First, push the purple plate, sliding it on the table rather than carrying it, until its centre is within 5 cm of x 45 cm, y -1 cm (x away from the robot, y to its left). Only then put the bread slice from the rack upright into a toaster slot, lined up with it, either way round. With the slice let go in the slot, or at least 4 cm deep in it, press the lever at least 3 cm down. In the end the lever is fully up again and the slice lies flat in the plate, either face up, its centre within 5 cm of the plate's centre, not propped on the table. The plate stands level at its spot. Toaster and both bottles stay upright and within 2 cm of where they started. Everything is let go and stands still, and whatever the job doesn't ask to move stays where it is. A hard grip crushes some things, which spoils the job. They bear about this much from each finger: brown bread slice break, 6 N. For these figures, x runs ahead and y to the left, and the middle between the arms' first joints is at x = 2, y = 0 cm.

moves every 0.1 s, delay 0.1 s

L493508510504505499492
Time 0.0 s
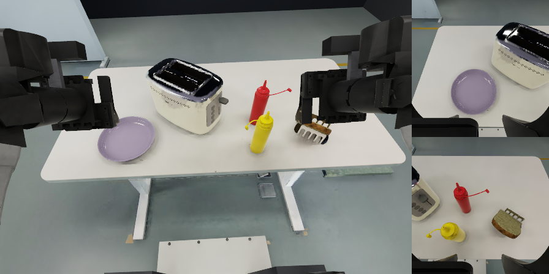C554 R565591326498570572600499504074 L437588322499564577600499503073

L485516520507511498492
L483526516504512498500
L485538516500516497494
L487539520502519496491
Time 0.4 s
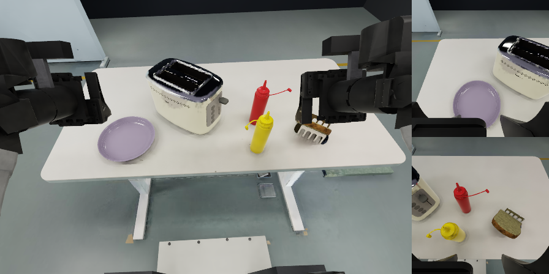C554 R565591326498570572600499504074 L431589329505553585600497496059

L489535517502518497500
L490538518502519496493
L489542522503520496492
L488544520501518495500
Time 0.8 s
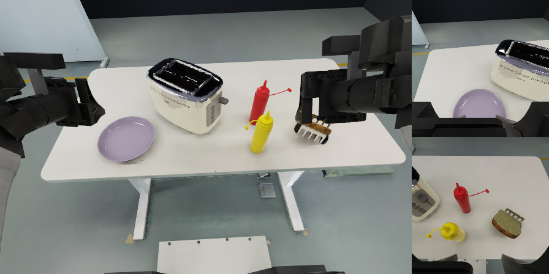C554 R565591326498570572600499504074 L425592337519542589598497480047

L488550520499519494493
L488548522502520494490
L489543519502518495500
L488547518501518494493
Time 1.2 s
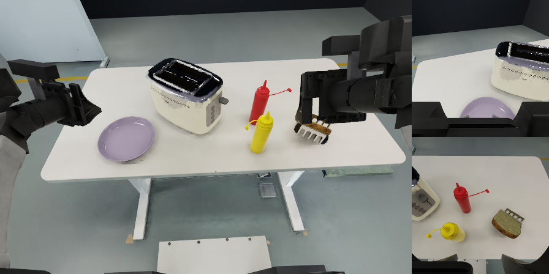C554 R565591326498570572600499504074 L419601345534535587593497465041

L487546520503519494491
L488543517503517494500
L487544517503517493493
L486540519505518493491
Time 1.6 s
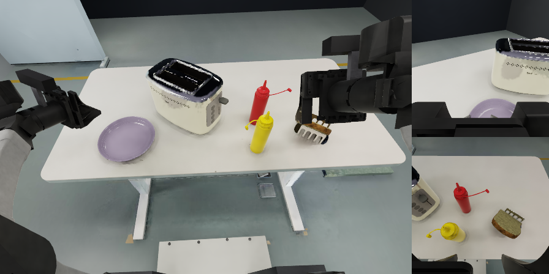C554 R565591326498570572600499504074 L414610352549527583586496450025

L487535516505516494500
L485533517506516495494
L486527517508516495491
L486522517508515496500
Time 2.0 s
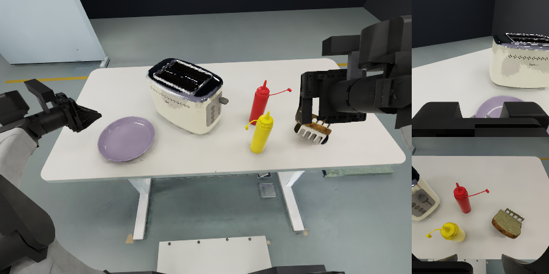C554 R565591326498570572600499504074 L409618359563519576577497437014

L487525512506513496495
L489524509505512496493
L491523507504510496500
L491522506503508496500
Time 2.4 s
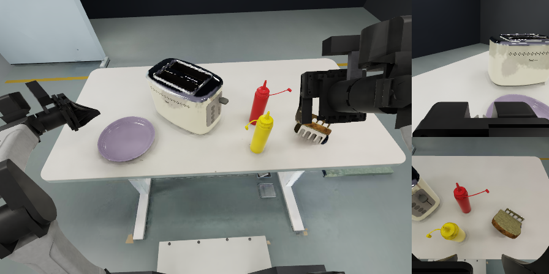C554 R565591326498570572600499504074 L406622364572512568569500428008

L493519503501505497500
L493519502501504497492
L492519503501504497492
L491521504501504497500
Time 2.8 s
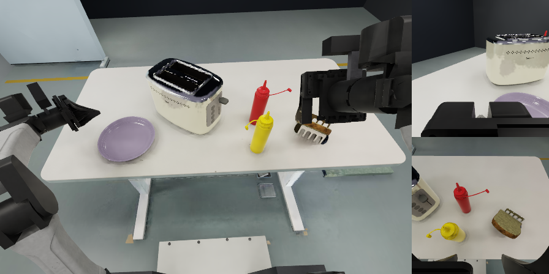C554 R565591326498570572600499504074 L406623365576508565565502424000

L490523504500504497500
L491524503500504496500
L491522503501503498500
L492519501
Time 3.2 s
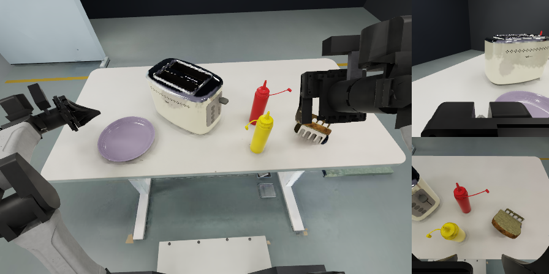C554 R565591326498570572600499504074 L405626367579505561561502421000

L493517501
L493516501
L494517500498500498500
L494519500497499497500
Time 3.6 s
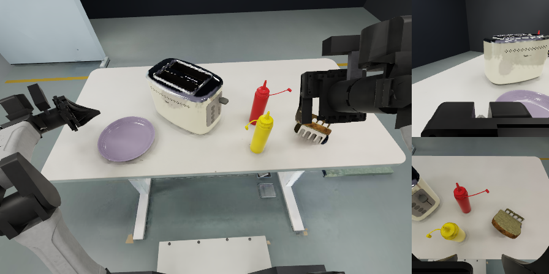C554 R565591326498570572600499504074 L405625367579505561560505421000

L494519500497499497500
L495518498495499497500
L499518496494499496500
L499511500
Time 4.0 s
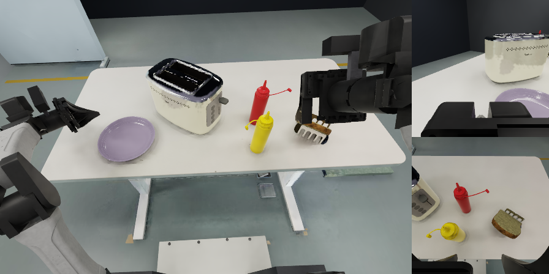C554 R565591326498570572600499504074 L403629367579505561561500421000

hold
L501499499
L501499498
L501499499
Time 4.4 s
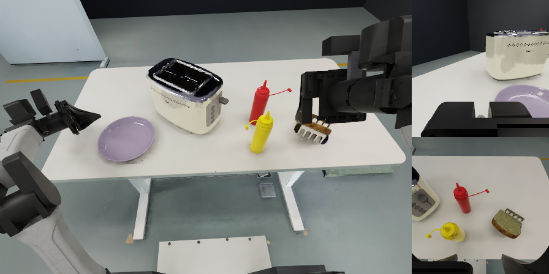C554 R565591326498570572600499504074 L403630367579505561561501421000

L501498499
L501496500
L500496500
L500496500
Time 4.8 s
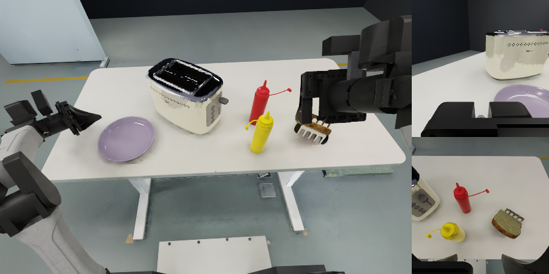C554 R565591326498570572600499504074 L403631367579505561561500421000

L500496500
L500496500
L502502500
L503509499
L505513498
L507511498499501500500
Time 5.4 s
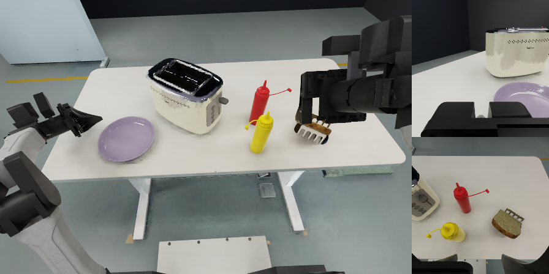C554 R565591326498570572600499504074 L403635366579505561561501421000

L508507498
L509506499
L510507499
L511506498
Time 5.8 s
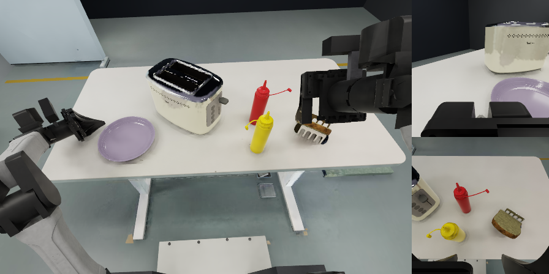C554 R565591326498570572600499504074 L404640365579505561562499421000

L512498498
L514492498
L517487498
L519487498
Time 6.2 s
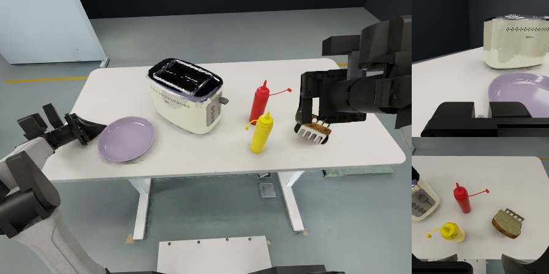C554 R565591326498570572600499504074 L406642364578505562562501422000

L519489497
L519491497
L519493497
L519493497
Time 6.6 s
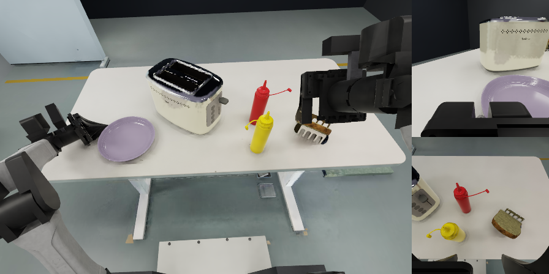C554 R565591326498569572600499504074 L410640362578505562562501421000

L520493496
L521493496
L522493496
L522493495
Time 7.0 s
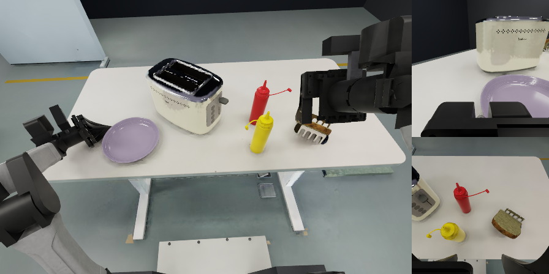C554 R565591326498569572600499504074 L414640361578505562562501421000

L523493495
L523493495
L524493494
L525494494
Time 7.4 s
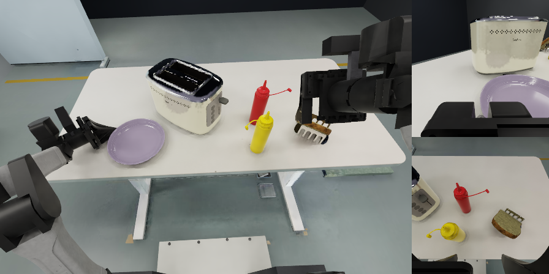C554 R565591326498569572600499504074 L419640358578505562562501421000

L526494493
L526494493
L527494493
L528494493
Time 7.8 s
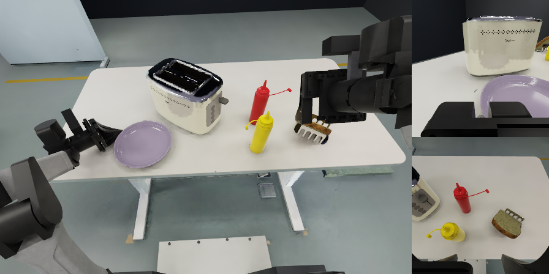C554 R565591326498569572600499504074 L426640356579505562562501421000

L530495492
L531495491
L533495490
L534495489
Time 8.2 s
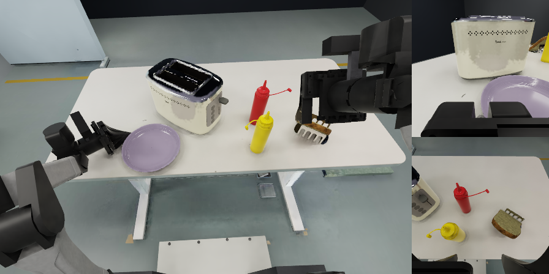C554 R565591326498569572600499504074 L434640352579505561561501421000

L536496489500500499500
L537496488
L537497488
L534498489
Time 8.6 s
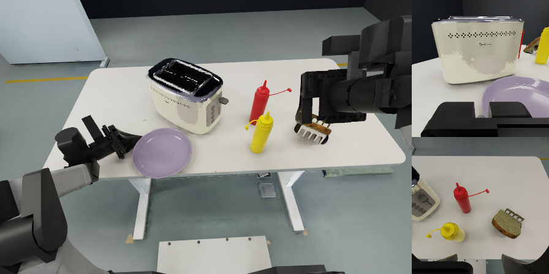C554 R565591326498569572600499504074 L446639347580505560560501420000

L528497492
L523498493
L519498495
L517498496
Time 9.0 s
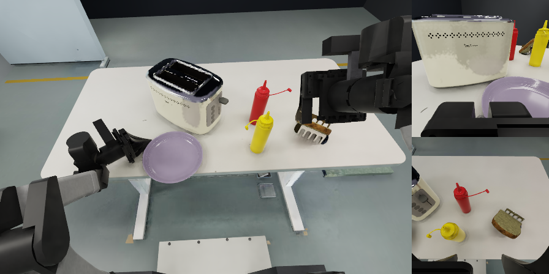C554 R565591326498569572600499504074 L453639344579505561561501421000

L516498497
L515498497
L514498497
L514497497
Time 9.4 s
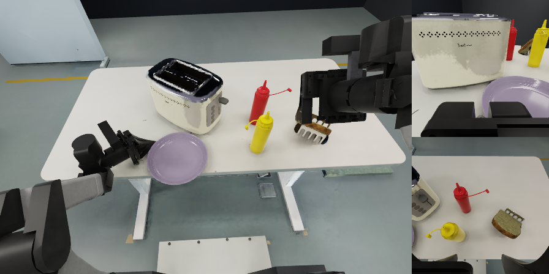C554 R565591326498569572600499504074 L456640343579505561561500421000

L514497496
L512497497
L509497499
L506497500
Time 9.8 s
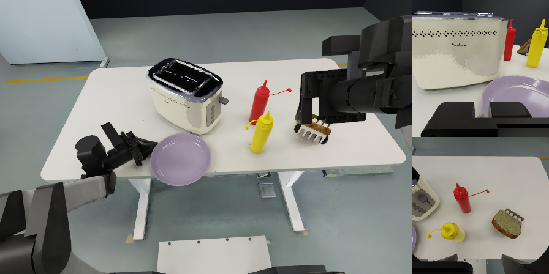C554 R565591326498569572600499504074 L458640342579505562562500421000

L506497500
L506497500
L506497500
L505497499
L503497499
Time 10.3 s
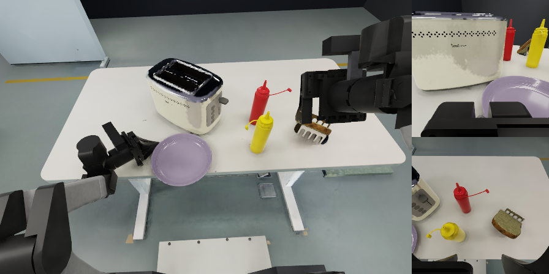C554 R565591326498569572600499504074 L459640342579505561561500421000

L502498500
hold
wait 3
L489500500500495499500
L479499500500489499500
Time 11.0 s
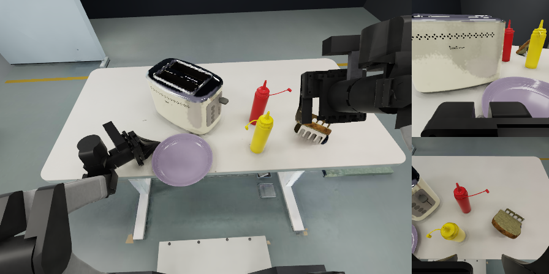C554 R565591326498569572600499504074 L459639342579504561561502421000

L479500496499486499500
L479499493499483499500
L481499491500481499500
L482500490500480499500
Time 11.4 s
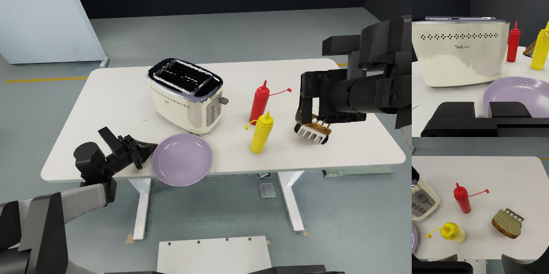C554 R565591326498569572600499504074 L456639339571504571571502429000

L484502490499479499500
L488502490498479499500
L491501491499480499500
L493500491499480499500
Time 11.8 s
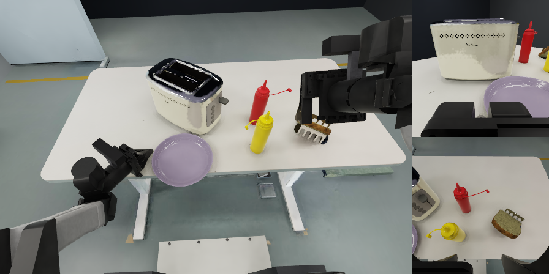C554 R565591326498569572600499504074 L454638334556504583583501444000

L492502491499480499500
L492502491499480499500
L491504496498485499500
L490504500498490499500
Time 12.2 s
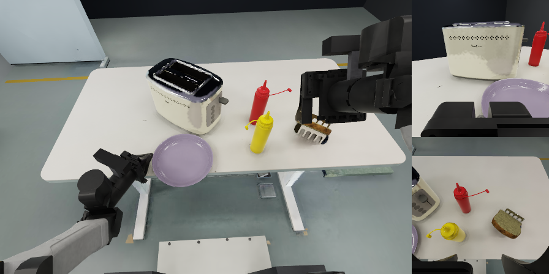C554 R565591326498569572600499504074 L454637330542502591591502458000

L491506502498493499500
L495507501497496500500
L497507500498498500500
L498505500
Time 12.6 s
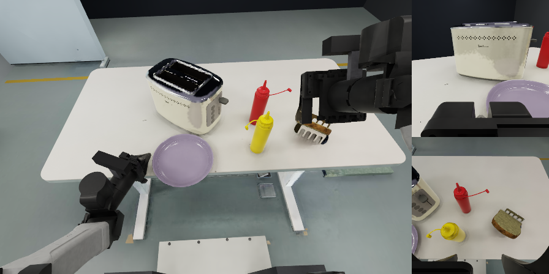C554 R565591326498569572600499504074 L452638330537503593593501463000

L504504500
L510504501
L516504501
L516503501
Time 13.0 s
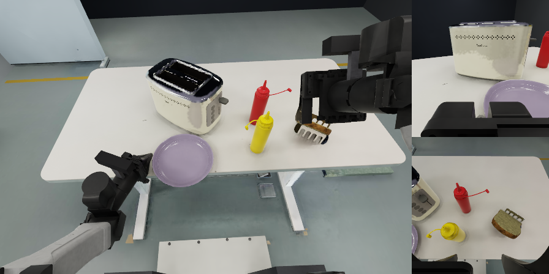C554 R565591326498569572600499504074 L455638330538503592592501462000

L520503501
L521503501
L521503501
L510503502499497499500
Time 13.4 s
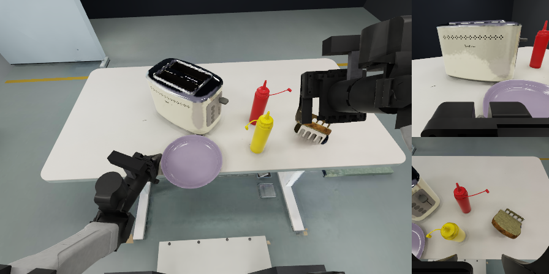C554 R565591326498569572600499504074 L463638330539503592592501461000

L508503503499497499500
L508503503
L510504503
L509503503
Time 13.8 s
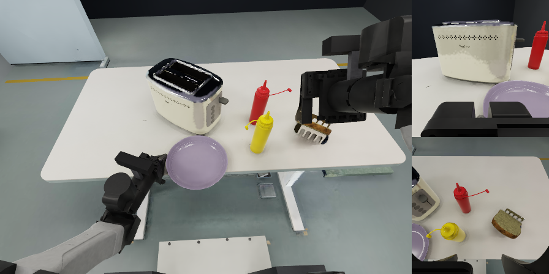C554 R565591326498569572600499504074 L466638329538503593593501462000

L508502503
L509502503
L510502504
L508502504
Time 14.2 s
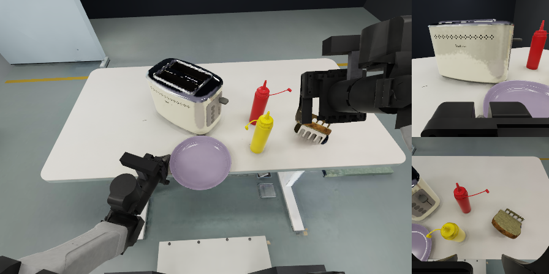C554 R565591326498569572600499504074 L469638329537503593593501463000

L505501505
L503500505
L503500505
L503499505
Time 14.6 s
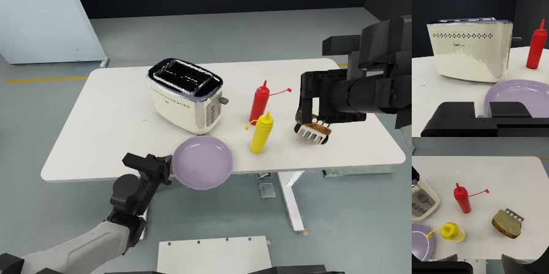C554 R565591326498569572600499504074 L469639329536504593593501464000

L503499505
L503497505
L503495504
L502495503
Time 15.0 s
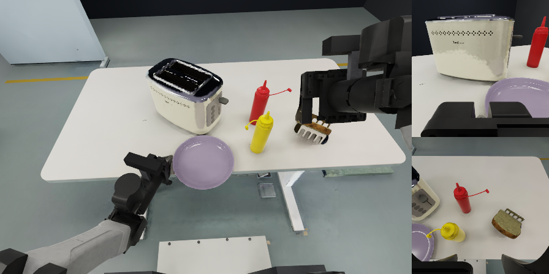C554 R565591326498569572600499504074 L470640330536505593593501464000

L501497502
hold
hold
hold
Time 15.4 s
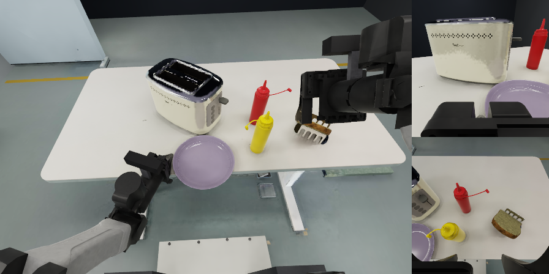C554 R565591326498569572600499504074 L470639330536504593593501464000

hold
L494500492500497500500
L487501484500493500500
L486501479499490500500
L487506477498488500500
L489509480498487500500
L489511482497485500500
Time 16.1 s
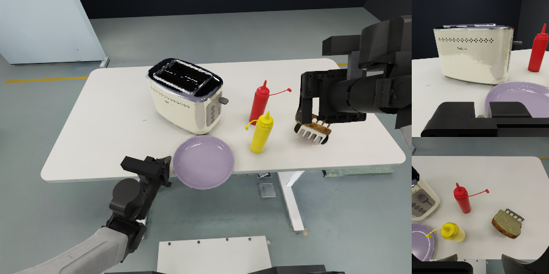C554 R565591326498569572600499504074 L469636325530502595595500470000

L489511483497484500500
L488510483497484500500
L486510483497483500500
L486511483497483501500
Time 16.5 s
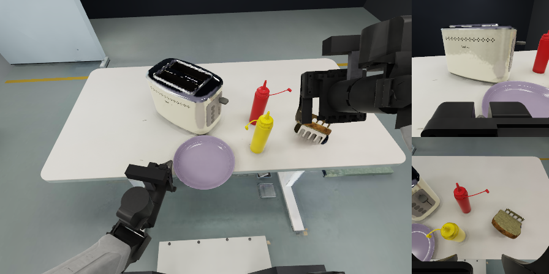C554 R565591326498569572600499504074 L470637322519503598598500481000

L487511484498484501500
L488511485498484501500
L488511485497484501500
L489511486497484501500
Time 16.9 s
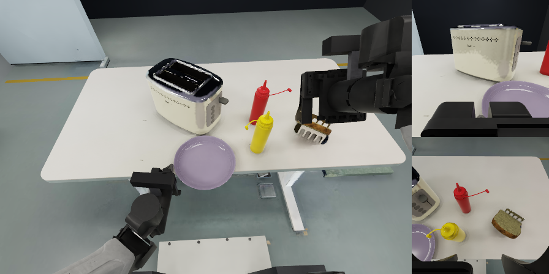C554 R565591326498569572600499504074 L471637318508502600600499492000

L490511487497483501500
L491509488498483501500
L492506489499483500500
L493501490500482500500
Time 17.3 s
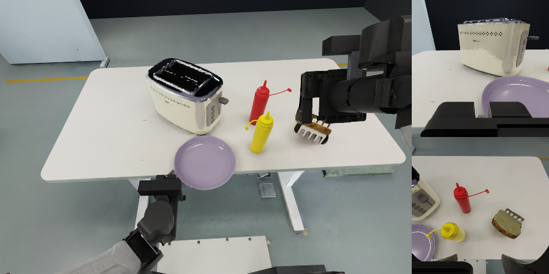C554 R565591326498569572600499504074 L472640314497505600600501503000

L492499493500486499500
L491499496500489500500
L490500498500493500500
L493500498500495500500
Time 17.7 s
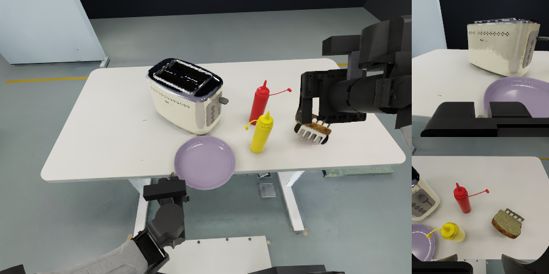C554 R565591326498569572600499504074 L471639313487505599599500513000

L495501498500497500500
L496501498
L502501502
L508501505
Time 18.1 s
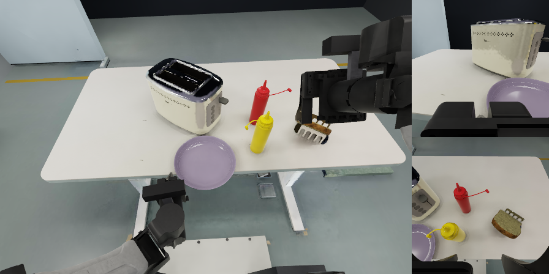C554 R565591326498569572600499504074 L471639313485504599599500515000

L514501509
L516499510
L520499511
L523499512
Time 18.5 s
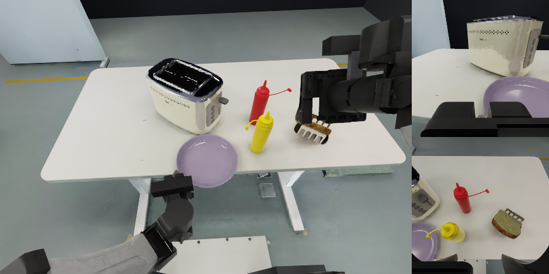C554 R565591326498569572600499504074 L476640316484505599599501516000

L521499511
L516499509
L513499507
L513499506
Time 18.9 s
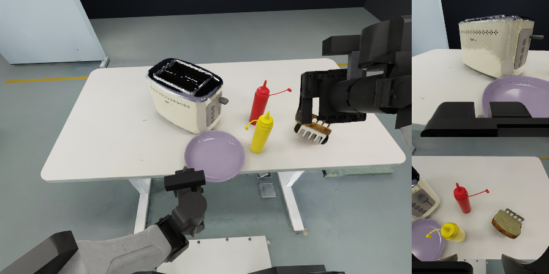C554 R565591326498569572600499504074 L482640319484505599599501516000

R493506496502498501500 L505494501
R486513493505496501500 L497490495
R479521486505494502493 L492483493
R475526483505493502493 L492474493
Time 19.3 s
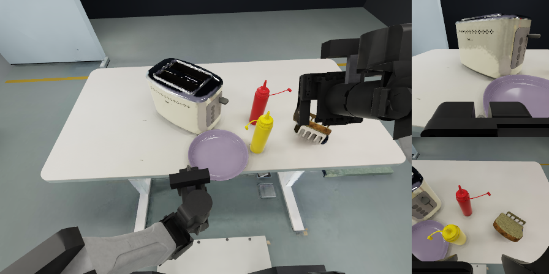C554 R562593325495564577600499508069 L482639319484506599599502516000

R474528483505493503500 L492472493
R474531483505493503500 L493471494
R473533482505493503493 L494466495502500497500
R472535481505493503494 L494461495503500497500
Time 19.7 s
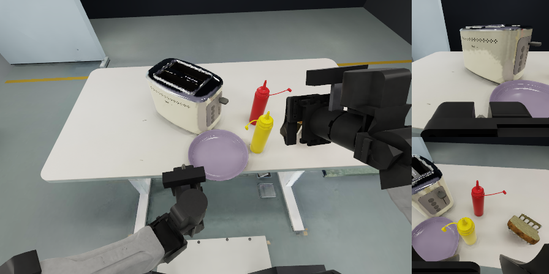C554 R553600321486555582599500517062 L480632317484507598599504516000

R474534482504494503500 L483465503502498497500
R477533484504495503500 L471472510500495498500
R479531485504496502500 L462480516498493499500
R487525489 L474485513499496497500
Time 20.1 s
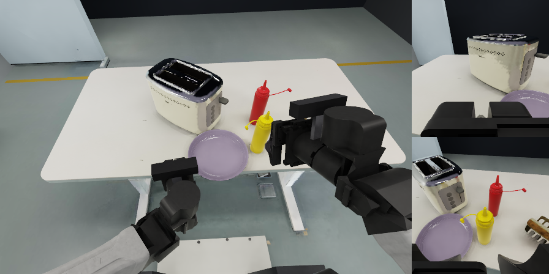C554 R543607316476546586596502526062 L472624318478509597597506522000

R487526489501498501493 L477485513499497497500
R484527490504497502493 L473484515499497497500
R479534485504495502500 L464481518498495498500
R487528488501497500500 L476483513500498497500
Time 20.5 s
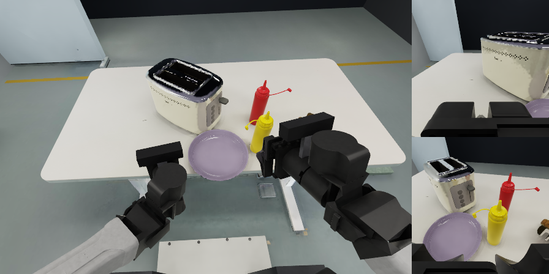C554 R537613313469538587595502532056 L461622322470513594595508529000

R489527489501498500500 L477482513500498497514
R487526490503498501500 L473484514499498498513
R483531487504496501500 L463482517498495499511
R490528490 L476485513
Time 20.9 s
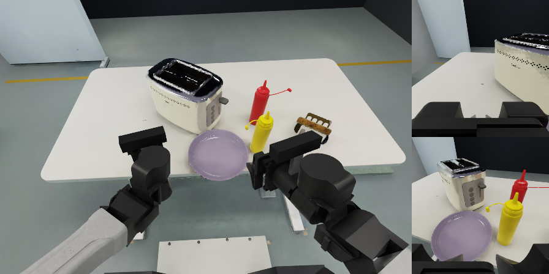C554 R531618310464531588593502538055 L451618326463516592593507536013

R492527491500499499493 L477487513498498500513
R491525492502498500493 L473490515496498501513
R489527490503497500500 L466490517495496501506
R493526492 L475492514497498501500
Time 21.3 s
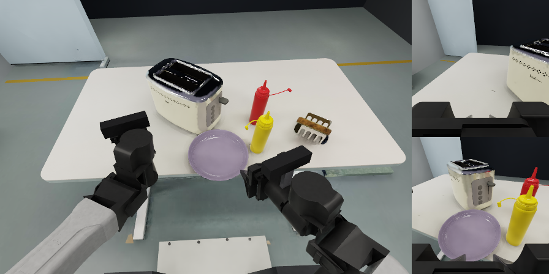C554 R527622308459526588591502541049 L442613330457519588590508542027

R495524493500499499500 L480493512497499501513
R496520495501499499500 L482496511496499502513
R497520494 L481495511496499502506
R497520495499499498500 L483496509497499502500
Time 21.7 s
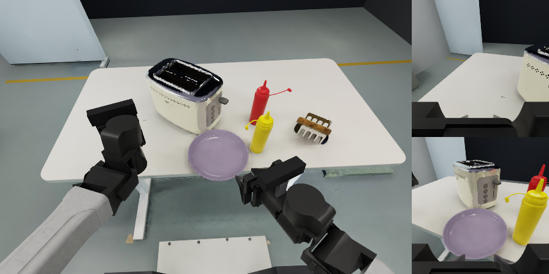C554 R525626306457523587590502543048 L436611333454521586589509545040

R498518496 L486496508
R499517496500499498500 L488498506498500501500
R499517496 L489498506
R499517495 L489499506497500501500
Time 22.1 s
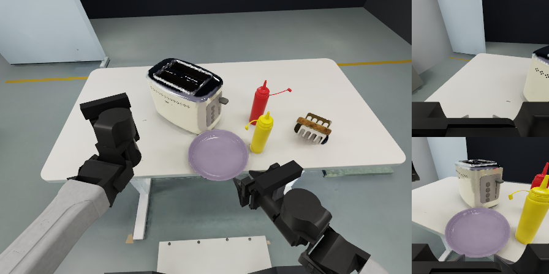C554 R524627306456521587590502544048 L432610335452521585588510547040

R499516496500499498500 L489498506497500501500
R499516496 L489498505
R500516496499500497500 L492499504
R501515496498500497500 L494500503
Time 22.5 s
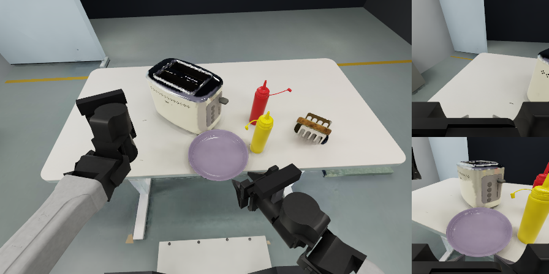C554 R523628305455520587589502545048 L430609336451522584587511548040

R501513498499500497500 L496501503
R502513498499500497500 L496500502
R502513498498500497500 L496500502
R502514497498500497500 L496500502
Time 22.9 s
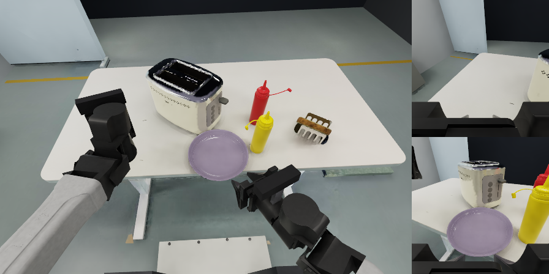C554 R523629305455520587589501545048 L430609336451523584587511547040

R501510498499500497500 L497501502
R501507498 L498501501
R500503500
hold
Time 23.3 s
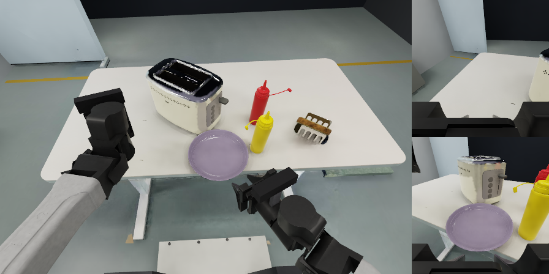C554 R523631304456521587589500545048 L429609337452523585588512547040

hold
hold
R497507503500501501500
R494512505501502501500
R495514504
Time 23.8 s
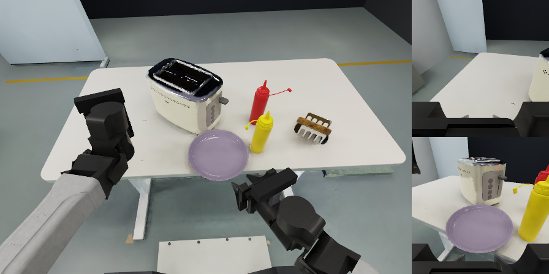C554 R522632306456519588589500545048 L429610337452523585588512546040

R497515503500503500500
R497510504501503501500
R497511504501503501500
R499510503
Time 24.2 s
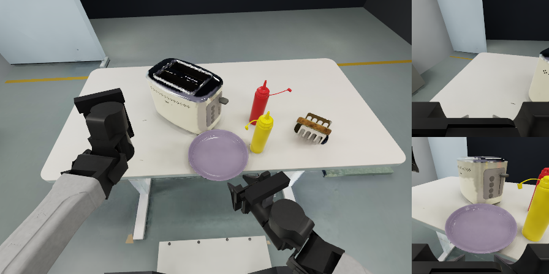C554 R520635307457517589590499543048 L429609337452523585588512546040

R499509504
R499506506
R498505505
R499504505
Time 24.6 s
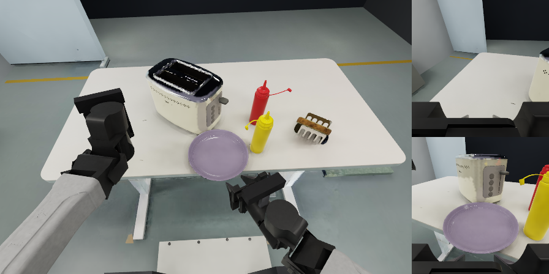C554 R519638308458517589590499543048 L429609337452523585588512546040

R499502506
R500501505
R499499504
R500497503
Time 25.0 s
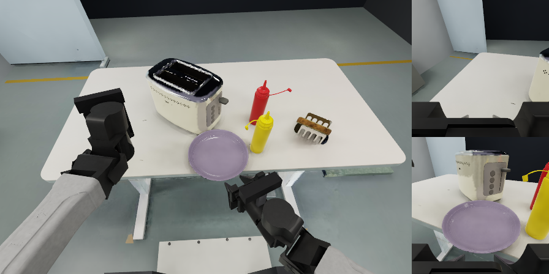C554 R519639308458518589590499543048 L429609337452523585588512546040

R500497503
R500497503
R500497503
R500497503
R499497502
R498497502
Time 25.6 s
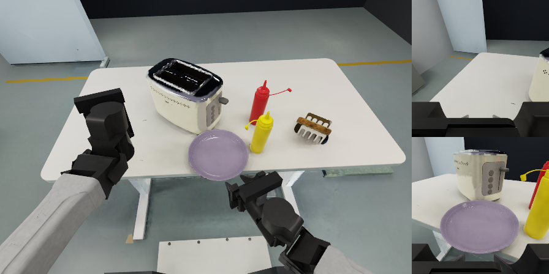C554 R520639309459518590591499542048 L429609337452523585588512546040

R498496501
R498496501
R499496501
R499496501
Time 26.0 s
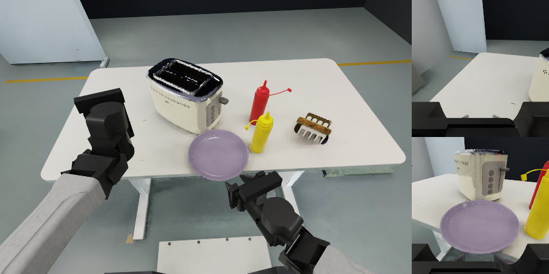C554 R519639309459518589591499542048 L429609337452523585588512546040

R499494501
R499492501501501502500
R499493501
R500495501
R499496501
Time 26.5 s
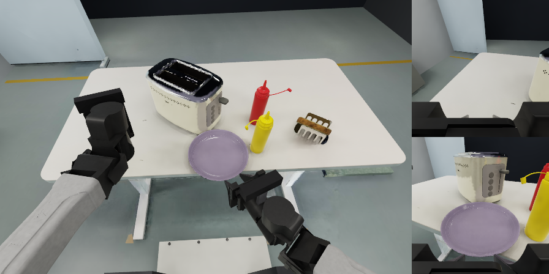C554 R519638309459517589591500542048 L429609337452523585588512546040

R499496502
R499498503
R499499504
R498499505
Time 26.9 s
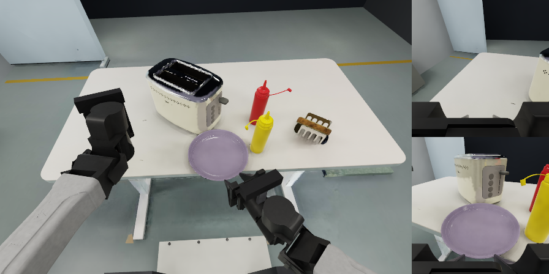C554 R519637310459517590591500542048 L429609337452523585588512546040

R498499506
R496499506
R497499507
R496499507
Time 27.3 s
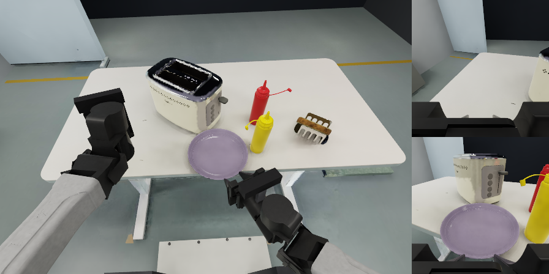C554 R519637311460517590591500541048 L429609337452523585588512546040

R496499506
R497499506
R497499505
R497499504
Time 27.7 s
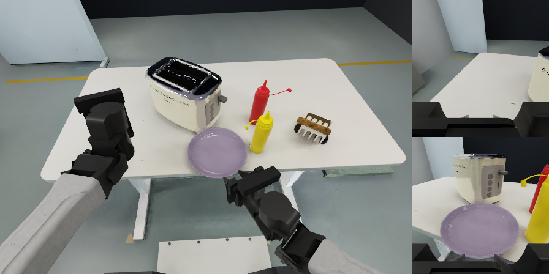C554 R518637312460517590591500541048 L429609337452523585588512546040

R497499503
R498499503
R498498503
R498499503
R498498503
R498499503
R498499503
R498499503
R498499503
R498499503
R498499503
R498499503
R497498504
R497499504
R497499505
R497499505
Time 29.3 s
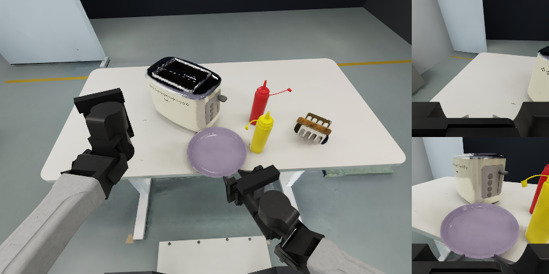C554 R518637312460517590591500541048 L429609337452523585588512546040

R497499504
R497499503
R497499503
R497499503
R498499503
R498499503
R498499503
R498499503
R498499503
R498499503
R498498503
R498498503
R497498503
R499497499
R501495495
R503494491
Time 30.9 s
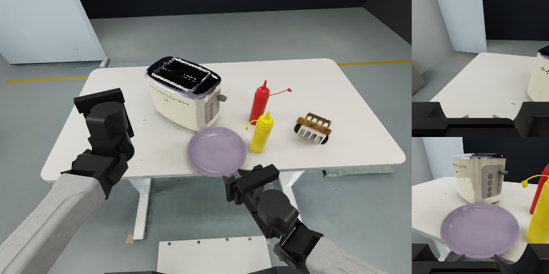C554 R518638313460518590591500541048 L429609337452523585588512546040

R504492489
R513490492502499498500
R521491495502497495500
R528490498504496492500
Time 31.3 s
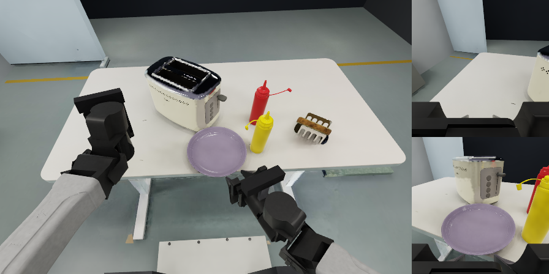C554 R522635311460518590591499541048 L429609337452523585588512546040

R531489501505494490500
R530490501505492488500
R530489501506490487500
R529485502507488486500
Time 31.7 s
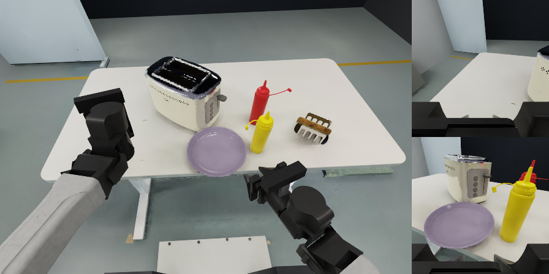C554 R536632312462520590591490540048 L429609337452523585588512546040

R529483502508487486500
R516486500507488489500
R515488500506487489500
R521489501505487487500
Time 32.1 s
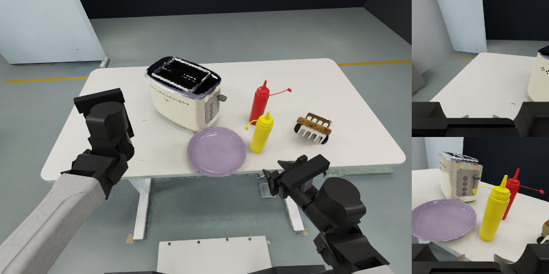C554 R547628314459519589587480545048 L429609337452523585588512546040

R524489503506489488500
R523489504506488487500
R525492504505487486500
R530491505506487485500
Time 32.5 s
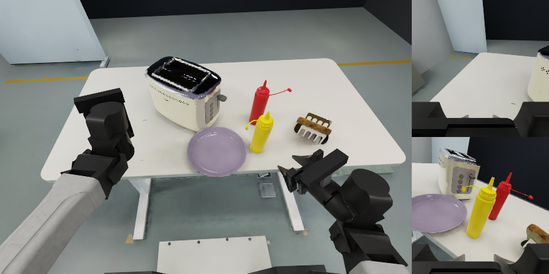C554 R560625317458521588583470547048 L429609337452523585588512546040

R516492503506488489500
R515491504506487489500
R521491505506488488500
R533490509507490486500
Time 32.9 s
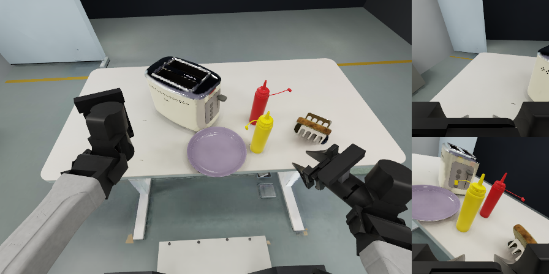C554 R569623319453523585576462552048 L429609337452523585588512547040

R520491506507490488500
R519491508507490487500
R524491509507489486500
R526492510507492487500
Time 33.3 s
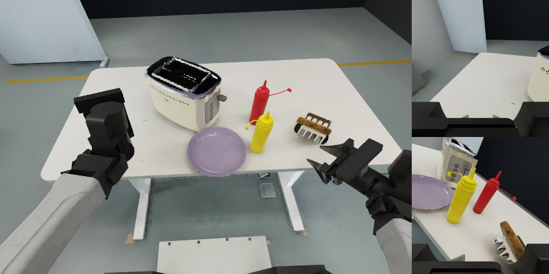C554 R579621321450526583569455556048 L429609337452523585588512547040

R528491513509491485500
R528492514509490484500
R522493512509492486500
R520495514509492486500
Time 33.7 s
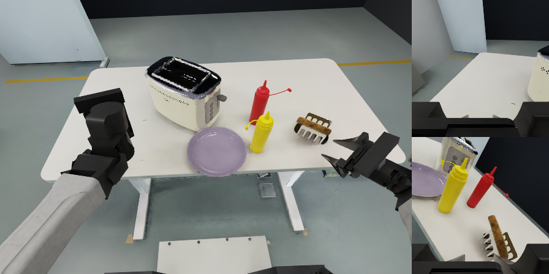C554 R589620326448527581560445558048 L429609337452523585588512547040

R516496513507492487500
R518497515507493488500
R515499514507494488500
R510501513506495489500
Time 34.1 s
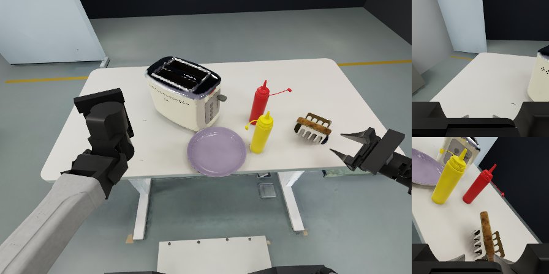C554 R594619330445528579551437558048 L429609337452523585588512547040

R507502512504495491500
R506503510503496493500
R505503509502497494500
R504503508502497494500
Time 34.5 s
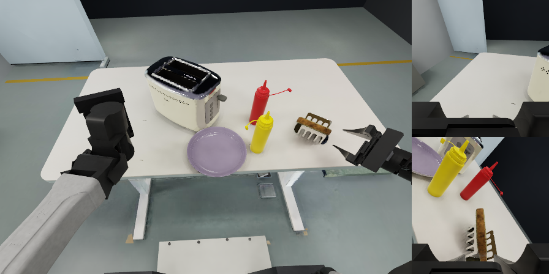C554 R597619333445529578545431557048 L429609337452523585588512547040

R503504508501497494500
R504505508501497495500
R502505506500498496500
R501504504500499497500
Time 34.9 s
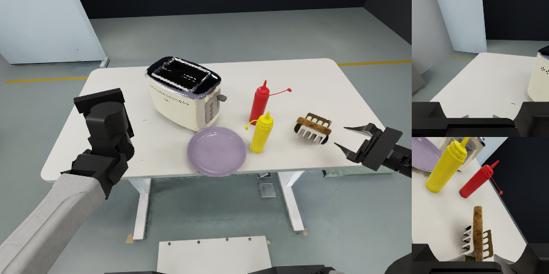C554 R598619335444530577541429557048 L429609337452523585588512547040

R499503502
R499503502
R499503502
R499503502
R499503502
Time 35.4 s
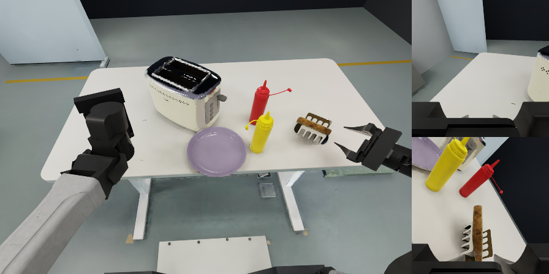C554 R598619335444530577541428557048 L429609337452523585588512547040

R499503501
R499503501
hold
hold
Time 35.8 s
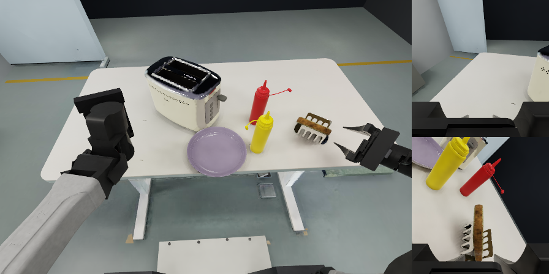C554 R598620335444531577539428557048 L429609337452523585588512547040

hold
hold
R494502506
R488505513
R482509517498500502500
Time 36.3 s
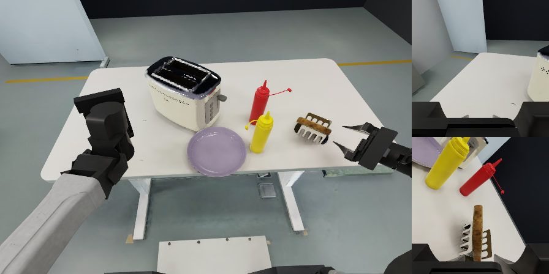C554 R597618339444530578535424555048 L429609337452523585588512547040

R479518515494502506500
R480524514492503507500
R482527513492504508500
R489525506492504507500
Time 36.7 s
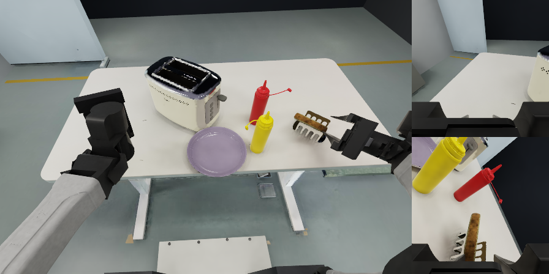C554 R590618346443528577534423553048 L429609337452523585588512547040

R495522499491503507500
R500517495493503505500
R500513495495502504500
R499511495496502503500
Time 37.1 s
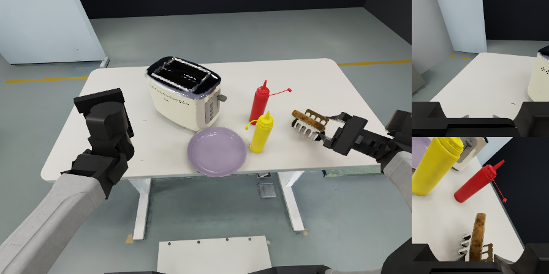C554 R589621347444530577537426556048 L429609337452523585588512547040

R499511495496501503500
R499510495497501503500
R500506497
R500503498499500501468
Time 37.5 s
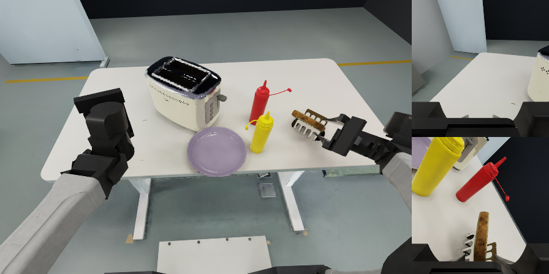C554 R589624346444531577540429558048 L429609337452523585588512547040

R501499500500500500468
R501498500501500500482
hold
hold
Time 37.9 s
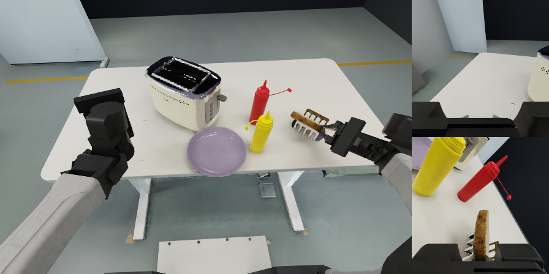C554 R589624346444531577540429558015 L429609337452523585588512547040

hold
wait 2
R496489495
R493479490
R490468486
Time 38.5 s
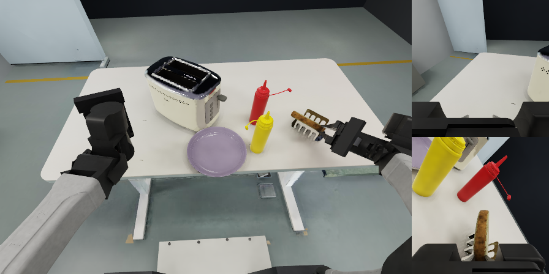C554 R588625345443532576541431560016 L429609337452523585588512547040

R490458487503499498500
R492451489505500497500
R493446490507500496500
R495456494506500496500
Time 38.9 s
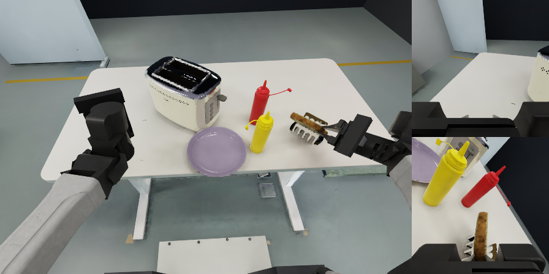C554 R585617340443533575542433561016 L429609337452523585588512547040

R497467498506500496500
R499479501504499497500
R498484501503499498500
R499483501504500498500
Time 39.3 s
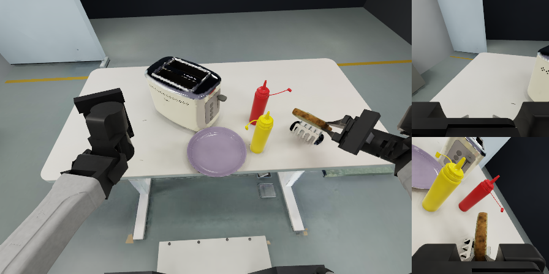C554 R585613339443533576542432561016 L429609337452523585588512547040

R499482502504500497500
R499484501504500497500
R499487501503500498500
R498493500
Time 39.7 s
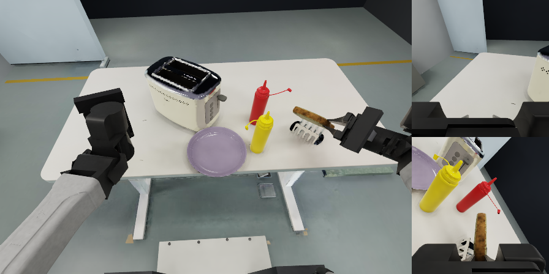C554 R585609339444531577540429558016 L429609337452523585588512547040

hold
hold
hold
hold
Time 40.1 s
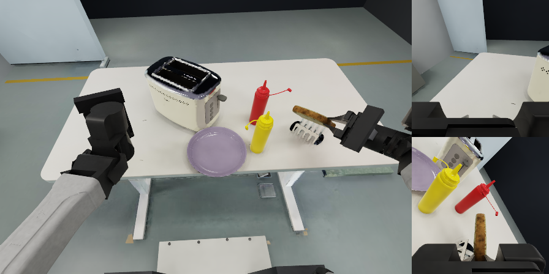C554 R585609340444531577540429558016 L429609337452523585588512547040

hold
hold
R486485491499499501500
R472469483497498502500
R461451483498498503500
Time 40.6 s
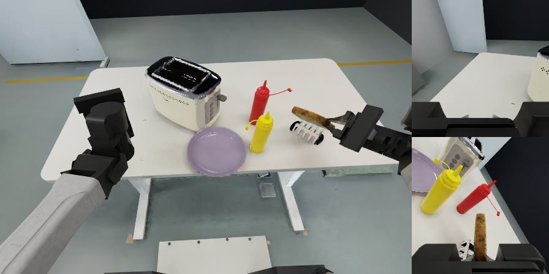C554 R580607337443534575541433562016 L429609337452523585588512547040

R459441488500499502500
R458448494498500504500
R458458499495502506500
R456468506493503506500
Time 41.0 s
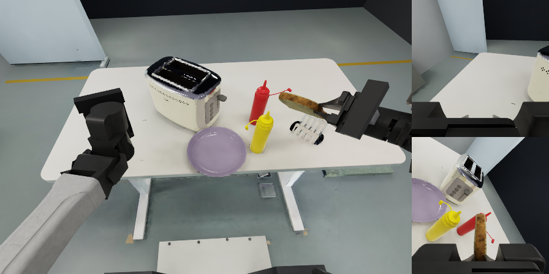C554 R563585334438530572538431562016 L429609337452523585588512547040

R454472510492504506500
R460482514491505506500
R467493518490506506500
R472501519490506505500
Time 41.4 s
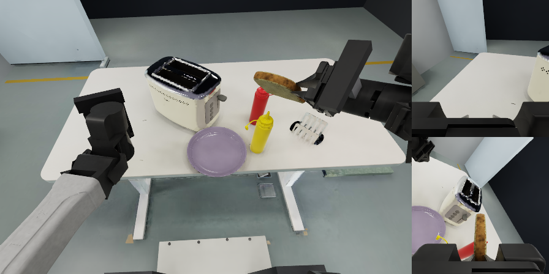C554 R546573335435529570540434564016 L429609337452523585588512547040

R484507516491506503500
R482505516492505502500
R476502517493504502500
R466499519494502503500
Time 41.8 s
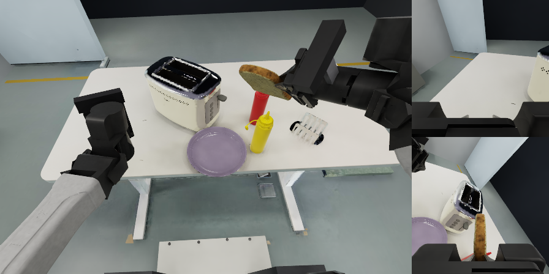C554 R537570338435530570543438566016 L429609337452523585588512547040

R478505516494503502500
R478506516494504502500
R473505518494503502500
R464503520495502502500
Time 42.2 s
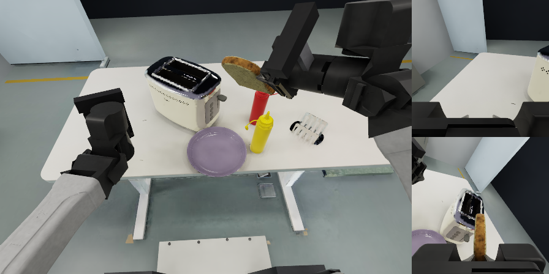C554 R526567340434529569544441567016 L429609337452523585588512547040

R476508517495502501500
R476511517494503501500
R472508519495504501500
R464506519495502502500
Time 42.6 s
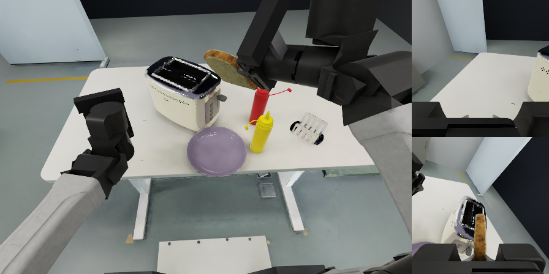C554 R516565343434529569546442568016 L429609337452523585588512547040

R461511520494502502500
R461513521494503502500
R469514520494503501500
R469516519494503501500
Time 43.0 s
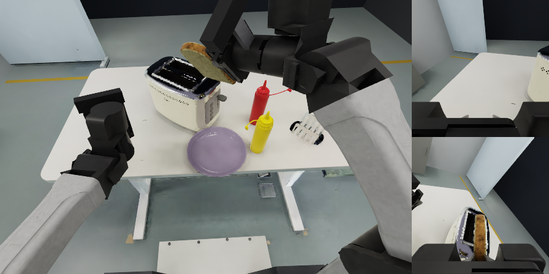C554 R502564346431528567546446570016 L429609337452523585588512547040

R469515520495503502500
R475515517496502501500
R476518516495501501500
R479518516496502500500
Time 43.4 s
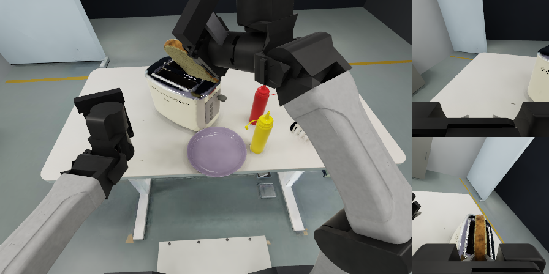C554 R494564349431527567548448570016 L429609337452523585588512547040

R479518516496502500500
R483520513496501499500
R485521513495501499500
R487520513496501499500
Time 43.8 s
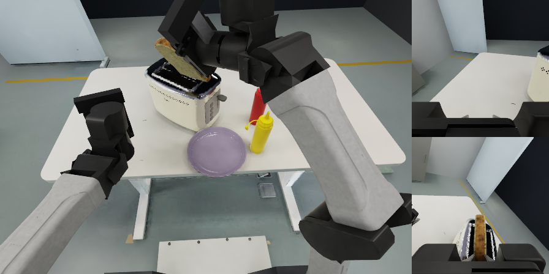C554 R489564351431526567550449570016 L429609337452523585588512547040

R487519513496501499500
R487520512496501499500
R487520512496501499500
R487521512496500499500
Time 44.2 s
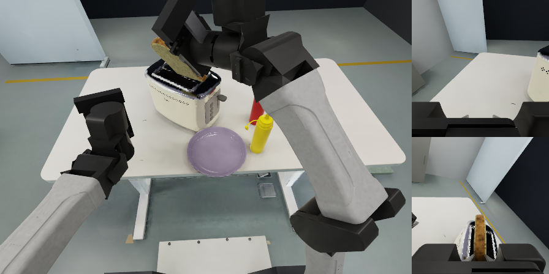C554 R486564352431525568551450570016 L429609337452523585588512547040

R487520512496500499500
R490520511496500498500
R493520510497500498500
R494520509497501497500
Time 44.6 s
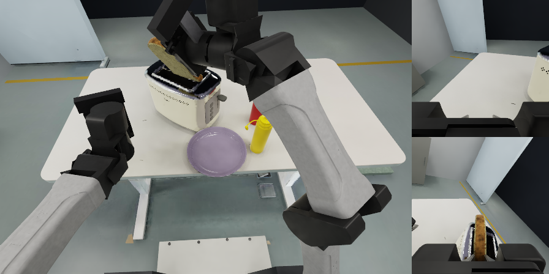C554 R484565353430524567551451571016 L429609337452523585588512547040

R495521508496501497500
R496519507496500497500
R496518507497500497500
R496516508497500498500
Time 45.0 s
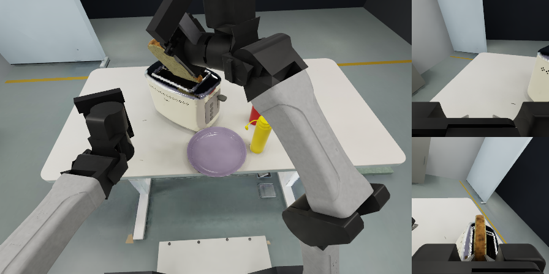C554 R484566354431526567551451571016 L429609337452523585588512547040

R497513506
R498510505
R500503502
R501497499
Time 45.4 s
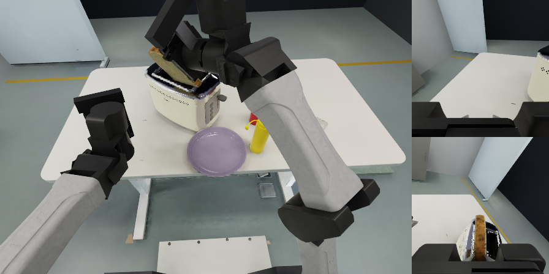C554 R482571355431529567550452572016 L429609337452523585588512547040

R502495499
R502496499
R502496499
R501496499
R502496500
R502496500
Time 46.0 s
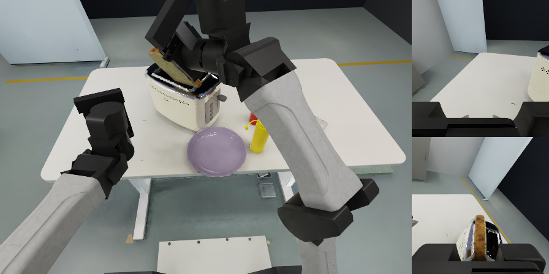C554 R483571355431529567550452572016 L429609337452523585588512547040

R501497500
hold
hold
hold
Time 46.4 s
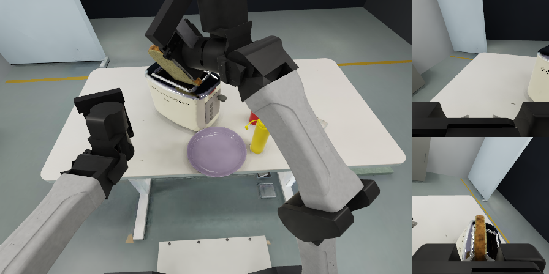C554 R483569355431528567550452572016 L429609337452523585588512547040

hold
R500502500
R500502501
R500503501
R499502505499500504500
R498502509497500508500
R500503510495500510500
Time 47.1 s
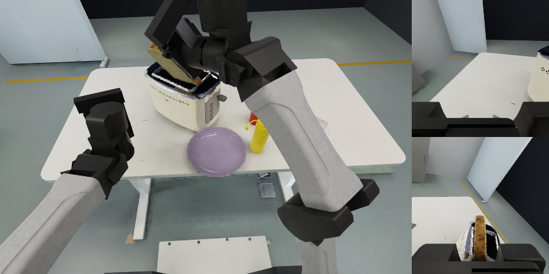C554 R482570357431526567552454572016 L429609337452523585588512547040

R502498510495499513500
R501498510494499513500
R501500506493498513500
R500496506494497514500
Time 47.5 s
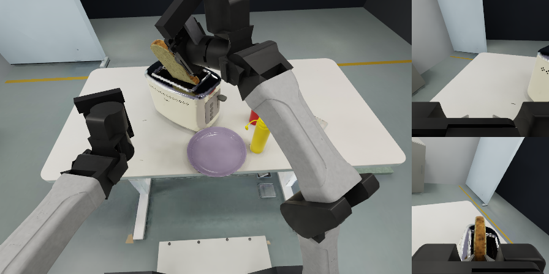C554 R482569362429519568559463572016 L429609337452523585588512547040

R500501507493496514500
R502500506493496514500
R503500505493496513500
R502499499494496509500
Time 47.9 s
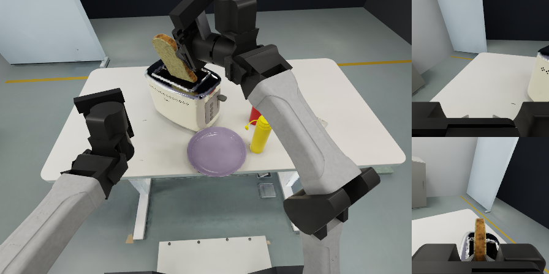C554 R483571367426513566562476574016 L429609337452523585588512547040

R502496497495496509500
R502495498496496510500
R503497499496496509500
R506496499495496509500
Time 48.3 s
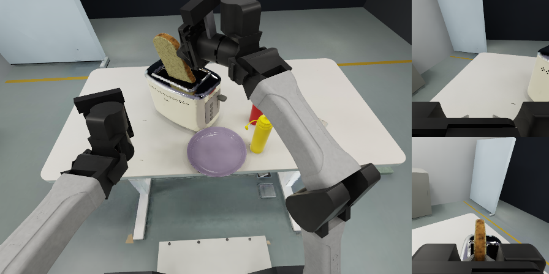C554 R483572369424510564563485577016 L429609337452523585588512547040

R507492498496496510500
R505492498497496509500
R504497495497497506500
R502494493498497504500
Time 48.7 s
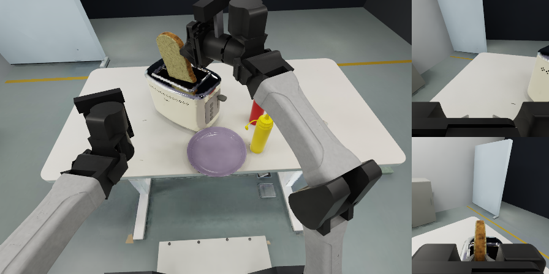C554 R484572371422505563562493578016 L429609337452523585588512547040

R502494492499498502500
R503490492
R503490492
R503490492
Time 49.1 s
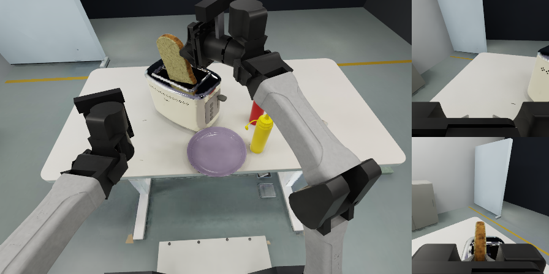C554 R484573371422505562562495578016 L429609337452523585588512547040

R503491493
R504491494
R503493496
R502496498
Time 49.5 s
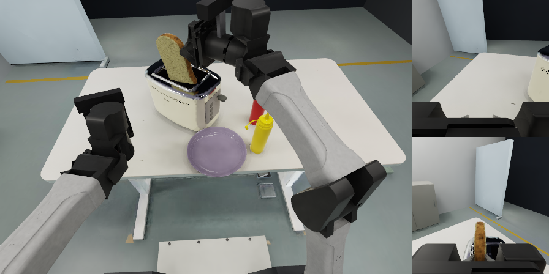C554 R485570369421504561561495579016 L429609337452523585588512547040

hold
R499503502
R499503502
R499502502
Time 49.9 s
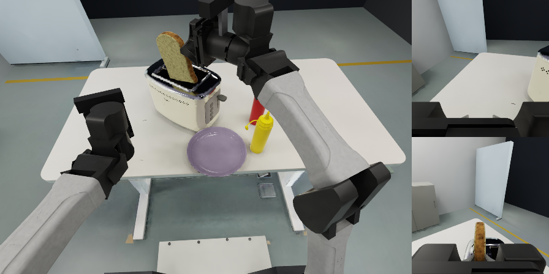C554 R485570369421504561561494579016 L429609337452523585588512547040

R499502502
R499502502
R499502502
R499502502
R499502502
R499502502
R499502502
R499502501
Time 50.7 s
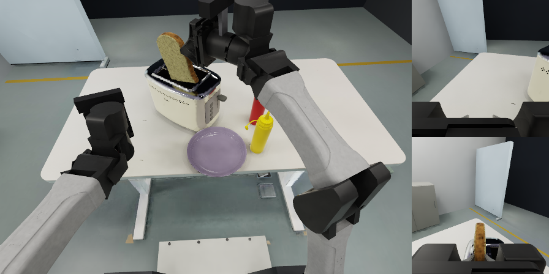C554 R485570369421504561561494579016 L429609337452523585588512547040

R500502501
R500502501
R499502501
R500502501
R494503505
R489503510
R485506513
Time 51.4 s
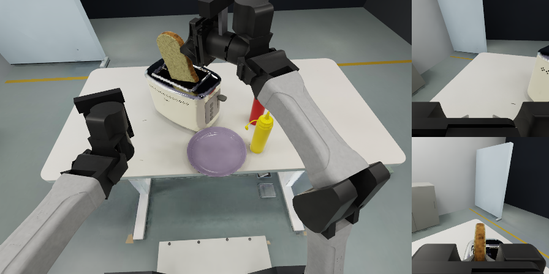C554 R484569370421503561561494579016 L429609337452523585588512547040

R482510513
R482515510
R482516507
R487517503
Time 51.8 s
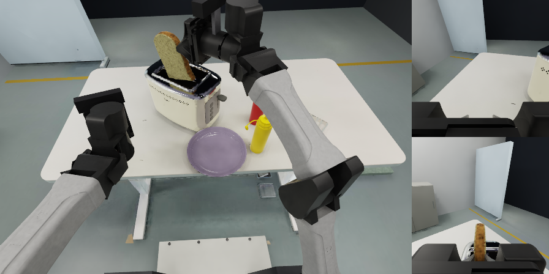C554 R480572374421504561561494579016 L429609337452523585588512547040

R491517502
R494526500
R497521495
R500510490
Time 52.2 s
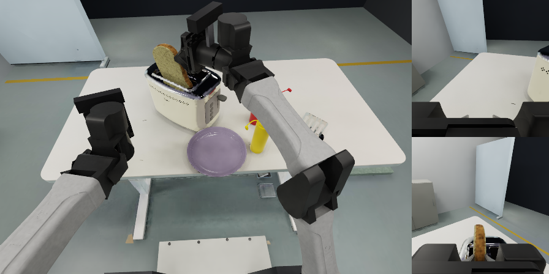C554 R478585378421506561561496579016 L429609337452523585588512547040

R503499486503500501500
R503497485503500502500
R503502486
R502500488
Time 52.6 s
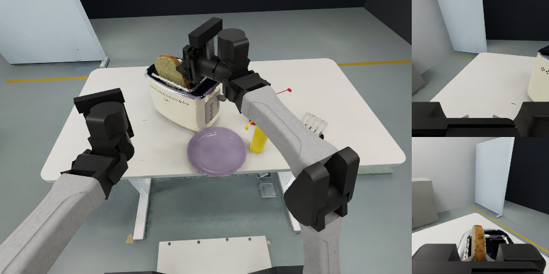C554 R479589376421504561561495579016 L429609337452523585588512547040

R502500489
R503500490
R503502490
R502503491
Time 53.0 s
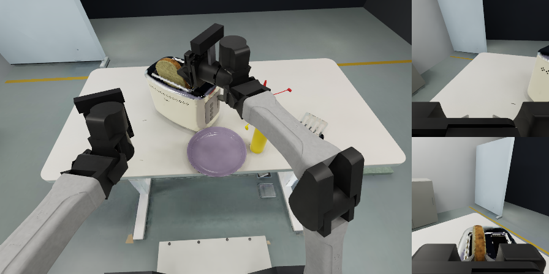C554 R479590375421503561561494579016 L429609337452523585588512547040

R503504492
R504506492
R505508491
R505509491
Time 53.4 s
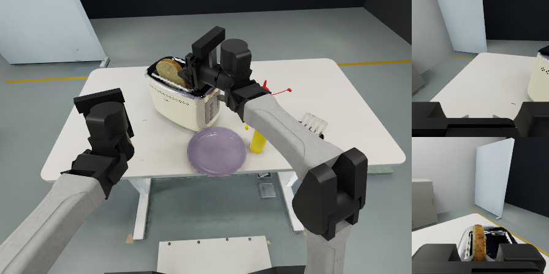C554 R480591374421502561561493579016 L429609337452523585588512547040

R503508493
R502506494
R502505495
R502504495
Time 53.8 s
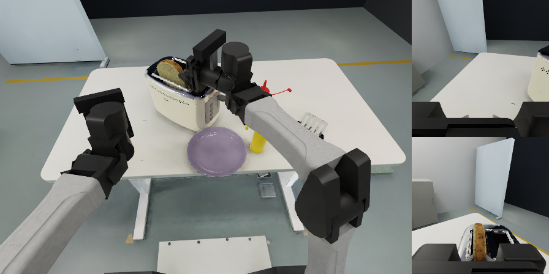C554 R480592373421502561561493579016 L429609337452523585588512547040

R502504495
R502504495
R502502496
R501501497
hold
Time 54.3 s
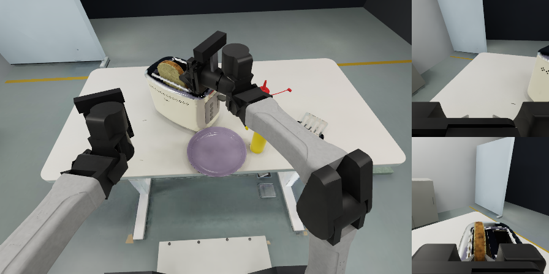C554 R481593372421503561561494579016 L429609337452523585588512547040

hold
hold
hold
hold
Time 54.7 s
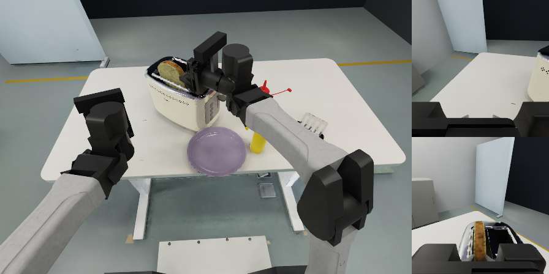C554 R481593372421503561561495579016 L429609337452523585588512547040

hold
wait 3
R500498500500500500526
R500498500500500500526
R500497501501500500514
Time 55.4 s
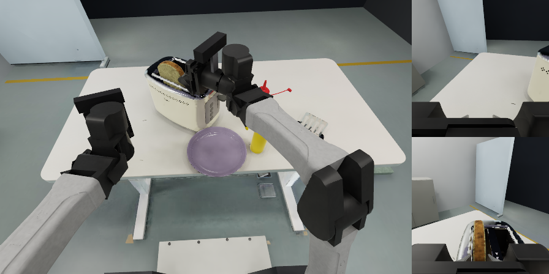C554 R481594372421504561561495579045 L429609337452523585588512547040

R500496501
R500496501
R500496501
R500496501
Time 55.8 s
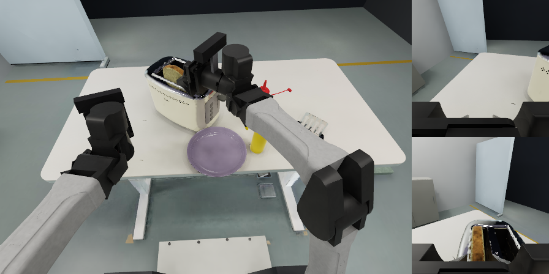C554 R481594372421504561561495579042 L429609337452523585588512547040

R509494498
R518491496499499500500
R526489494499499500508
R530488492498499500508
R534491486495503497496
R535495482491508495492
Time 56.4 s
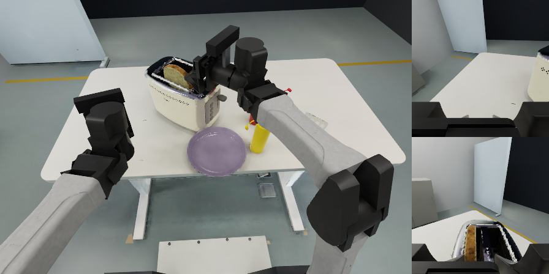C554 R491590370423507563563497578042 L429609337452523585588512547040

R524497486494506496500
R527497490496510495460
R535505490493514493460
R531510495493513493473
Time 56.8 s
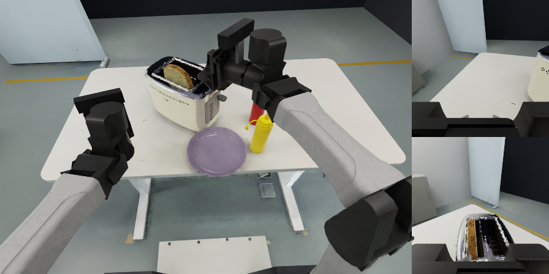C554 R499588363428517567568501573006 L429609337452523585588512547040

R533512497494515492494
R536519496492517491500
R536530497490519490500
R534535502490521489500
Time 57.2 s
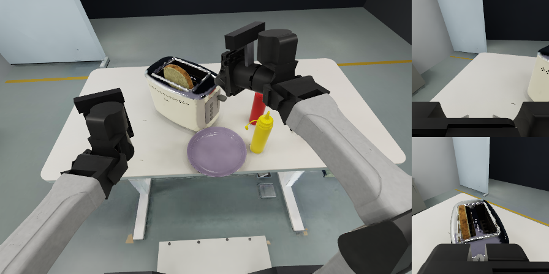C554 R509591360440529575578501562000 L429609337452523585588512547040

R524539508491520490500
R515540511492518491500
R508537511492516492500
R501533508493511494500
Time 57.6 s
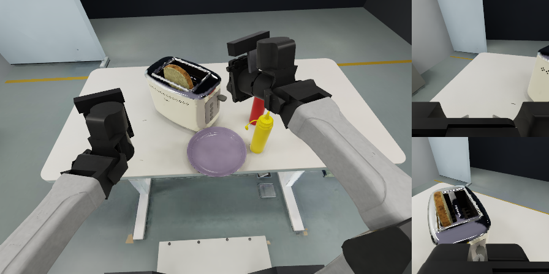C554 R516597361457537582588497547000 L429609337452523585588512547040

R496531512493507496500
R494528516494505497500
R493524517495503498500
R492517513497502498500
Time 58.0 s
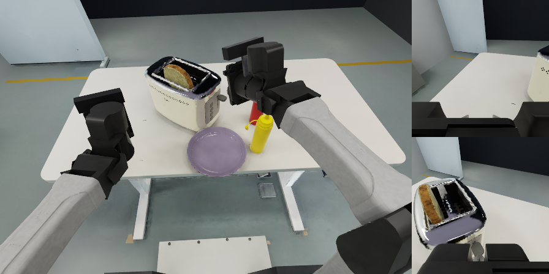C554 R517603364463542583591496542000 L429609337452523585588512547040

R491511511
R490508512
R489509514
R489512514
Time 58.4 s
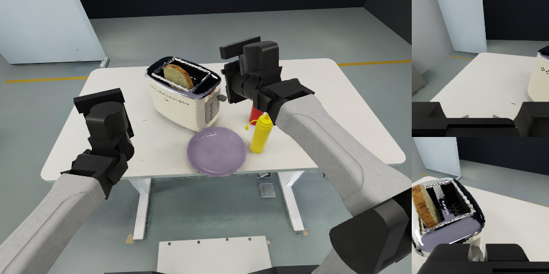C554 R516602366464542584591496541000 L429609337452523585588512547040

R490514512497500499500
R491514509497500499500
R492513507
R492512506
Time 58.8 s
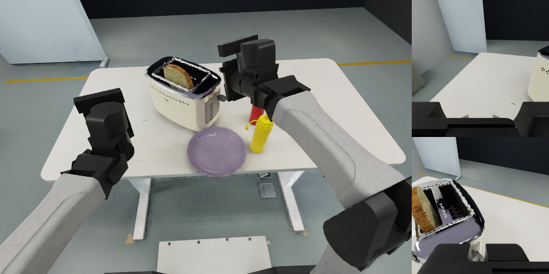C554 R515603367465542583591496541000 L429609337452523585588512547040

R492512506
R492513506
R494512504
R496508502
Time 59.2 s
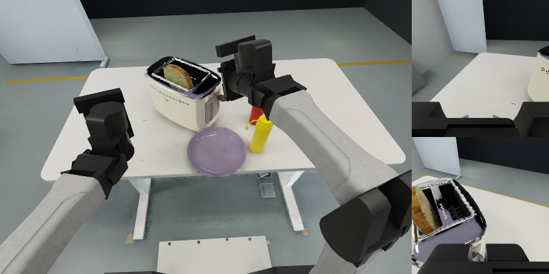C554 R514606369465544582591496541000 L429609337452523585588512547040

hold
R500497501
R500497501
hold
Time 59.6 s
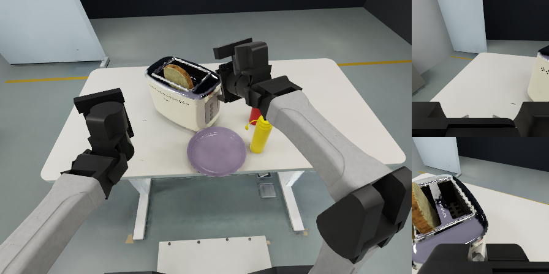C554 R513606369465545582591496541000 L429609337452523585588512547040

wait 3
R500506500
R500512500
R500519500
R501528497
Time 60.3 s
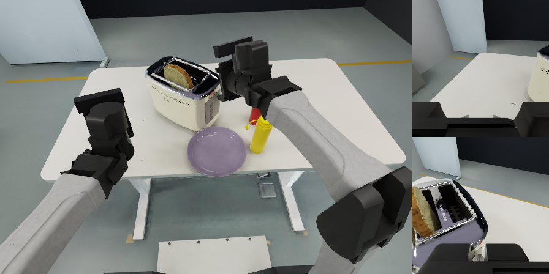C554 R513606370464542584591496541000 L429609337452523585588512547040

R502529495
R502526495
R502524494
R503527492496500499500
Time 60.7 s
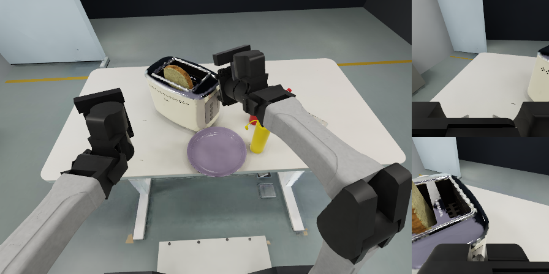C554 R512611371464541584591496541000 L429609337452523585588512547040

R503527492496500499500
R503525492496500499500
R503524491495500499500
R504524491495500498500
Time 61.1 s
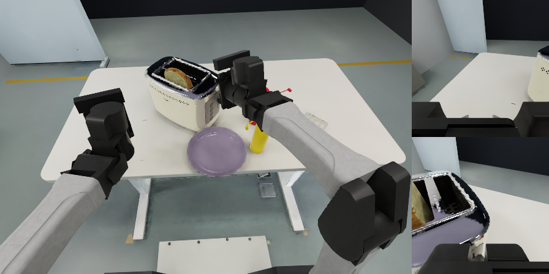C554 R512614371464540584591496541000 L429609337452523585588512547040

R503525491495500498500
R503527491495500498500
R504525491495500498500
R504522491496500498500
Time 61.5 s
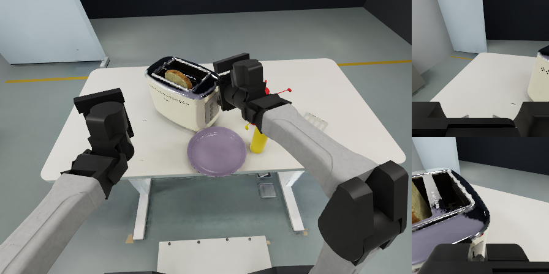C554 R512616371464540584591496541000 L429609337452523585588512547040

R504519491496500498500
R504518491495500498500
R504518491495500498500
R504517491495500498500
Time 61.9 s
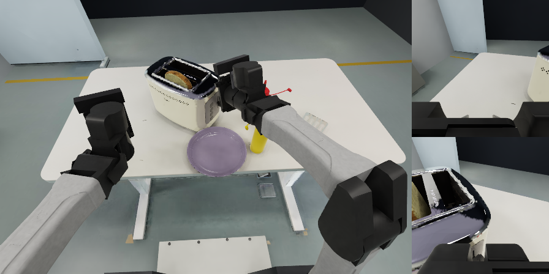C554 R512617371464540584591496541000 L429609337452523585588512547040

R503516491496500499500
R502512494496500499500
R501507496
R501503498
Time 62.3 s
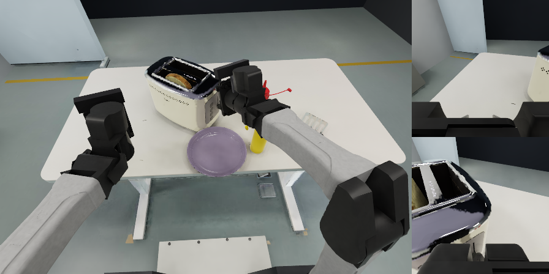C554 R513620369465543583591496541000 L429609337452523585588512547040

R500502499
hold
hold
hold
hold
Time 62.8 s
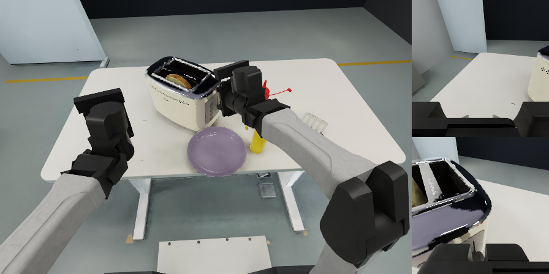C554 R513621369465544583591497541000 L429609337452523585588512547040

hold
R500493499
R501486498
R501478499
R500468500503499501500
R499462502505499502500
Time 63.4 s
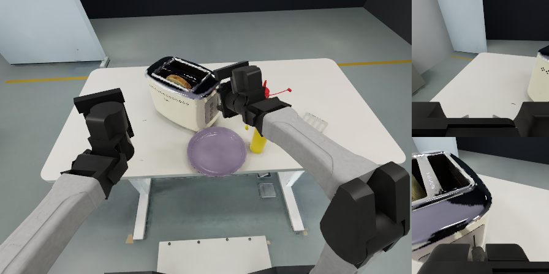C554 R514622367466550580591497541000 L429609337452523585588512547040

R499457503506499502500
R501456500507500503500
R502458497508500503500
R504460493507500503500
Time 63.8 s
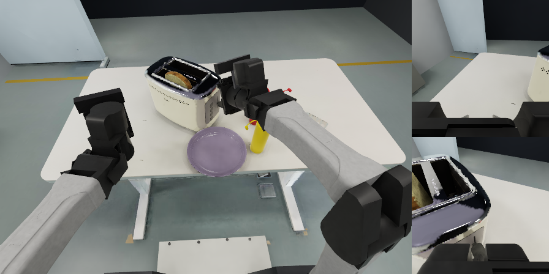C554 R515616365466550580591497541000 L429609337452523585588512547040

R505461491507500503500
R504451492510495505500
R503440492513490507500
R498432492515485510500
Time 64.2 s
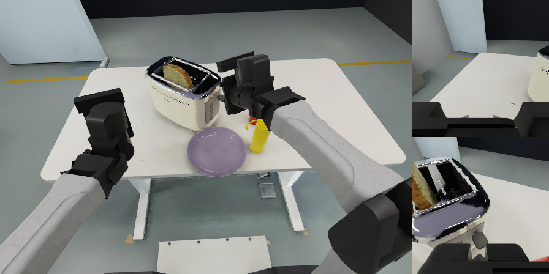C554 R515611361463550578590498544000 L429609337452523585588512547040

R495430495517482511500
R485434501519480512500
R474435505521479513500
R465440508522479513518
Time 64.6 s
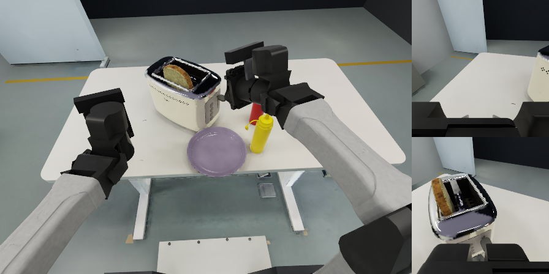C554 R512602360446539575582504557000 L429609337452523585588512547040

R461447511521479513518
R472461510516485509515
R473476511512486508515
R472481511512487507518
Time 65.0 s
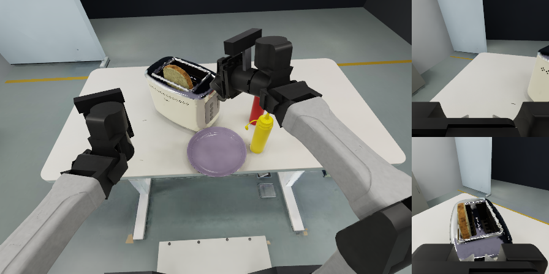C554 R503593363432523570572503569028 L429609337452523585588512547040

R471481511512488508508
R475482508510490506500
R478482506509491506519
R482481507509492506519
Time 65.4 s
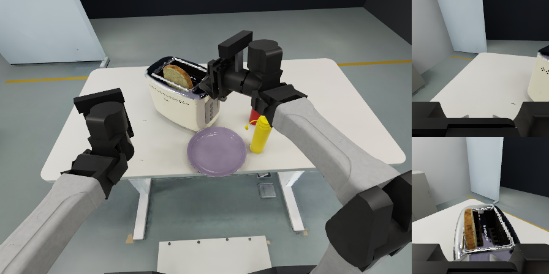C554 R496595365425516564565503576046 L429609337452523585588512547040

R484480507509493506508
R485481506509494505500
R485481506509494505500
R485481506509494505500
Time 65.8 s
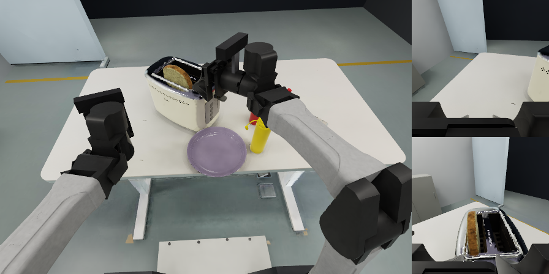C554 R493595366421511561562503579054 L429609337452523585588512547040

R486482506509494505500
R488482506508495504500
R491481504507497503500
R493478504507497503500
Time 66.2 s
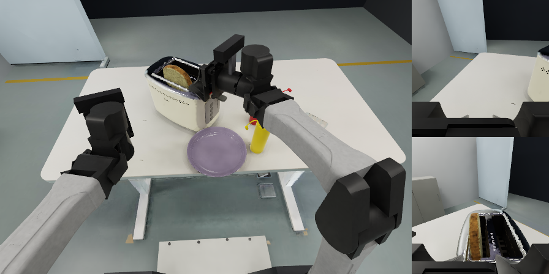C554 R490596367419510558559503581054 L429609337452523585588512547040

R494476504508498503500
R495476504508498503500
R495476505508498503500
R496479503507499503500
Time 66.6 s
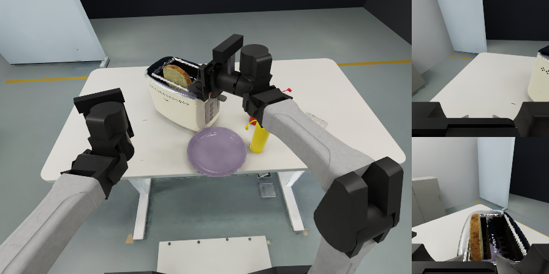C554 R490594368419507558558502581054 L429609337452523585588512547040

R497486502505499502500
R498495500
hold
hold
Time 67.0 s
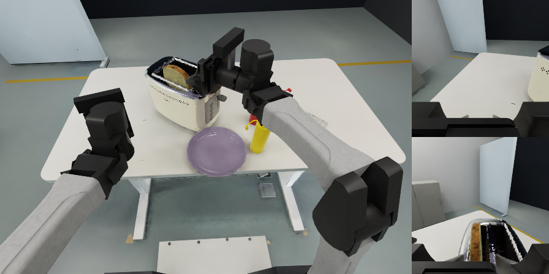C554 R489590368418504557557499582054 L429609337452523585588512547040

hold
hold
R494502506
R488503511
R490503509
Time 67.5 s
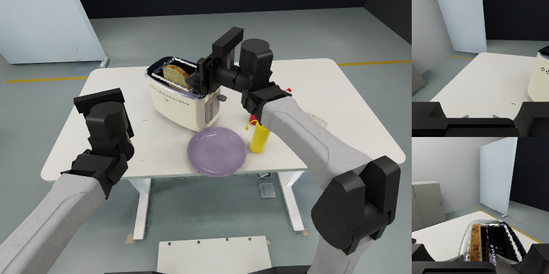C554 R487590370418502557557498582054 L429609337452523585588512547040

R491505509499500500500
R492503510
R492502510
R495504506
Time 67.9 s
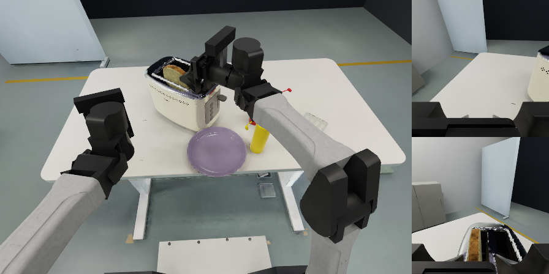C554 R483591372417502555555498583054 L429609337452523585588512547040

R495504505
R496504506498501500500
R496503507
R496505507
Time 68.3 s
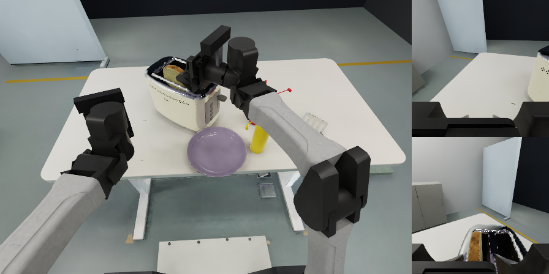C554 R481591374416501554554498584054 L429609337452523585588512547040

R495506507499502500500
R497505505
R499504504
R501501504
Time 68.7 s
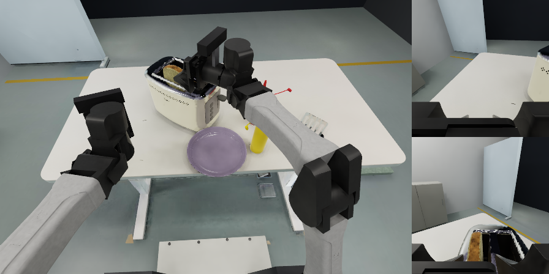C554 R479593374416502554554499584054 L429609337452523585588512547040

R503499504
R503499504
R503500504
R502500503
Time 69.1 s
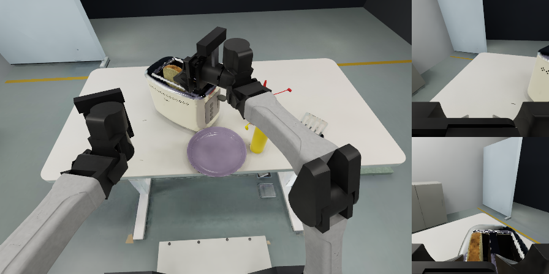C554 R479592375416502555555499584054 L429609337452523585588512547040

R502501502
R501502501
R501502501
hold
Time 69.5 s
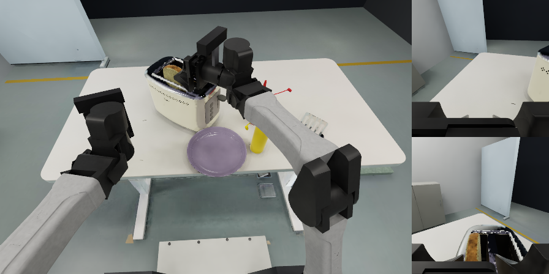C554 R479592375417502556556499583054 L429609337452523585588512547040

hold
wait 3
R500501500499500500462
R500501500499500500462
R500500500500500500476
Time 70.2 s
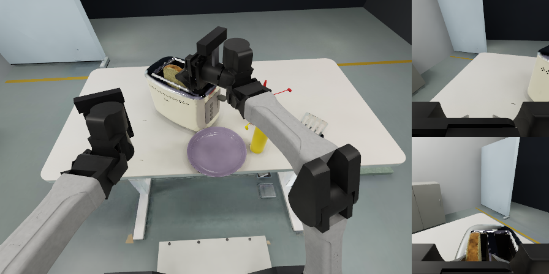C554 R479593375417502556556499583018 L429609337452523585588512547040

hold
hold
hold
hold
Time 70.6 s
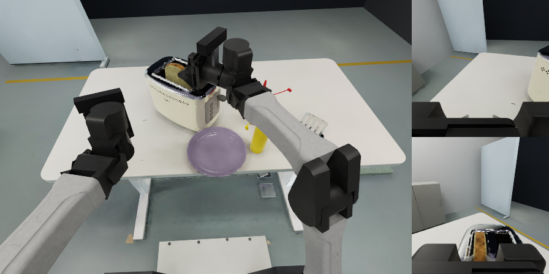C554 R479593375417502556556500583016 L429609337452523585588512547040

hold
R500490500
R501481500501501502500
R501469498503501503500
R501461497503501503500
R501458496504502503500
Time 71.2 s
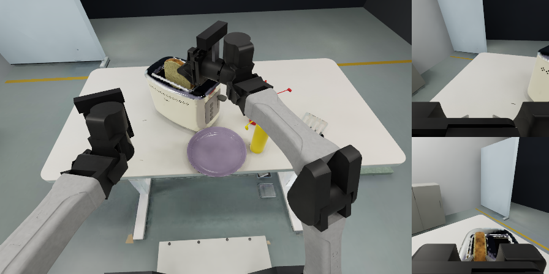C554 R479586375417501556556499583016 L429609337452523585588512547040

R502458495504502503500
R502461494504502503500
R502464493503501503500
R502465492503501502500
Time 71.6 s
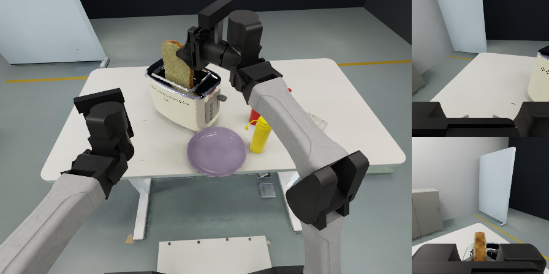C554 R481572374419496558558497581016 L429609337452523585588512547040

R502465491503502502500
R501476494503501502500
R499487496
R498498499
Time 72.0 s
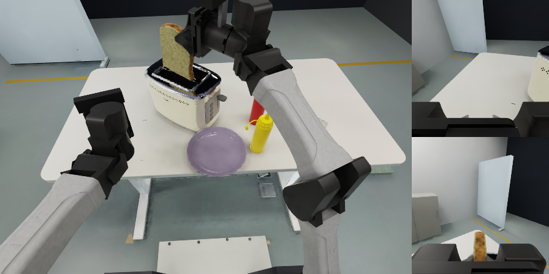C554 R482563372419492559559495581016 L429609337452523585588512547040

R498501499
R498501499
R498500498
R498500498
R499500499
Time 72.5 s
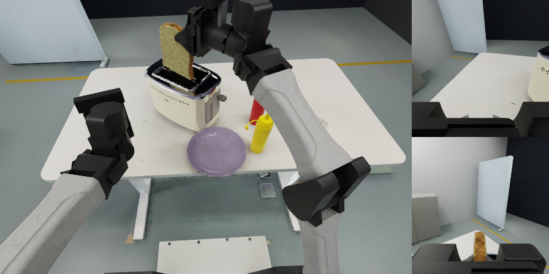C554 R481563372419492559559495581016 L429609337452523585588512547040

hold
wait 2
R500497489502500497500
R500494477504500494500
R500492465506500491500
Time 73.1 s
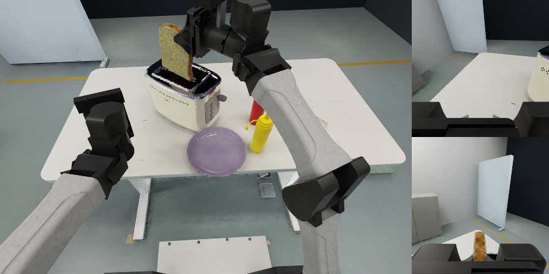C554 R480567372419496559559496581016 L429609337452523585588512547040

R503480455511499490500
R506470447515499489500
R507470445516500489500
R507476459514500491500
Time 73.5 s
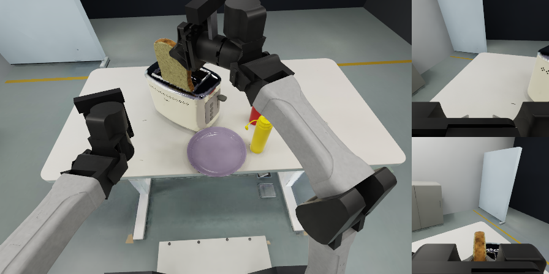C554 R479565358417502556556485582016 L429609337452523585588512547040

R506488462512501490500
R507500463511501487500
R506504467509501488500
R505502465512501488500
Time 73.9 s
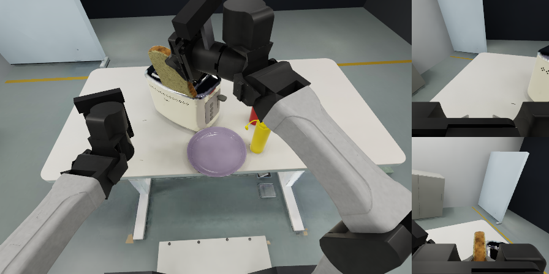C554 R477566346417507555552473581016 L429609337452523585588512547040

R508502462513501487500
R509500468512502489500
R510504469513501488500
R513512470513502486500
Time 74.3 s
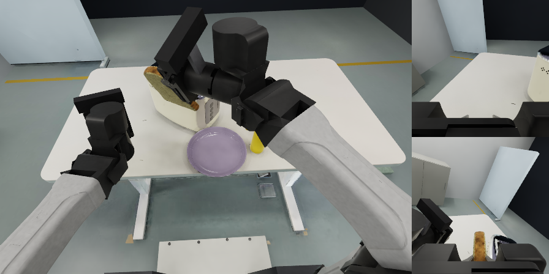C554 R477569335417512555547461579016 L429609337452523585588512547040

R512509478511502489500
R512512480512502488500
R514518481513503486500
R516526480515502484500
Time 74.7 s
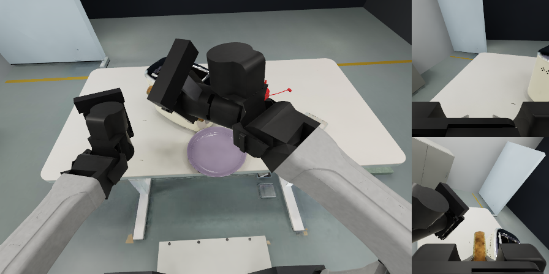C554 R479577327420520556540449576016 L429609337452523585588512547040

R516527481516502484500
R519529486516502484500
R520530489517503483500
R517517494514502488500
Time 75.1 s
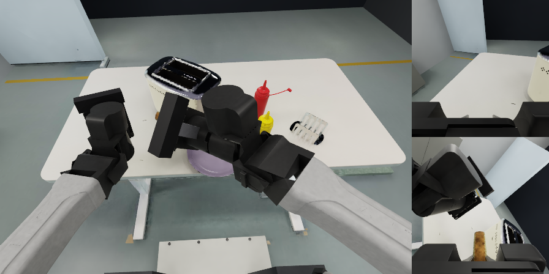C554 R481590321423526559530434569016 L429609337452523585588512547040

R518519497514502487500
R519521498515502487500
R517516496512501489500
R517519498512501488500
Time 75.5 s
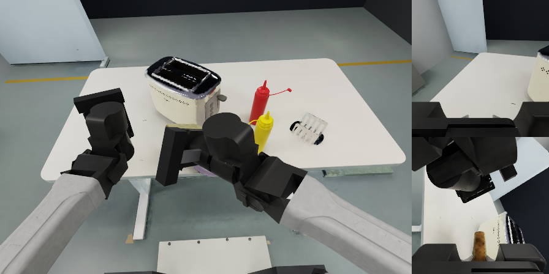C554 R485600320428530562521424562016 L429609337452523585588512547040

R518520500514501487500
R521525501516501485500
R521526503515500484500
R517516503512500488500
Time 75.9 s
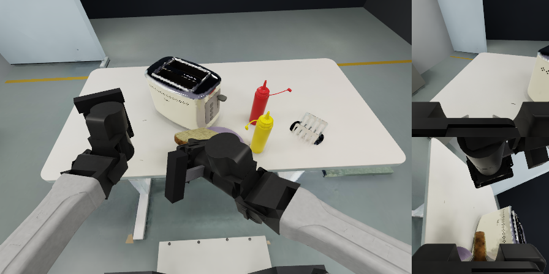C554 R489609321432532566512416553016 L429609337452523585588512547040

R516510504512500489500
R516505507512500491500
R518507507511501490500
R516505505508501492500
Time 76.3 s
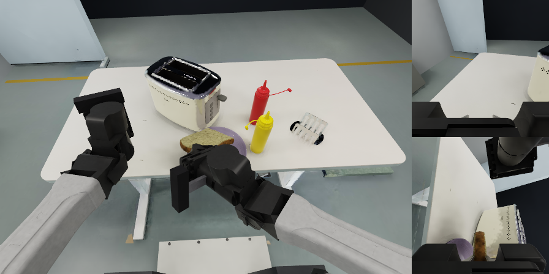C554 R491615322434533568502411546016 L429609337452523585588512547040

R515502506508501494500
R514500507508501495500
R515502507507501494500
R515504507506501494500
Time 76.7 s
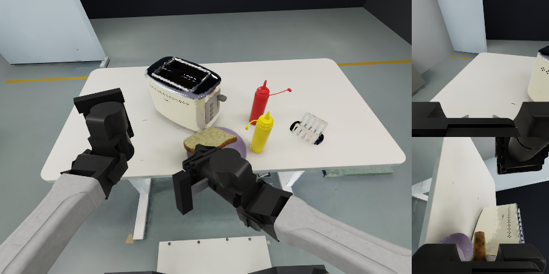C554 R493616323436533569498409541016 L429609337452523585588512547040

R514504507506501494500
R513504506506501494500
R512504505505501495500
R510503504504501496500
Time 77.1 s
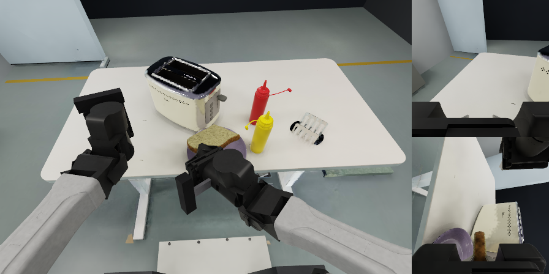C554 R495617324437532571494407537016 L429609337452523585588512547040

R509502503503501497500
R508502503503501498500
R508502503502501498500
R508502502
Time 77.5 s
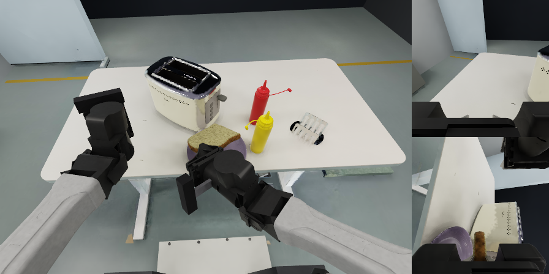C554 R496617325437532571493407535016 L429609337452523585588512547040

R507501501
R504500500
R503498500
R502496500
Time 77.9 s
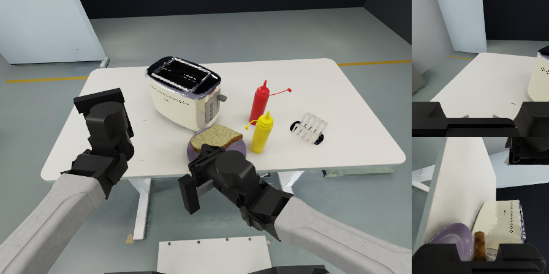C554 R497619325439533572491407535016 L429609337452523585588512547040

R501495500
R500496499
hold
hold
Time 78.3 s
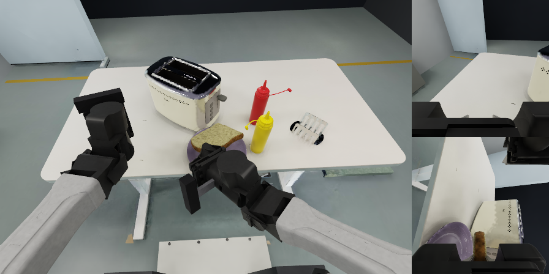C554 R498618325438532572492406534016 L429609337452523584588512547040

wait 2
R500508502
R500516505
R500524507
R499531508499500497500
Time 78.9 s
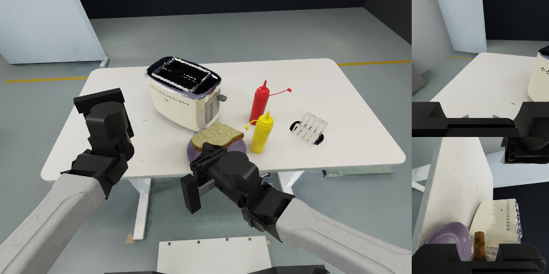C554 R498618327439528574495405532016 L429609337452523584588512547040

R497530505498499496500
R497523503497499496500
R498513502498499498500
R497508502
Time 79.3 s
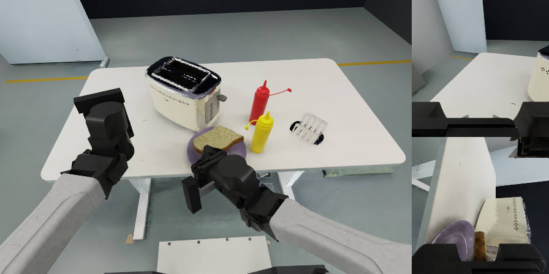C554 R499623327439530574493406533016 L429609337452523584588512547040

R497508502499499499524
R497508502499499499524
R497509501499499498513
R498507500
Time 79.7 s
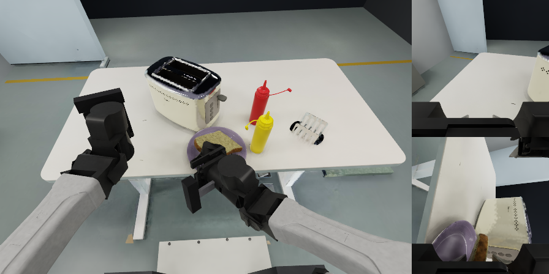C554 R498624328440531573492406533040 L429609337452523584588512547040

R499504500
hold
hold
R500502500496499499500
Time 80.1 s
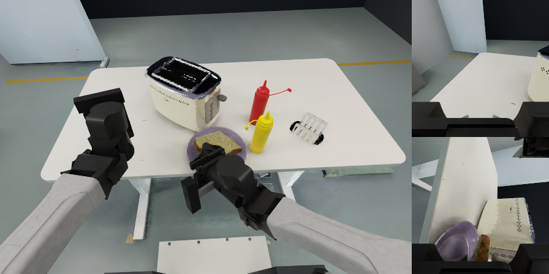C554 R498625328439531573491406533040 L429609337452523584588512547040

R500502500493500498500
R499500501490500498507
R495488504492500501507
R494481506493501504507
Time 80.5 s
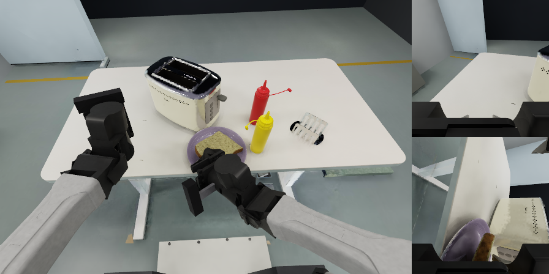C554 R499631327442544568484411544049 L429609337452523584588512547040

R494483505492501503500
R495487504491501502506
R494487504491501503505
R494486504492501503506
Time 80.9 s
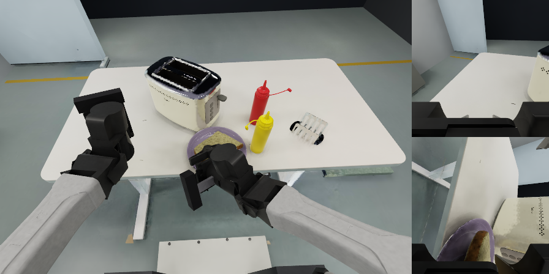C554 R499631327443553563482417553055 L429609337452523584588512547040

R494486504491501503500
R494487504491501502506
R494487504491501502500
R497485496495501503500
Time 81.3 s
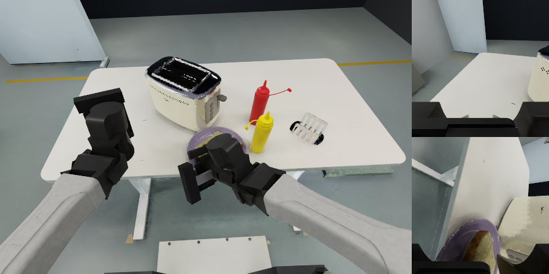C554 R499631327445562557480425563061 L429609337452523584588512547040

R499484488498501504500
R502474480500501504500
R504462475501501505500
R504447471502501505500
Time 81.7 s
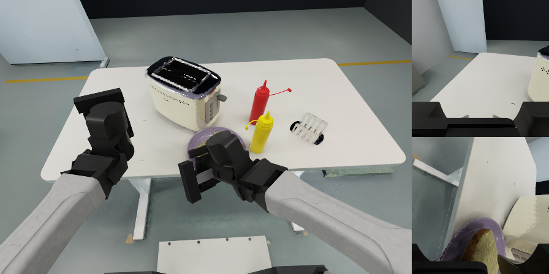C554 R501630323446565553479428566061 L429609337452523584588512547040

R503438472503501505500
R503429476505502506500
R504424477506502507500
R503442485506503507500
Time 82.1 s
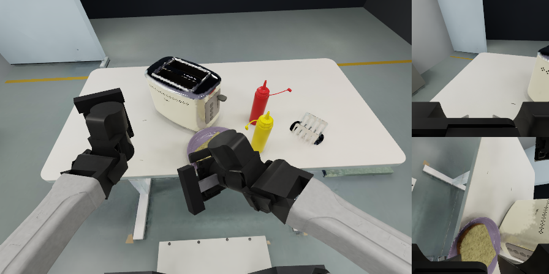C554 R502616313445566551478429567061 L429609337452523584588512547040

R501461493505503506500
R502478497503503504500
R501484497502502502500
R501484497502502503500
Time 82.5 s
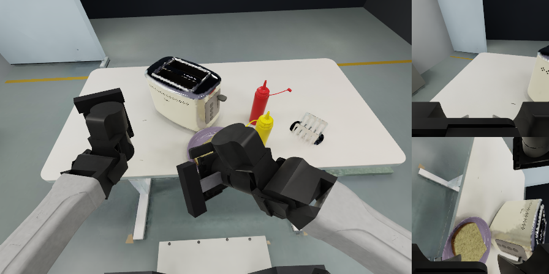C554 R503610312444563554480427565061 L429609337452523584588512547040

R500484497502502503500
R500485498502502503500
R500488498502501502500
R501492498
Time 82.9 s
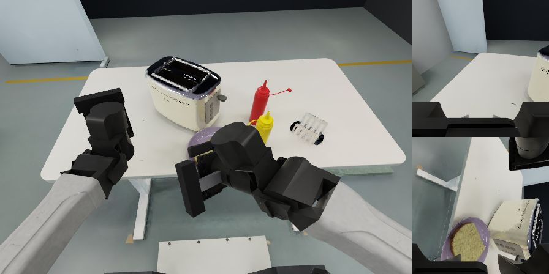C554 R502607312444561555483426565061 L429609337452523584588512547040

R501496499
hold
hold
hold
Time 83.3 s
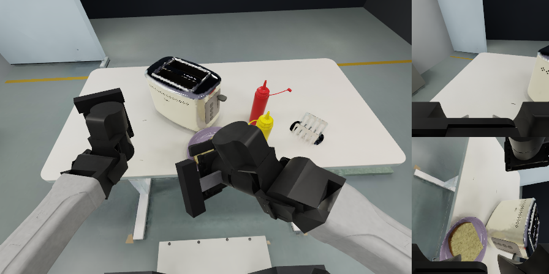C554 R503606312444561556483425564061 L429609337452523584588512547040

hold
hold
hold
hold
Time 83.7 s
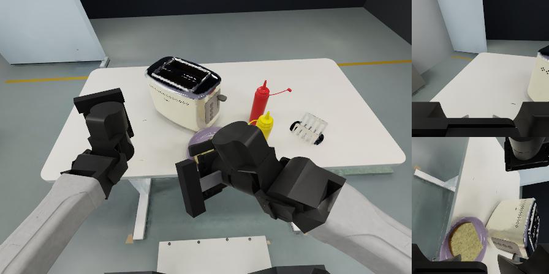C554 R503606312444561556483425564061 L429609337452523584588512547040

hold
hold
hold
hold
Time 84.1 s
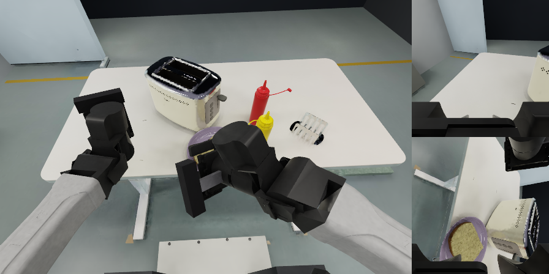C554 R503606312444561556483425564061 L429609337452523584588512547040

hold
hold
hold
hold
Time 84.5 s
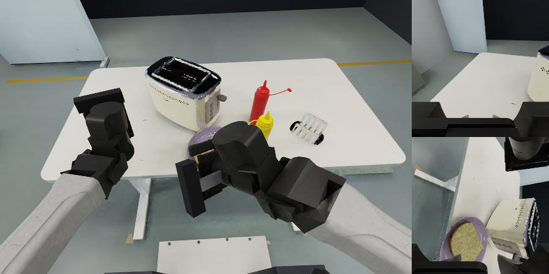C554 R503606312444561556483425564061 L429609337452523584588512547040

done
